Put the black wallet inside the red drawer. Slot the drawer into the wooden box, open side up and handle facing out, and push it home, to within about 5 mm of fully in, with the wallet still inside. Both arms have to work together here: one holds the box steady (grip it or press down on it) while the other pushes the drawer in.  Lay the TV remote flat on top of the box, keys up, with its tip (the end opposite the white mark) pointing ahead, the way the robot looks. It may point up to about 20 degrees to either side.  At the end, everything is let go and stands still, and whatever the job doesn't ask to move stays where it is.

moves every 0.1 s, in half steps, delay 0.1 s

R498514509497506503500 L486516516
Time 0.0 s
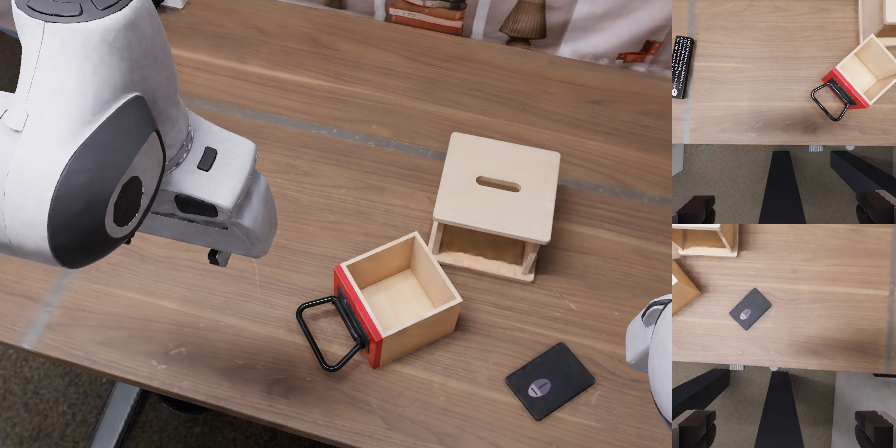C557 R582649304502600499597497478078e553561194 L463645338501600501597500475079e432562226

R498530515493510504500 L470534535500502500500
R495562536484520510500 L443564565500506500500
R492582550479528514500 L430580580498508501500
R491592558475530517500 L424584588498506501500
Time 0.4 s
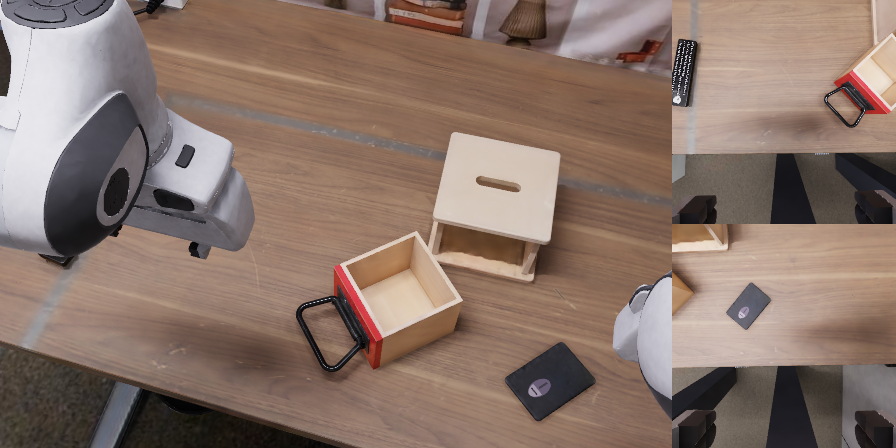C557 R581657308497600491594500467078e556558205 L455654346501600501596500472078e434559236

R492590558475530515500 L428582587500506500500
R491584554475530517500 L429578585500506500500
R491588554475530517500 L427580583500508500500
R492590556477530516500 L427580585500508500500
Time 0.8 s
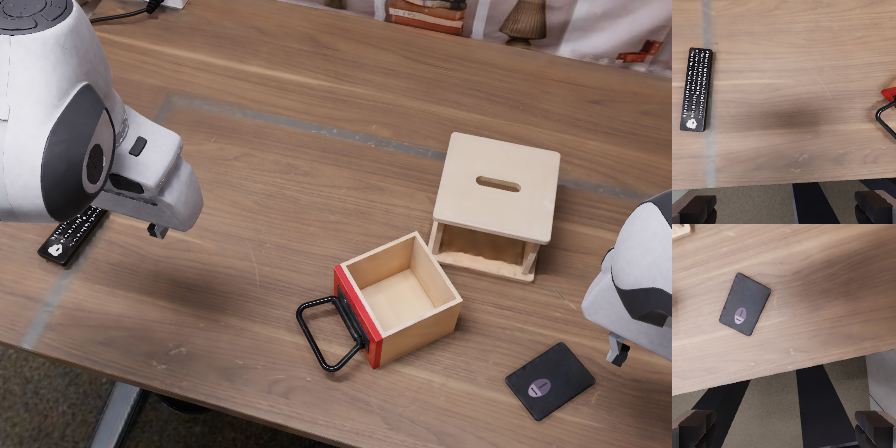C557 R579676318482595476584503446078e564557236 L440671363500600501595500468078e437556263

R492588556477530514500 L430582587500506500500
R491586558475532517500 L429582585500506500500
R491584558476532519500 L428580587500506500500
R492582564480530520500 L428580587500506500500
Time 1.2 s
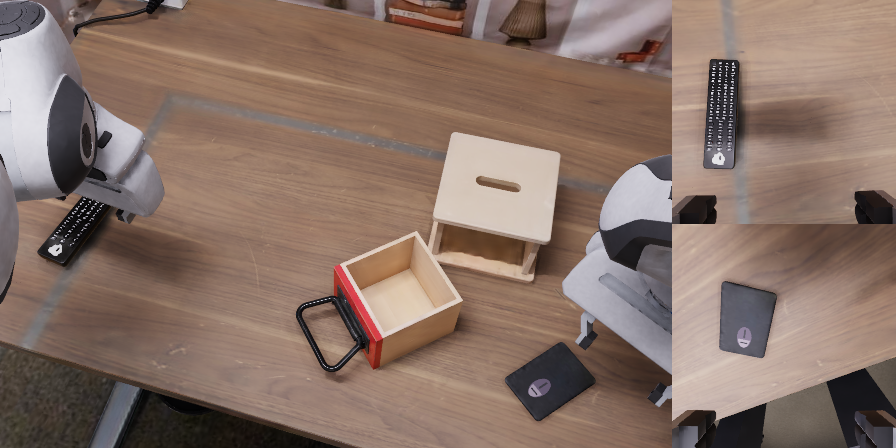C557 R577695329464587466570500428078e572566262 L425688379500600501593500464078e440563290

R491576567483530521500 L430580587498506499500
R490552554488522518500 L441568575499506498500
R494534539491514513500 L448556563
R496510518497506505500 L475526531
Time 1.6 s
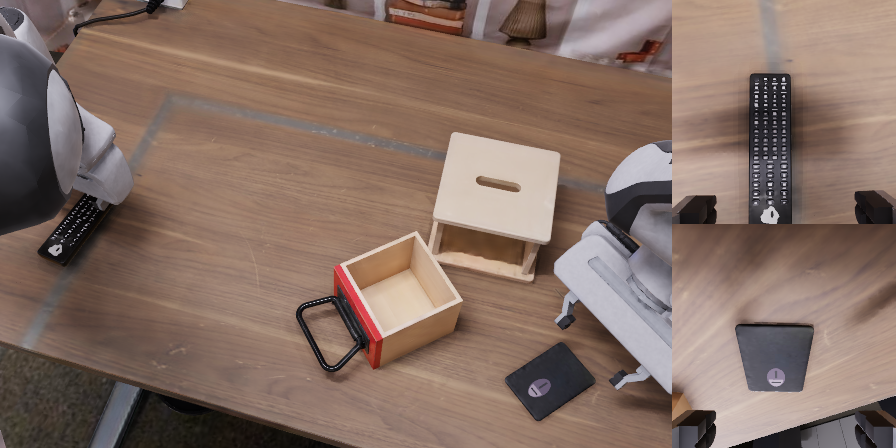C557 R575709340447577465555500417078e578580279 L411704395500600500592500460078e438575310

R498500507 L493506512
L506496498
L504496499
hold
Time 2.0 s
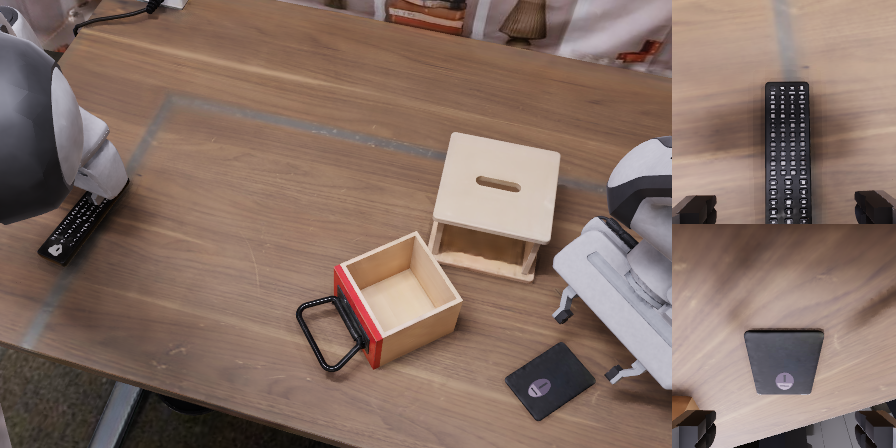C557 R575710341446576465554500416078e579582281 L409705398500600500591500460078e437578314

hold
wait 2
R498520501 L502522501500502500500
R499540502 L504544501
R499564502 L505574503500502500495
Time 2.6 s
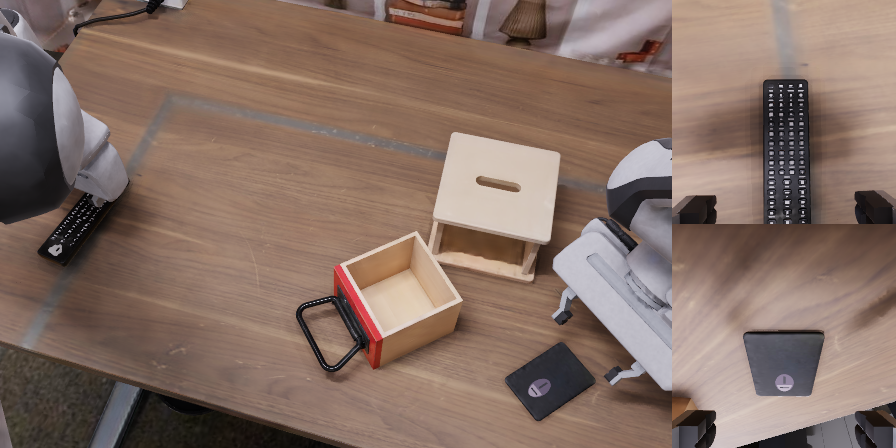C557 R575712341446577465554500416078e580583282 L410708398500600500591500459078e437580315

R501568504 L503584503500500500495
R501548504 L501566504500500500494
R499530504 L501546504502500499495
R499512504 L501520504502500499494
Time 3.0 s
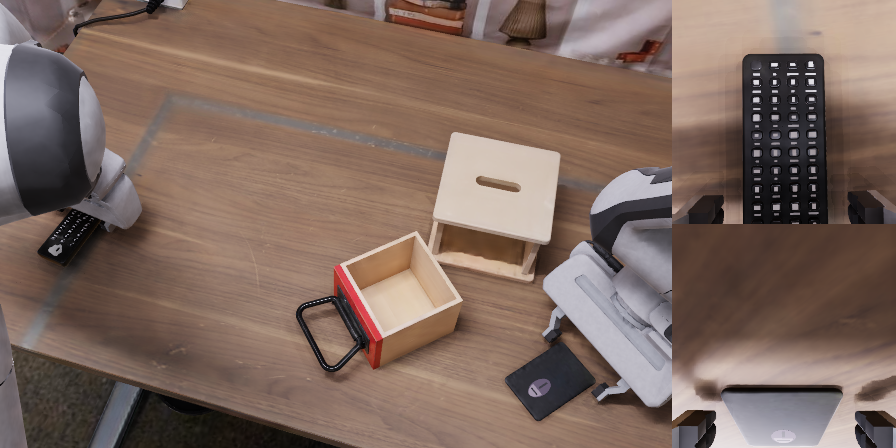C557 R575723341446576465554500416078e581590287 L410723398500600499591500459069e436588322

R501510502 L498514501500502500495
R501508502 L498508501500502500506
R501504502
R501502502500500500495 L501500502500500500495
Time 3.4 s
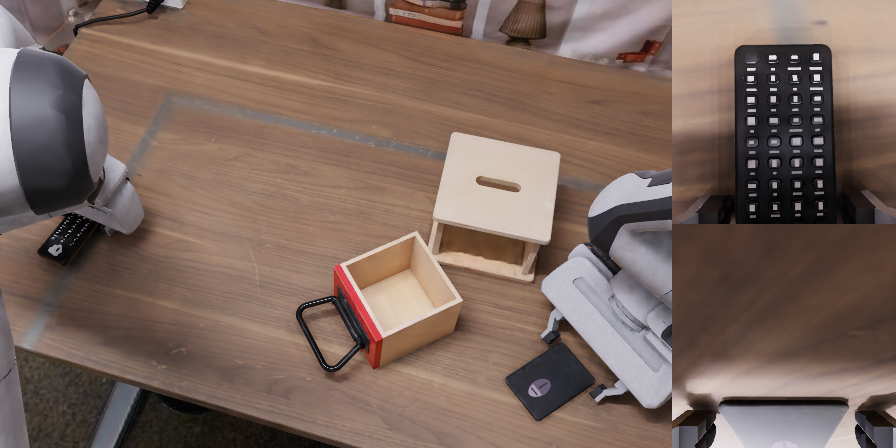C557 R575724341446576465554500416078e581591288 L410725398500600500591500459062e436590324

R501502502500500500495 L500500500499500498495
R501502502500500500494 L500500500499500498494
R501502502500500500494 L500500500500500500494
R500502500500500500494 L500500500500500500494
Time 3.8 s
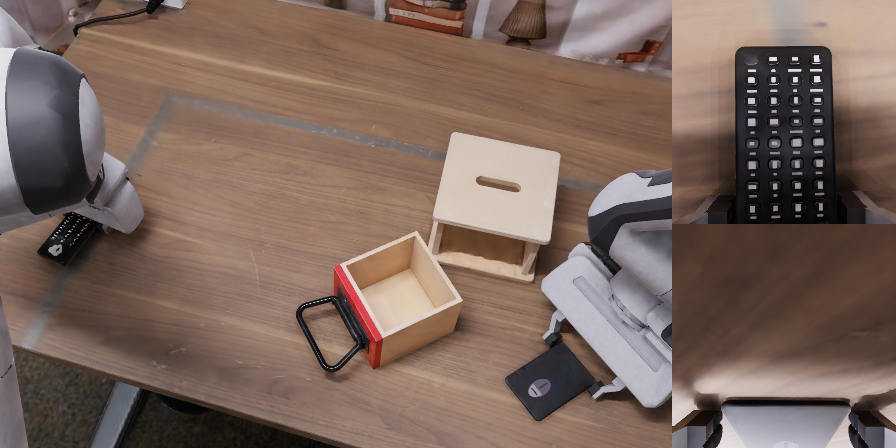C557 R575724341446576466554500416068e581591288 L410725398500600500591500459052e435590324

R501502502500500500494 L500500500500500500494
R501502502500500500495 L500500500500500500494
R501502502500500500495 L500500500500500500495
R501502502500500500507 L500500500500500500495
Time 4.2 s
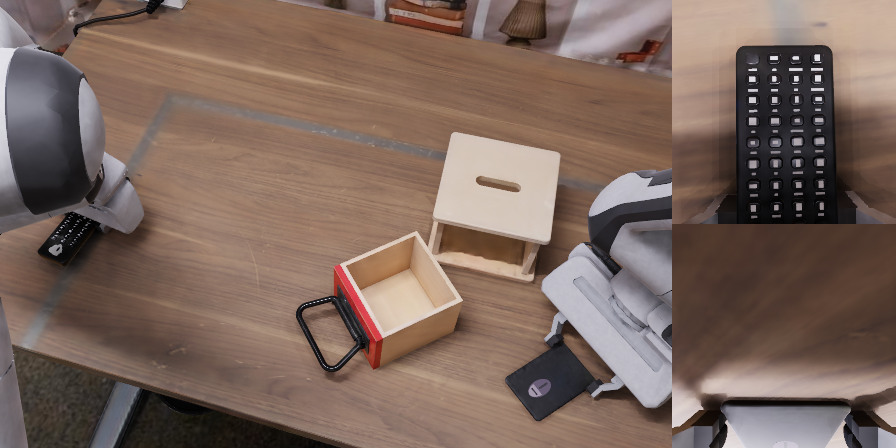C557 R575724341445576465554500416065e581591288 L410725398500600500591500459045e435590324

R501482502 L500482500500500500507
R501462502 L502464499
R499414498 L537444507500498500500
R500380494 L572440514498494501500
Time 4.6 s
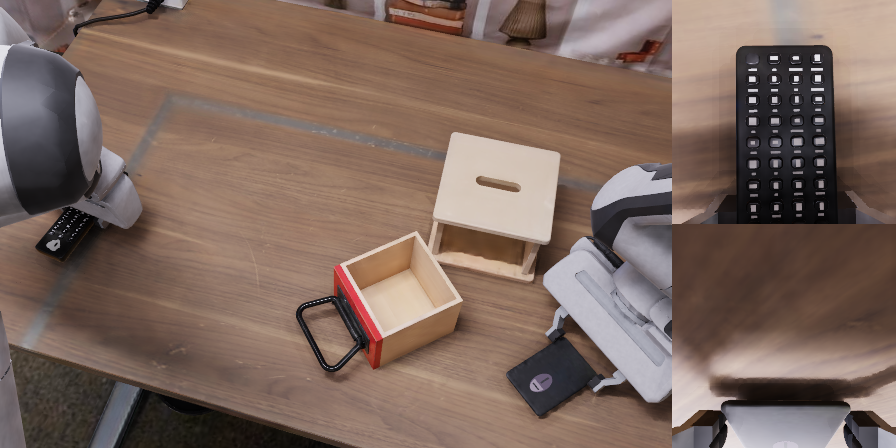C557 R575720342445576466554501416065e581588285 L411721399500600500591500459045e436587322

R493366496501500496500 L607446523499494502500
R485376500502500491500 L612452526499492502500
R453410510508502477500 L609452527500492500500
R429432521516504467500 L607450528500492500500
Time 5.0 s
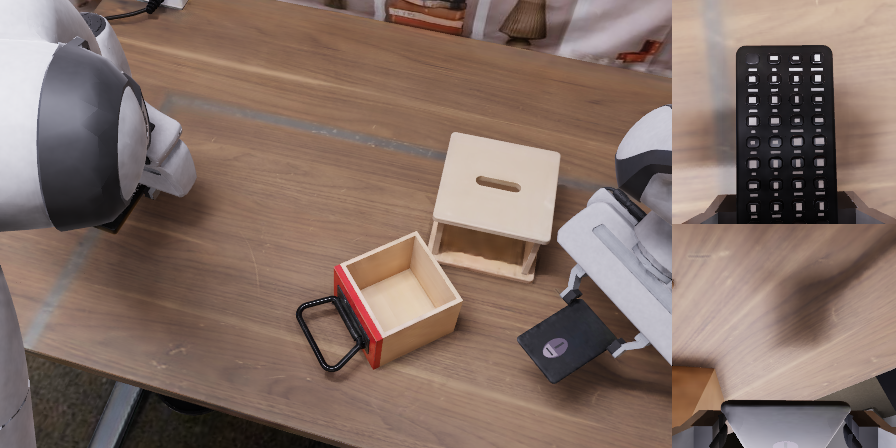C557 R572695344448580468553500415065e575574273 L432710403500600500593500463045e446582317

R395460532525504454500 L609450527500492500500
R384474537527506447500 L610450527499492502500
R383482543530508442500 L611450529498492501500
R385482543530508442500 L609450529498492501500
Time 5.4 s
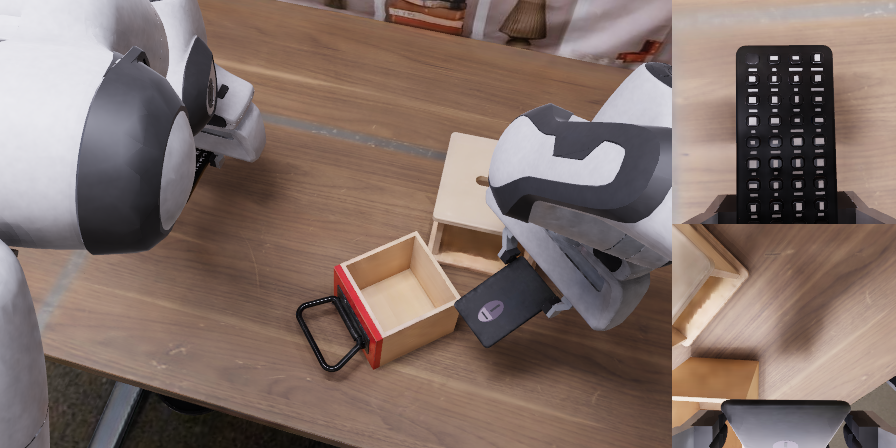C557 R551686352477596486550499413065e562566264 L456700409500600500595500469045e454580314

R393478543529508445500 L605452528500492500500
R398478543527508445500 L600456525501494502500
R429484535520506459500 L570470521499496502500
R457490526513504472500 L543482514
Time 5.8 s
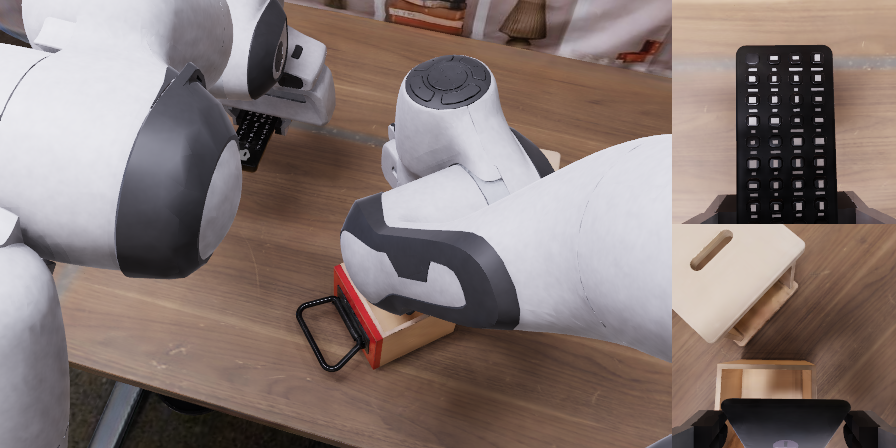C557 R527683361513599506546500411065e551566263 L477691415500600500596500473045e460580313

R497494511505502488500 L510494508
R505494505
R505498497
R503498497
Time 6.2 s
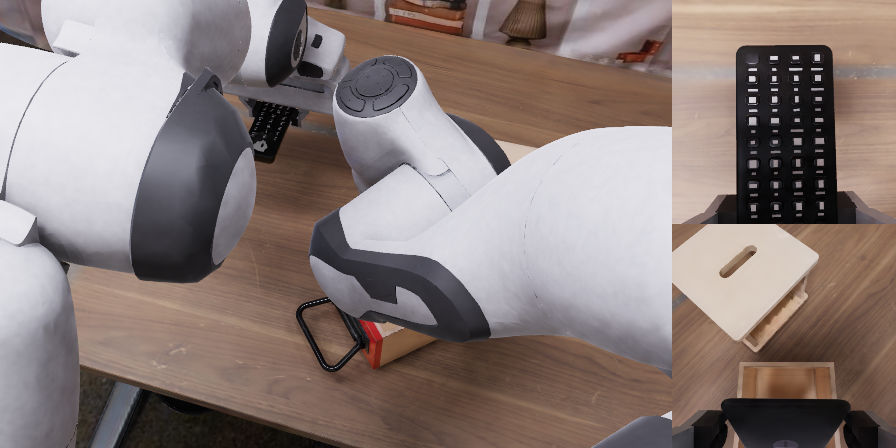C557 R524682363521597510545500410065e548568265 L481690416500600500597500474045e462581313

R503498497
R503498497
R503498497
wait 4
R500524500
R501548502
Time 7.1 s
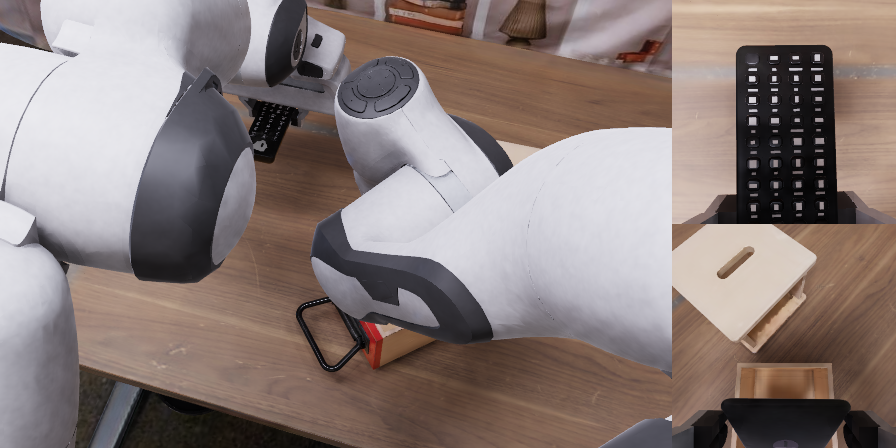C557 R524682363521597510544500410065e548568265 L481690416499600500597500474045e462581313

R499578504
R499586504
R499570504
R497554505
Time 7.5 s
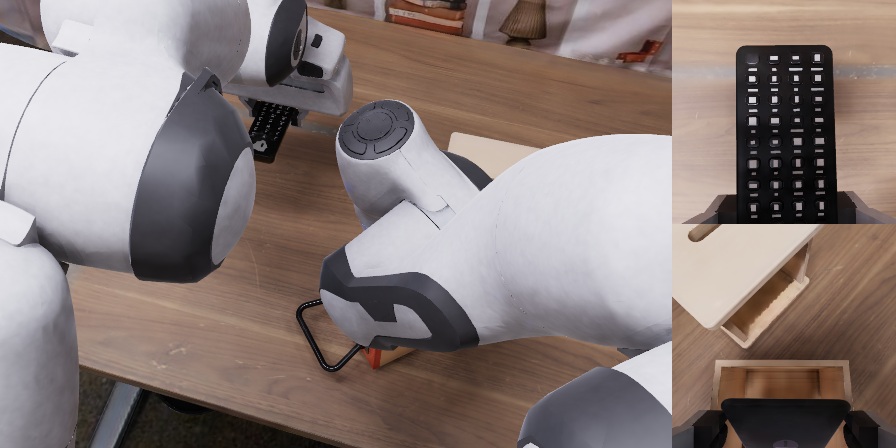C557 R525697363521597510544499410065e545573272 L481690416499600499597500474045e462581313

R499530504
R499520502
R499506502
hold
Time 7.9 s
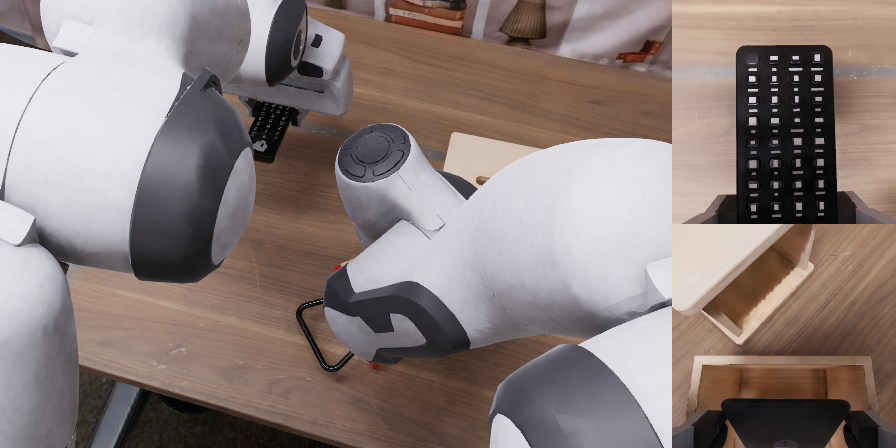C557 R525703363521597510544499410065e544576275 L481690416499600499597500474045e462581313

R499500502500500500514
R501502502500500500510
R501502502500500500507
hold
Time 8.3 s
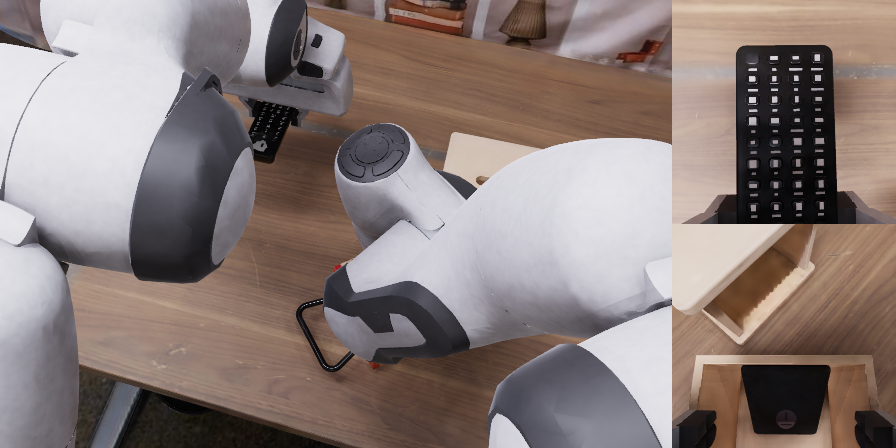C557 R524703363521597510544499410075e544576275 L481690416499600499597500474045e462581313

hold
hold
hold
R500488500 L523500494
R500476500 L544500488
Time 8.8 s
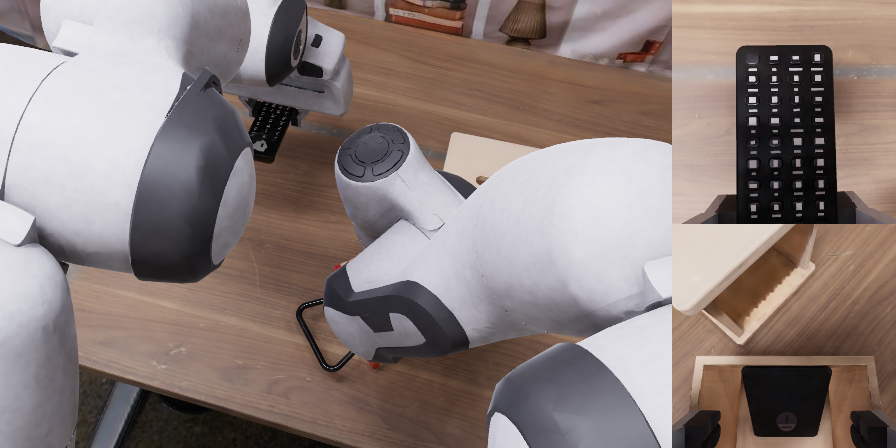C557 R524703363521597510544500410073e544576275 L481690416500600499597500474045e462581313

R495466474499500502500 L585500478500498500500
R490464447496500507500 L604500473
R485474421494500510495 L610500471
R485480421495500512495 L601500475
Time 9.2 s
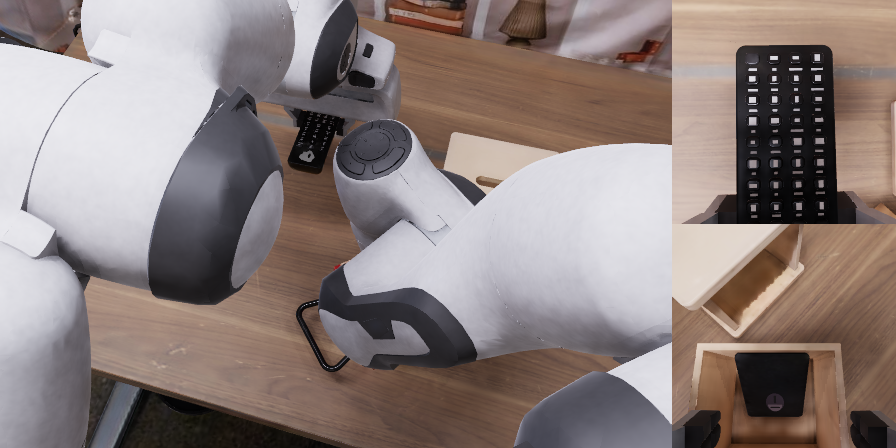C557 R523697357519598509544499410072e545572270 L499689411500600500597500475045e467581311

R489490441496500507494 L569502486
R492494463498500507494 L544502493
R498496486499500502494 L515502500
R500500494501500502494
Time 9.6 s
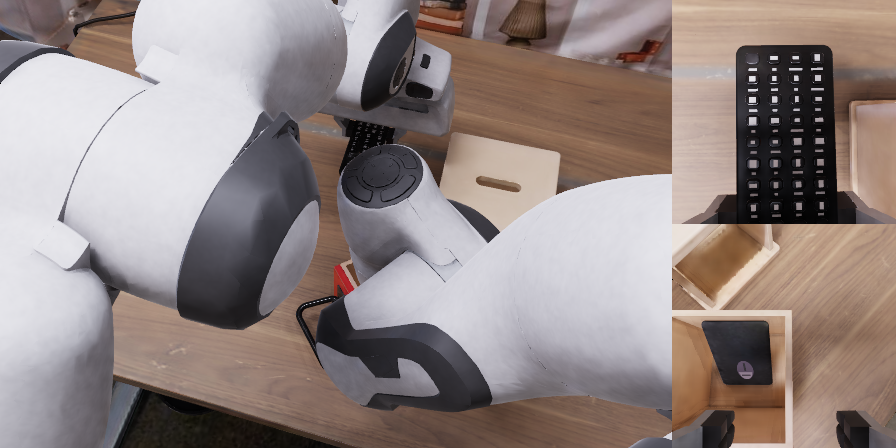C557 R521695347515599507545499410055e547567263 L512689407500600500597500475045e471583310

R501500498500500500494
R501498498500500500494
hold
R501498498500500500494
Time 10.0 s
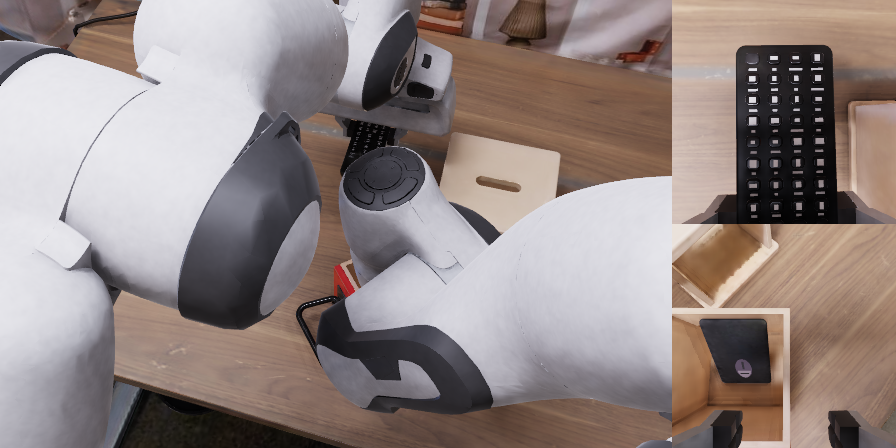C557 R521695347515599507545500411050e547567263 L512689407500600500597500475045e472583310

R501498498500500500494
R500500500500500500495
hold
R500500500500500500495
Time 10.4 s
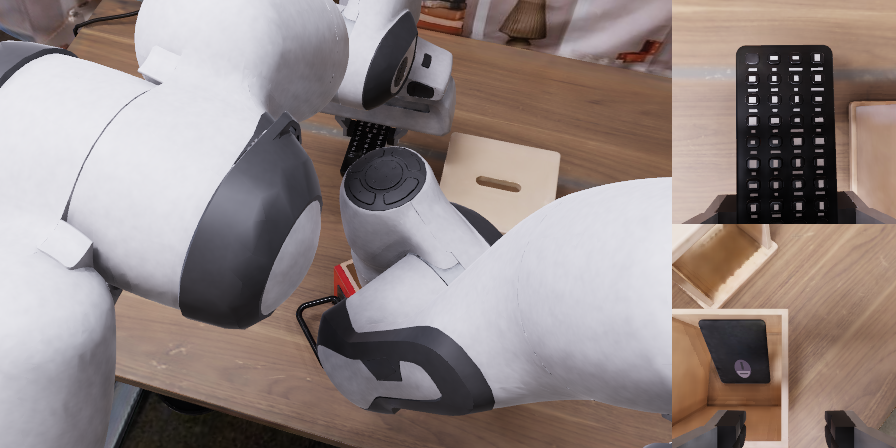C557 R521695346515599507545500410039e548566263 L512690408500600499597500475045e472583310

R500500500500500500506
hold
hold
R500514500500500500485 L500500500502500499490
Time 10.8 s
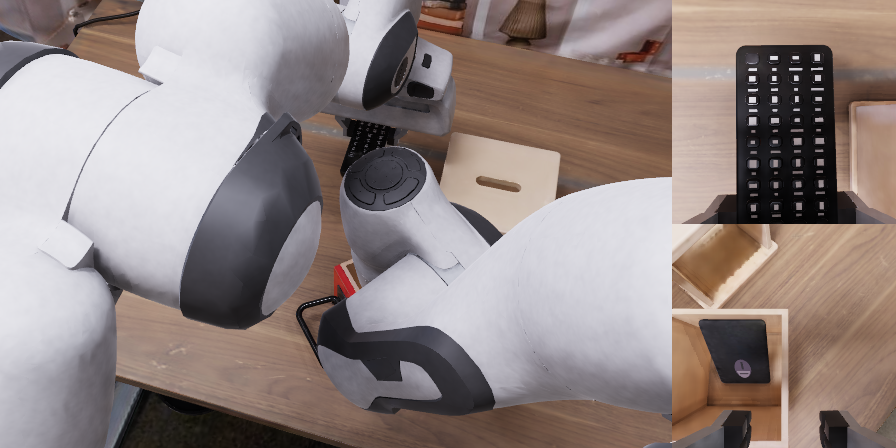C557 R521695346515599507545500411038e548567263 L512690408500600499597500475045e472583310

R500526500500500500485
R498548501500500500495
R499556502500500500510
R501552504
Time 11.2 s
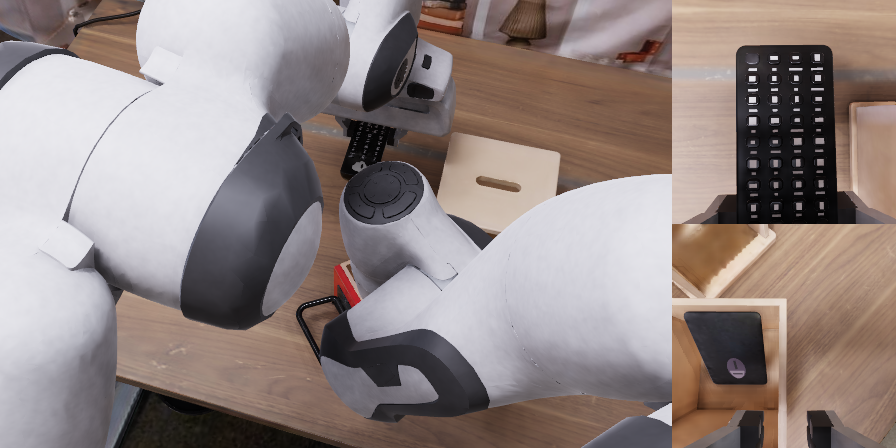C557 R521701346515599506545499411024e547569266 L512690408500600500597500475045e472583310

R499542504
R501526504
R499518502
R501508502
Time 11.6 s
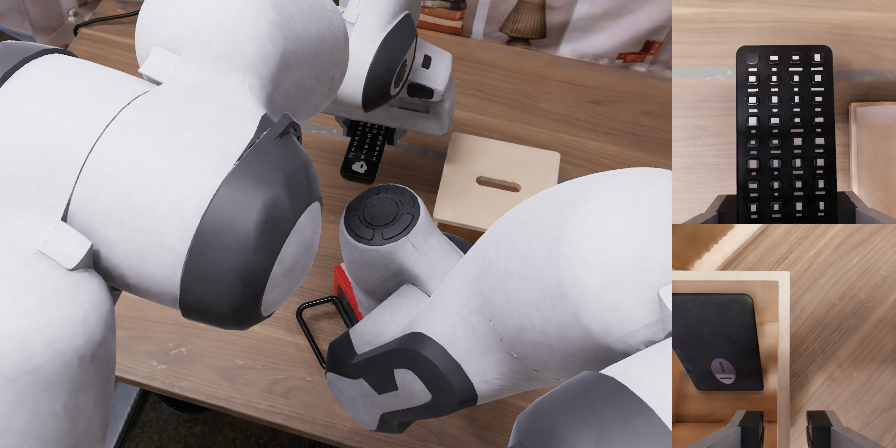C557 R521709346514599506545499411024e545573271 L512690408500600500597500475045e472583310

hold
R501500502502502499477
R501500502502502499477
R498500501500500500492
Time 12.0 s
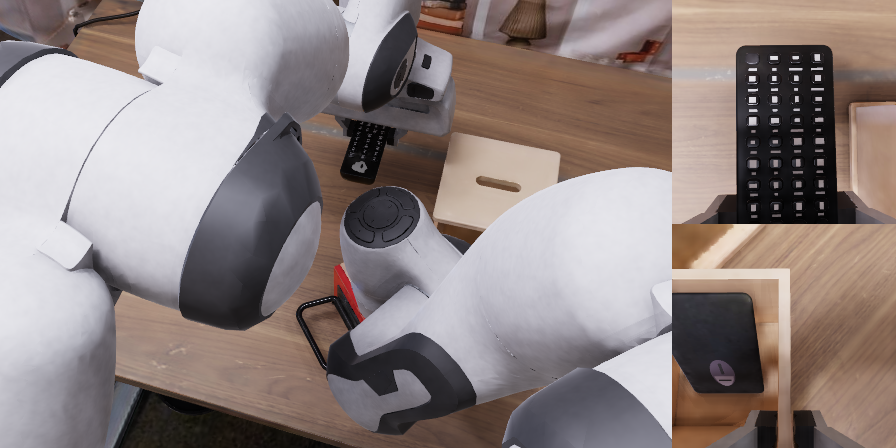C557 R521709346515599507544500410007e544573272 L512690408500600500597500475045e472583310

R500500500500500500495
R500500500500500500495
R500500500500500500495
R504490499500498500495
R508478498500494500495
R534472487502476499495 L523500492
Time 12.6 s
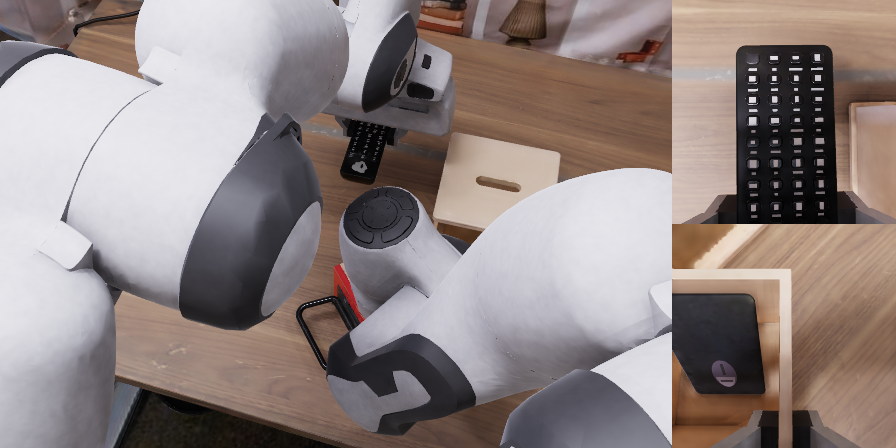C557 R521709346515599507545499411006e545573271 L512690408500600500597500475045e472583310

R557474481502460499495e524472467 L548500485
R574486476504454499495 L588498475
R572490483504454499495 L609500473
R567492497504452499495 L617502471
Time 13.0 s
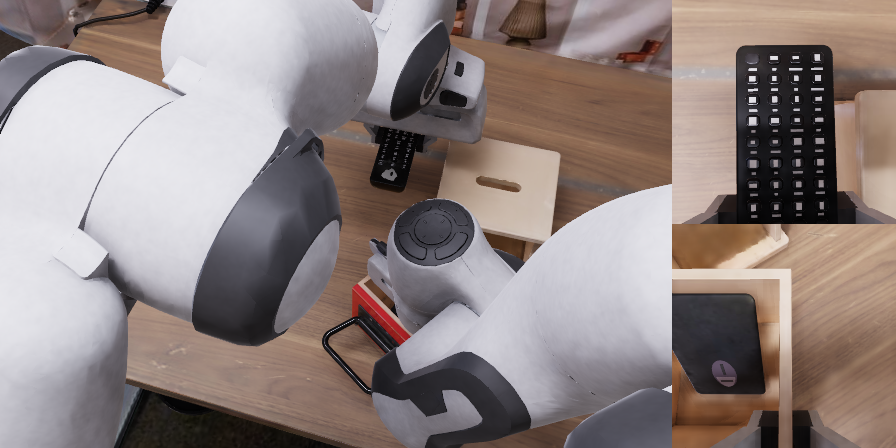C557 R533705343513598512569499427006e549569267 L525689403500600501597500475045e476584309

R573494503504452499495 L615502472
R578502513506454498495 L607502474
R574506516506454498495 L604502477
R556508525504466499495 L567516487
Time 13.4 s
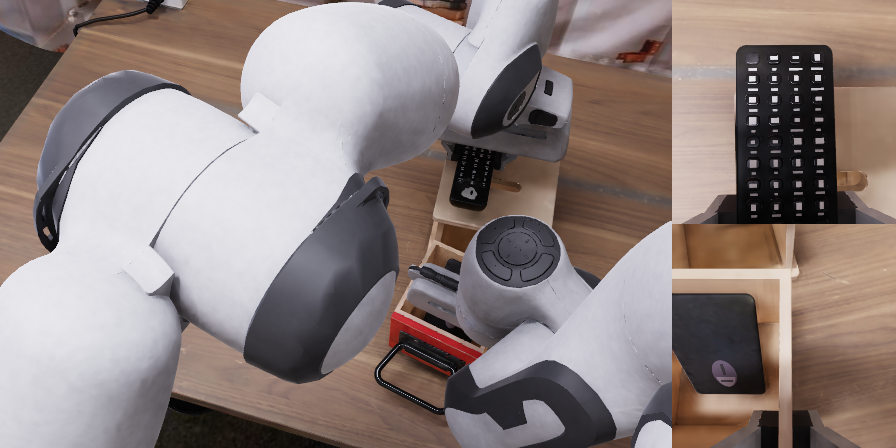C557 R548705343510598518589499455006e556568267 L548689397500600501597500475045e484589308

R540508533502480501495 L532528496
R512504530501490502495 L501534504
R502502524 L500528506
R501500510 L503518503
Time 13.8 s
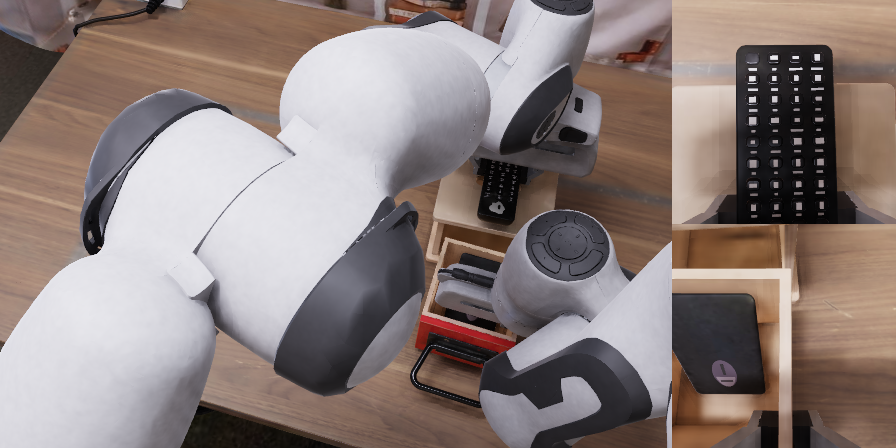C557 R555707349507598520595500468006e561570271 L555695395500600500597501475045e488594309

R499496504 L502512501
L501506502
R501496502 L501504502
R501496502
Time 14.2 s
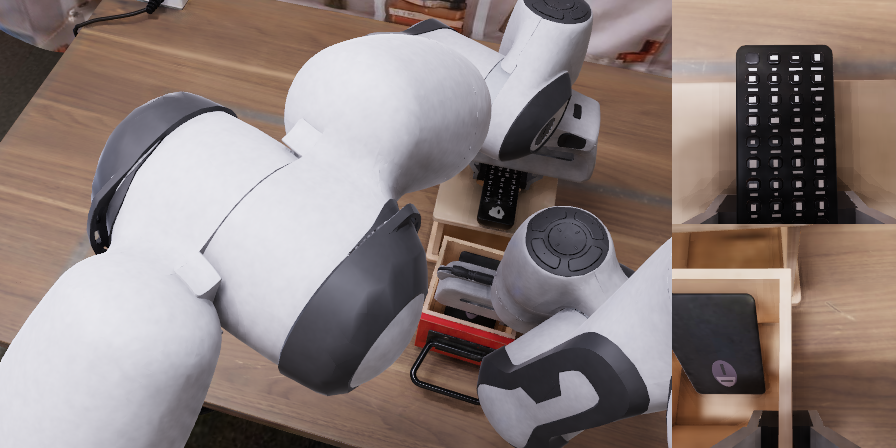C557 R555707349507598520595500468006e562571271 L555697395500600500597500475045e488595309

R501496502
R500496500 L501502502499500498517
L501502502499500498517
L501502502500500500515
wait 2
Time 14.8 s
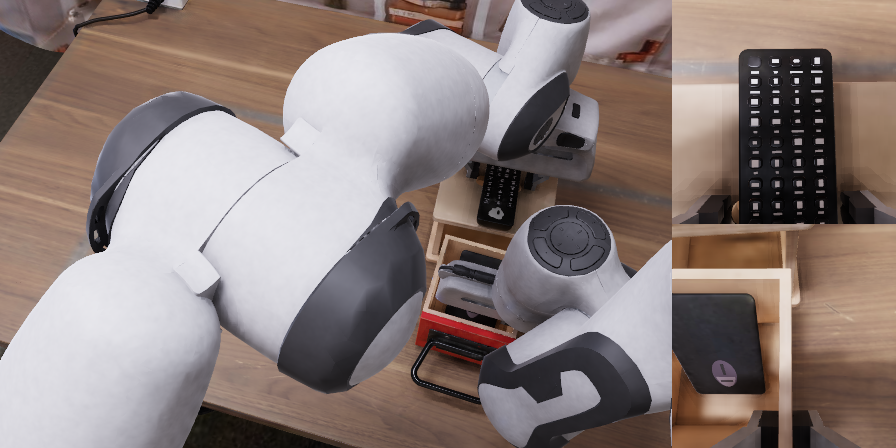C557 R555707349507598520595500468006e562571271 L555697395500600500597500475061e488595309

hold
L498482501
L498468501
L488450501498500492500
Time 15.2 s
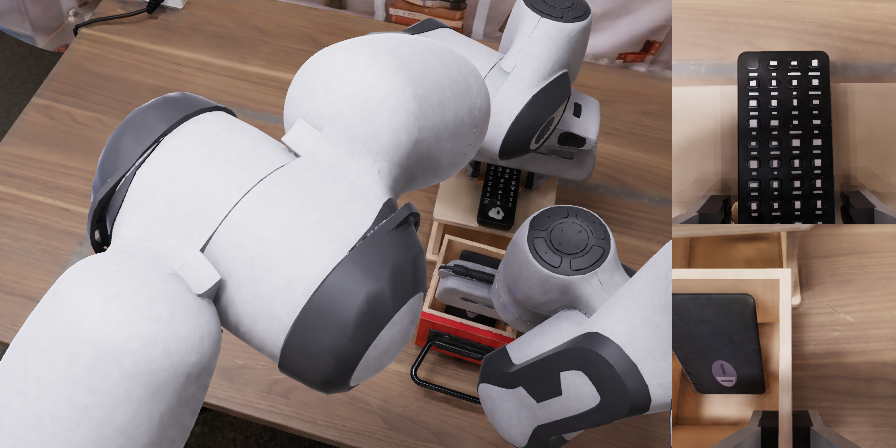C557 R555707349507598520595500468006e562571271 L555695396500600501597500475061e487595309

L476446502495500487500
L444468507489502468490
L424490512488502454490
L430516510490500455460
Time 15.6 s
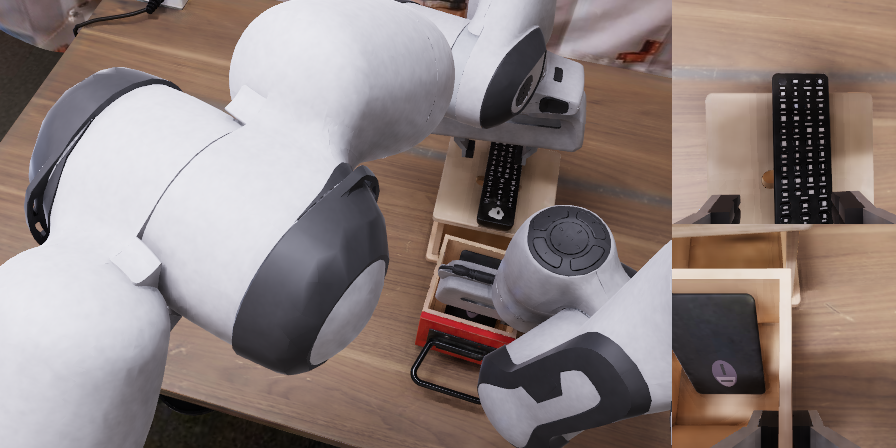C557 R555707349507598520595500468006e562571271 L549686397515599496596485475049e480588309

L453522504492500469460
L502524493496502485463
L518528491500500494485
L514532496
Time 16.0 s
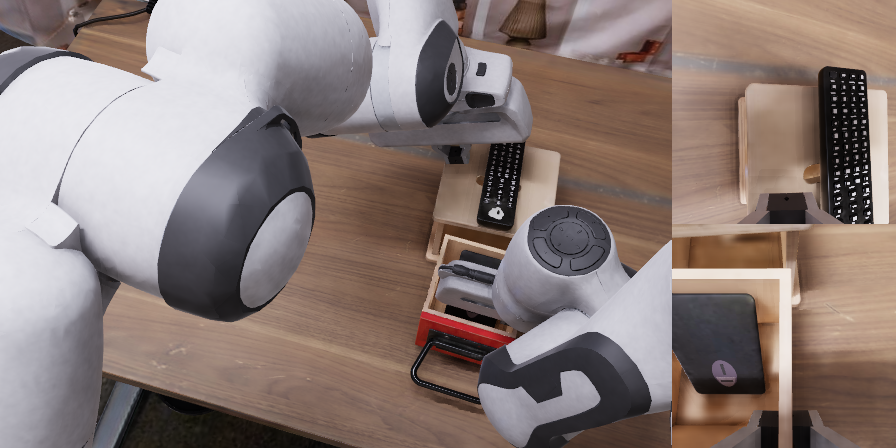C557 R555707349507598520595500468006e562571271 L541690398533594491591466476000e471585313

L510528497
L506518498
L504512501
L504510501
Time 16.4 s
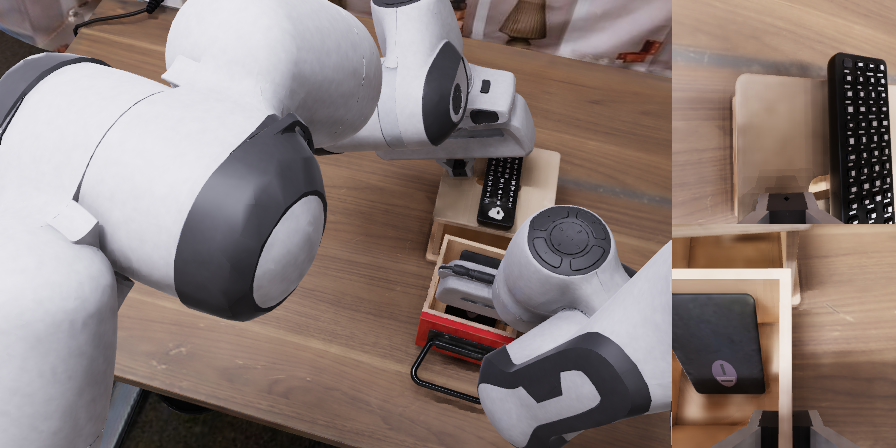C557 R555707349507598520595500468006e562571271 L542696397533594491591466476000e473588314

L502510501
L502510499
L502510499
L502510499
L502510499
L502510499
L502510499
L502510499
L502510499
L502510499
L502510499
L502510499
L502510499
L502510499
L502510499
L502510499
R500500508 L502510499
R502500514500502500495 L502508499
R503502518 L502508499
R502504514 L502508499
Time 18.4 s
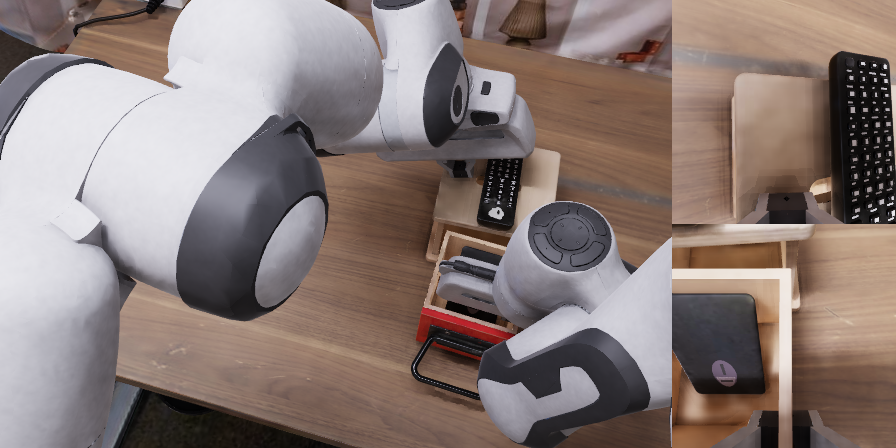C557 R555706351507598521594500467006e562571271 L543696397533594492591466476000e473588315

R501508510 L502508499
R502510506 L502508499
R500508508 L502508499
R501504512498500501495 L502508499
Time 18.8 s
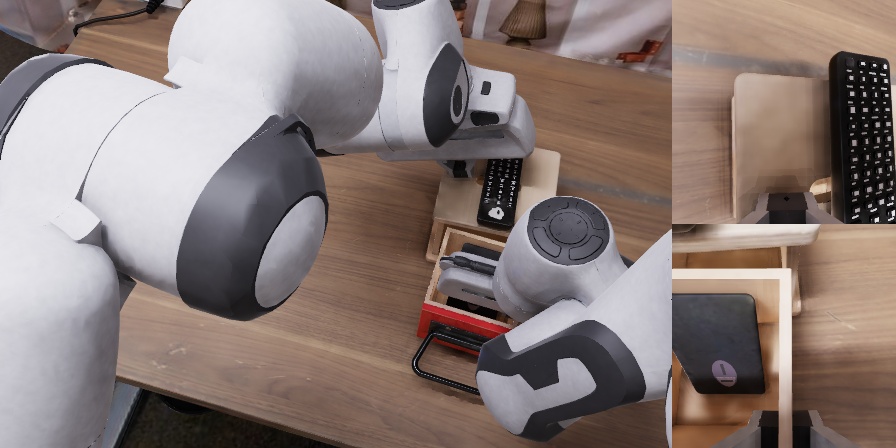C557 R556708352507598520594500467006e562572273 L543696397533594492591466476000e473588315

R502498516496500501495 L502508499
R503500518 L502508499
R498498515496500501495 L502508499
R495500512496498501495 L502508499
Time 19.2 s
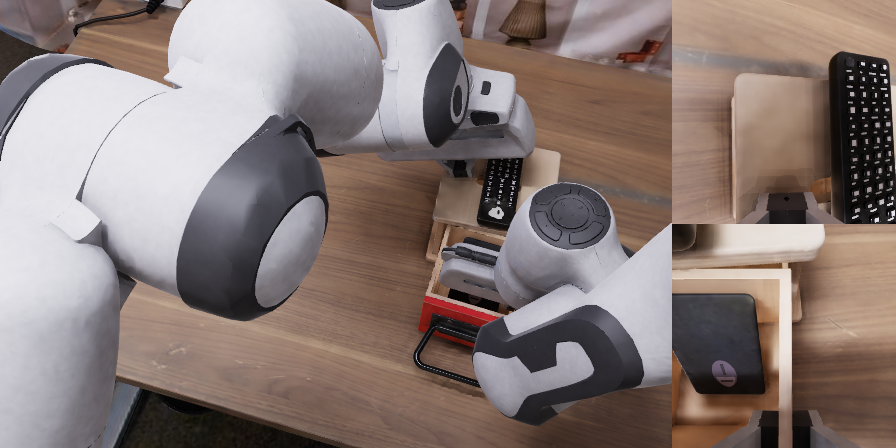C557 R556707355507598519594500467006e564572273 L543696397533594492591466476000e473588315

R499500511496494501495 L502508499
R508500514499492502495 L502508499
R511500518499492502495 L502508499
R511500518496494501495 L502508499
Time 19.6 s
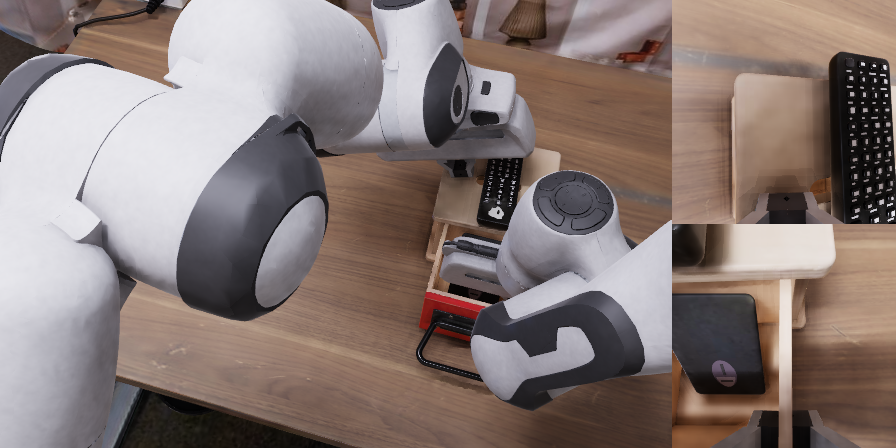C557 R557707357505598517596500471006e565573274 L543696398533594492591466476000e473588315

R505500511 L502508499
R500500506 L502508499
L501508498
L499508498
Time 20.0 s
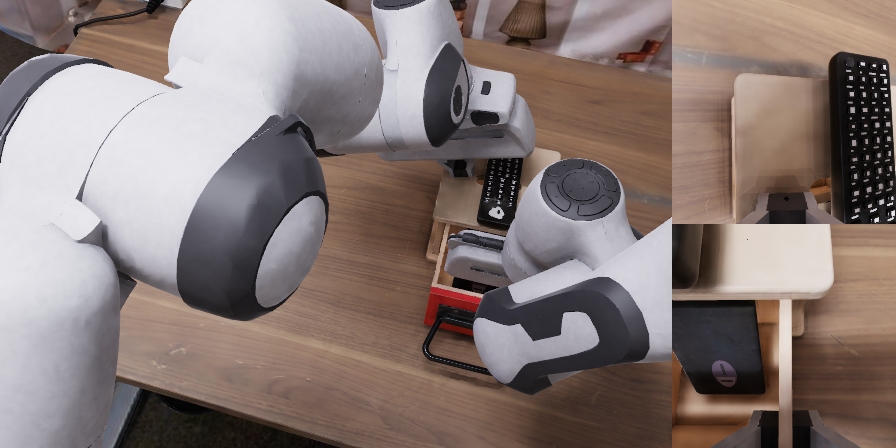C557 R558706359505599516596499473006e567574275 L543696398533594492591466476000e473588315

L499508498
L501508498
L501508498
L499508498
L499508498
L501508498
L501508498
L499508498
L499508498
R502500508 L501508498
R505500517 L501508498
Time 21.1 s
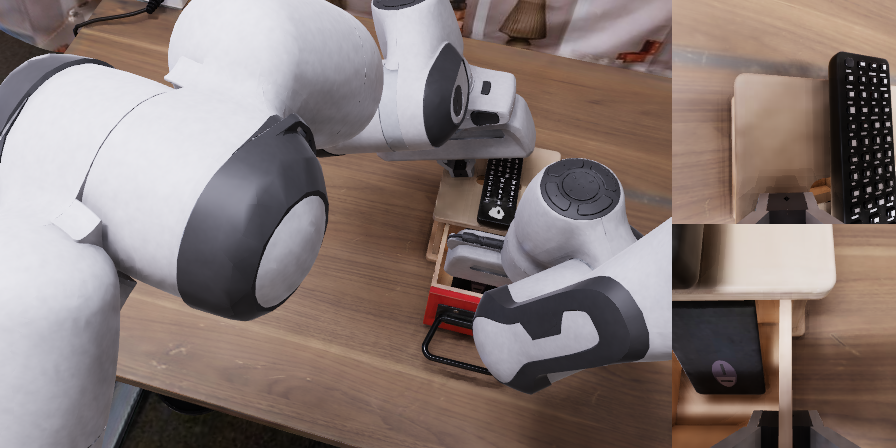C557 R558707359505599516596500473006e567574275 L543696398533594492591466476000e473588315

R510500530 L501508498
R512500538 L499508498
R508500531 L499508498
R505500519 L499508498
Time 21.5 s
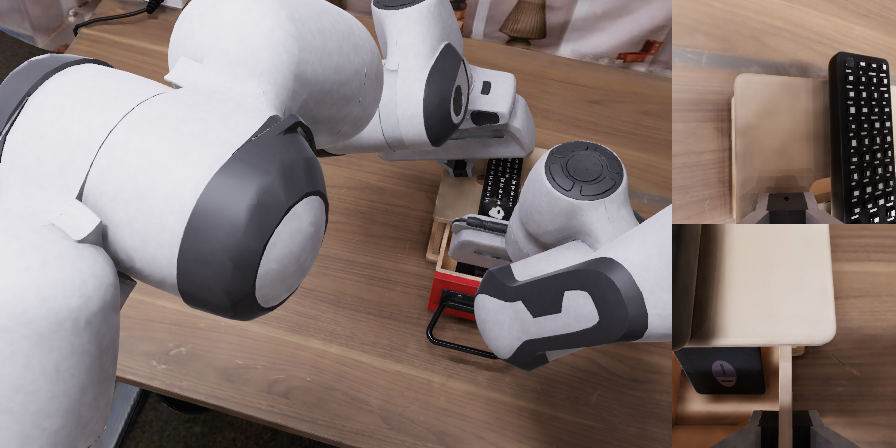C557 R560707365505599516596500473006e568576277 L543696398533594492591466476000e473588315

R502500506500498500514 L499508498
R501500502500498500514 L499508498
R500500500500500500514 L499508498
L499508498
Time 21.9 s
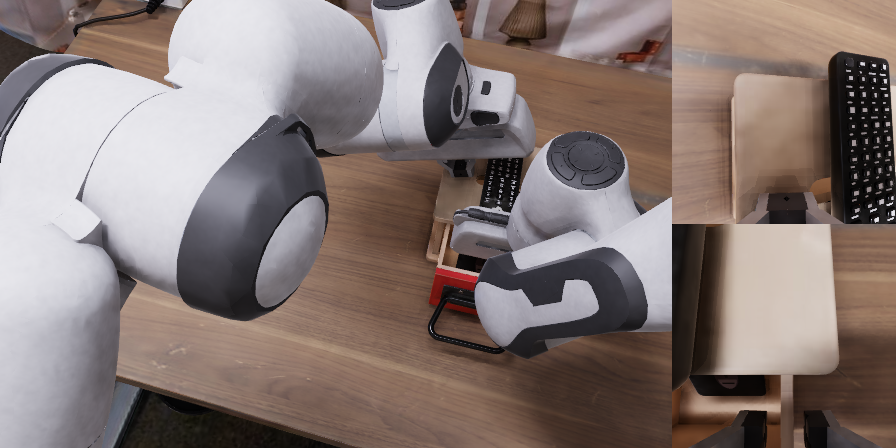C557 R560706367505599516597500474021e569577278 L543696398533594492591466476000e473588315

R499502496 L499508498
R499502496 L499508498
L499508498
L499508498
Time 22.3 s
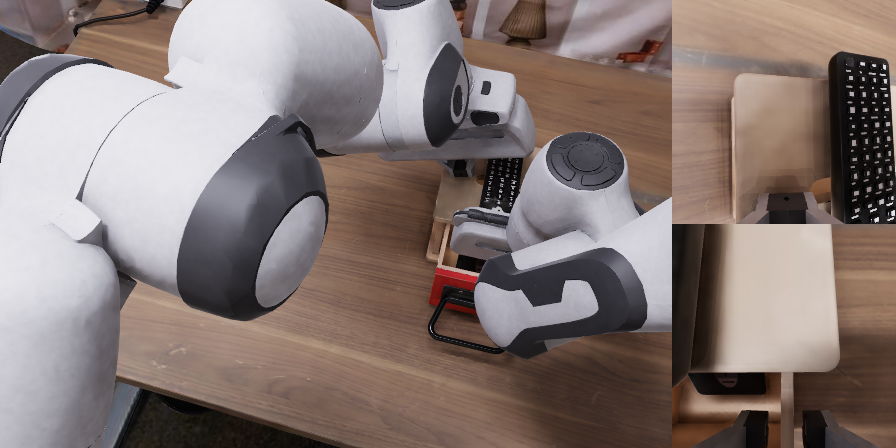C557 R560706367505599516597500474019e569576277 L543696398533594492591466476000e473588315

R499480498 L499508498
R501460496 L499508498
R482442472496500501500 L499508498
R466444449494500502500 L499508498
R439480417491500504500 L499508498
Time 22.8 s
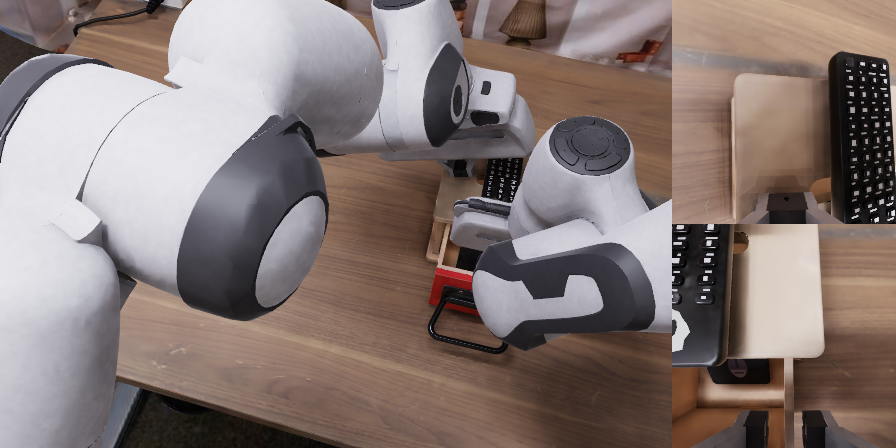C557 R558698364505599515596499474019e568572272 L543696398533594492591466476000e473588315

R428508401491500504500 L499508498
R428552399494500502500 L499508498
R437568411 L499508498
R460586442 L499508498
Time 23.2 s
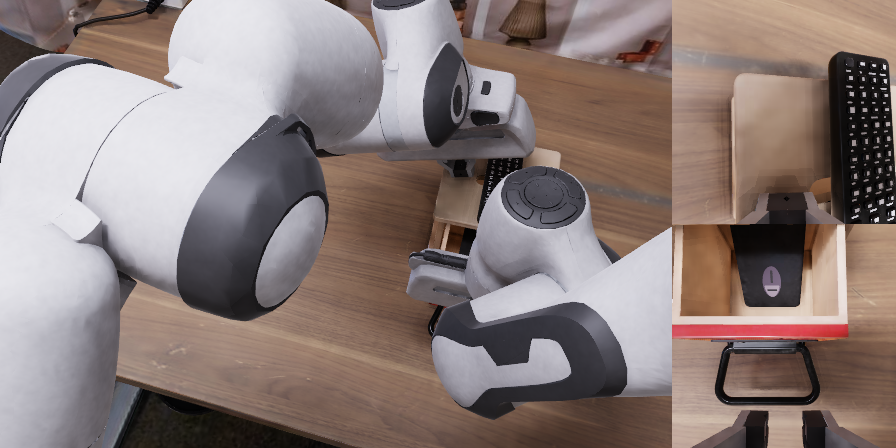C557 R544702344503600509596500474019e563568267 L543696398533594492591466476000e473588315

R476592471 L499508498
R494568510 L499508498
R501544527 L499508498
R508508539 L499508498
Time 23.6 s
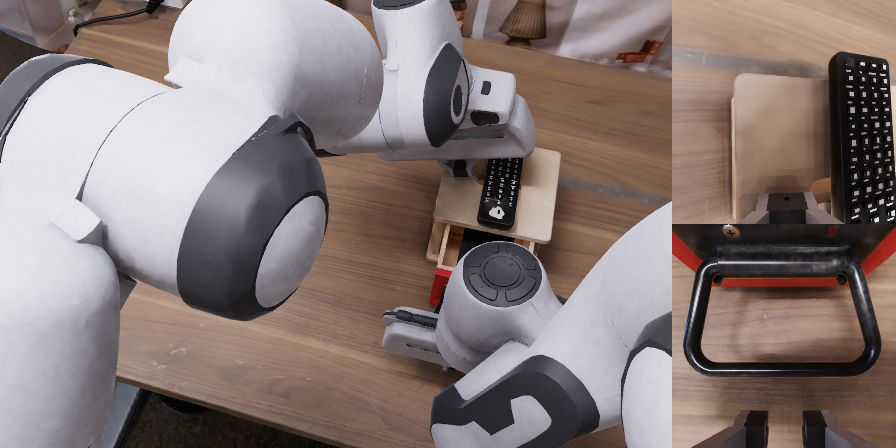C557 R539718339503599510596500473019e559575276 L543696398533594492591466476000e473588315

R513496542 L499508498
R512490544 L499508498
R514488552 L499508498
R514494552 L499508498
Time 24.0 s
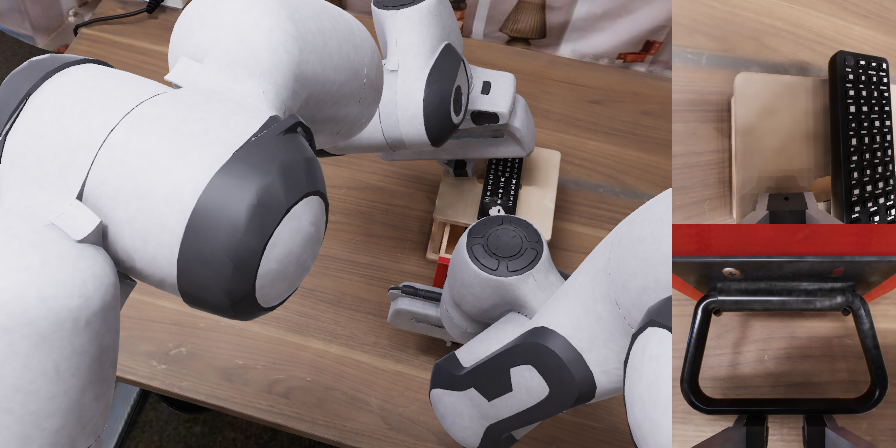C557 R542717348504599510596499473019e560577279 L543696398533594492591466476000e473588315

R512496553 L499508498
R512500555 L499508498
R512500553 L499508498
R511502541 L499508498
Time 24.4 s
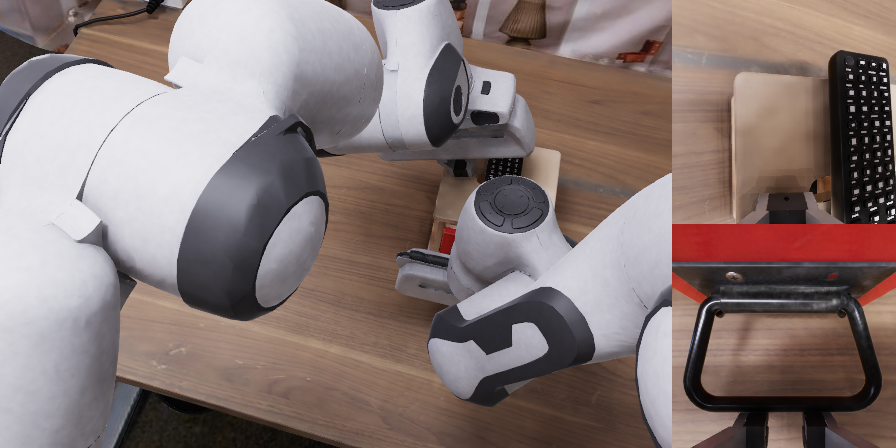C557 R544716358504599510596499473019e563579281 L543696398533594492591466476000e473588315

R507500527 L499508498
R504500515 L499508498
R501500510 L499508498
R500502506 L499508498
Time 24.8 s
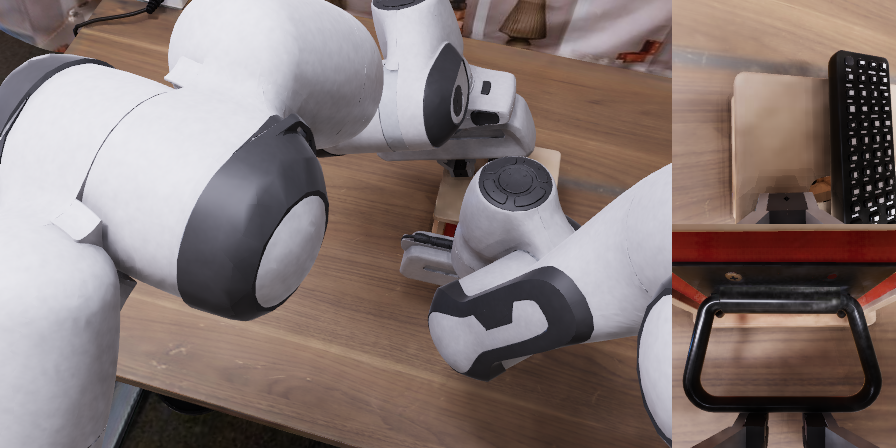C557 R546716363504599510596499473019e564582283 L543696398533594492591466476000e473588315

R501502504 L499508498
R501502504 L499508498
R501500504 L499508498
R501500504 L501508498
R501500504 L499508498
R501500504 L499508498
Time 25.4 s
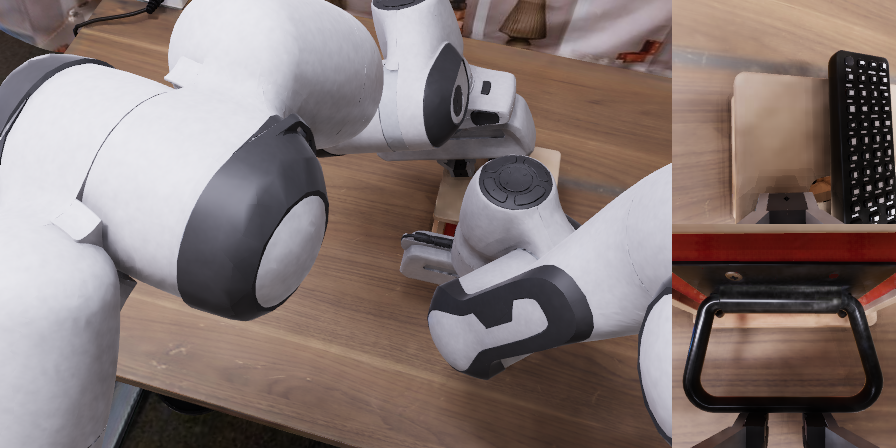C557 R546716363503599510596499474019e564581283 L543696398533594492591466476000e473588315

L499508498
L499508496
L499508496
L499508496
L499508496
L499508496
R495498487 L499506496
R491494473 L499504496
R488458454498500501540 L499480496
R487422443498500501540 L499456496
R490394447498500501540 L482422496498500501540
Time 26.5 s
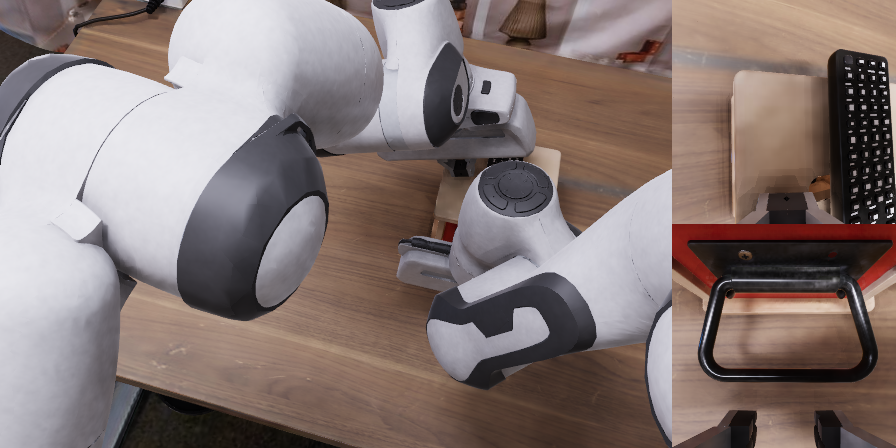C557 R544712359502599510596500474043e564578279 L543695398534594492591465476000e472587314

R491396449498500499524 L462402496500500500540
R492432461498500499512 L451422494501500502540
R494458470 L457446495501500502540
R499490482 L482480496500502500534
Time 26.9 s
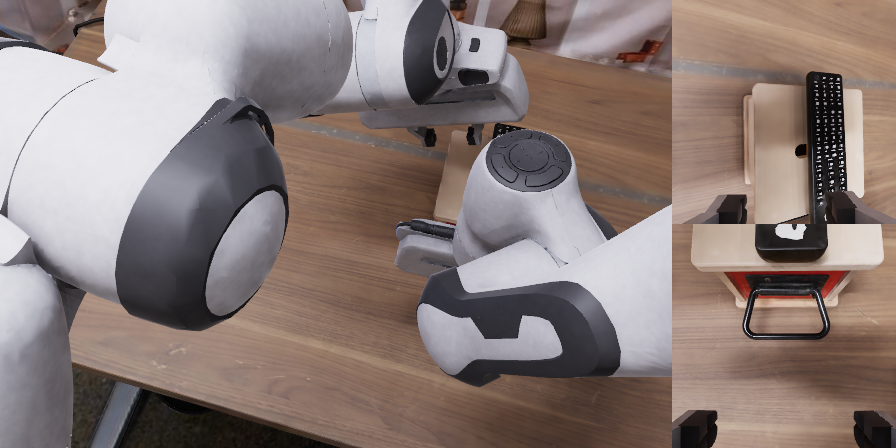C557 R542693352503599510596500474077e563566264 L536679397533594492591465477050e468579308

R503500489 L496492499500502500522
R502502491
R500502492 L500494500
R500502492 L500492500
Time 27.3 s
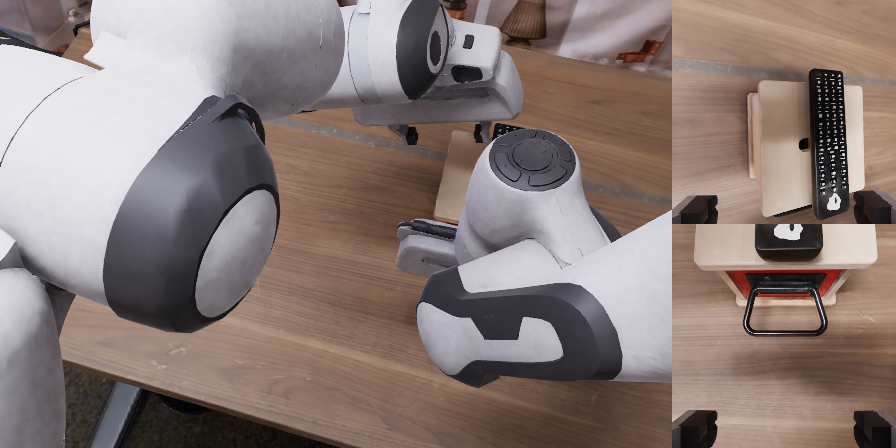C557 R542692351503599510596500473077e563565262 L535678397533594491591466476077e467578307

R500502492 L500494500
R500500492 L498496499
R499500496
R499500498
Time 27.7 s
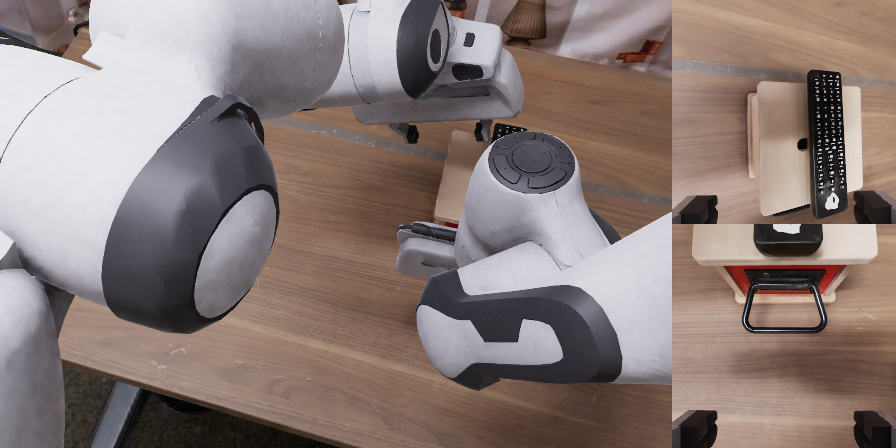C557 R542692350503599510596500474077e563565262 L535677397533594491591466476077e467578307

hold
hold
hold
hold
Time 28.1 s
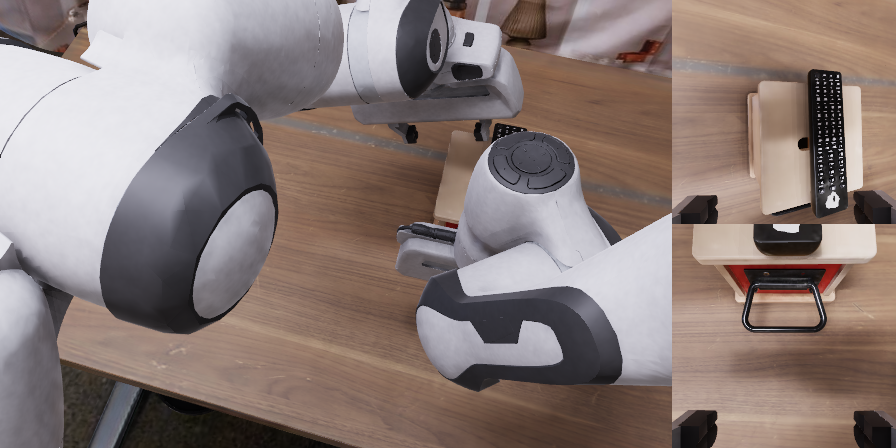C557 R542692350503599510596500474077e562565262 L535677397533594491591466476077e466578307

hold
hold
hold
hold
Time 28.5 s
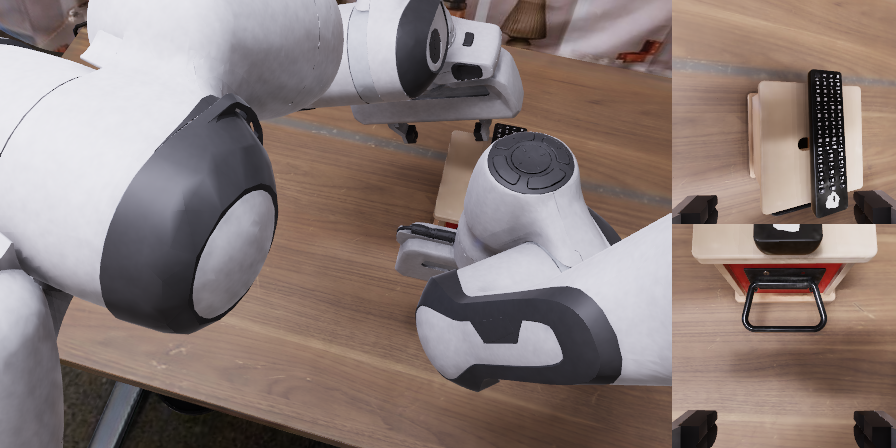C557 R542692350503599510596500474077e562565262 L535677397533594491591466476077e466578307

hold
hold
hold
hold
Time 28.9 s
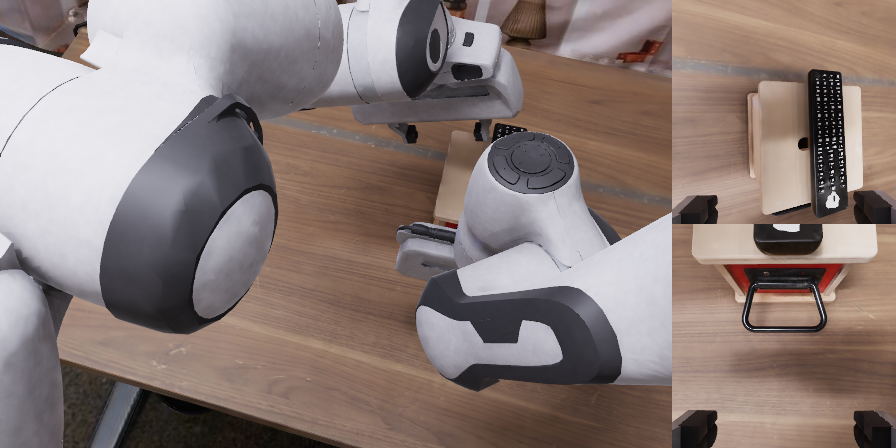C557 R542692350503599510596500474077e562565262 L535677397533594491591466476077e466577307

done
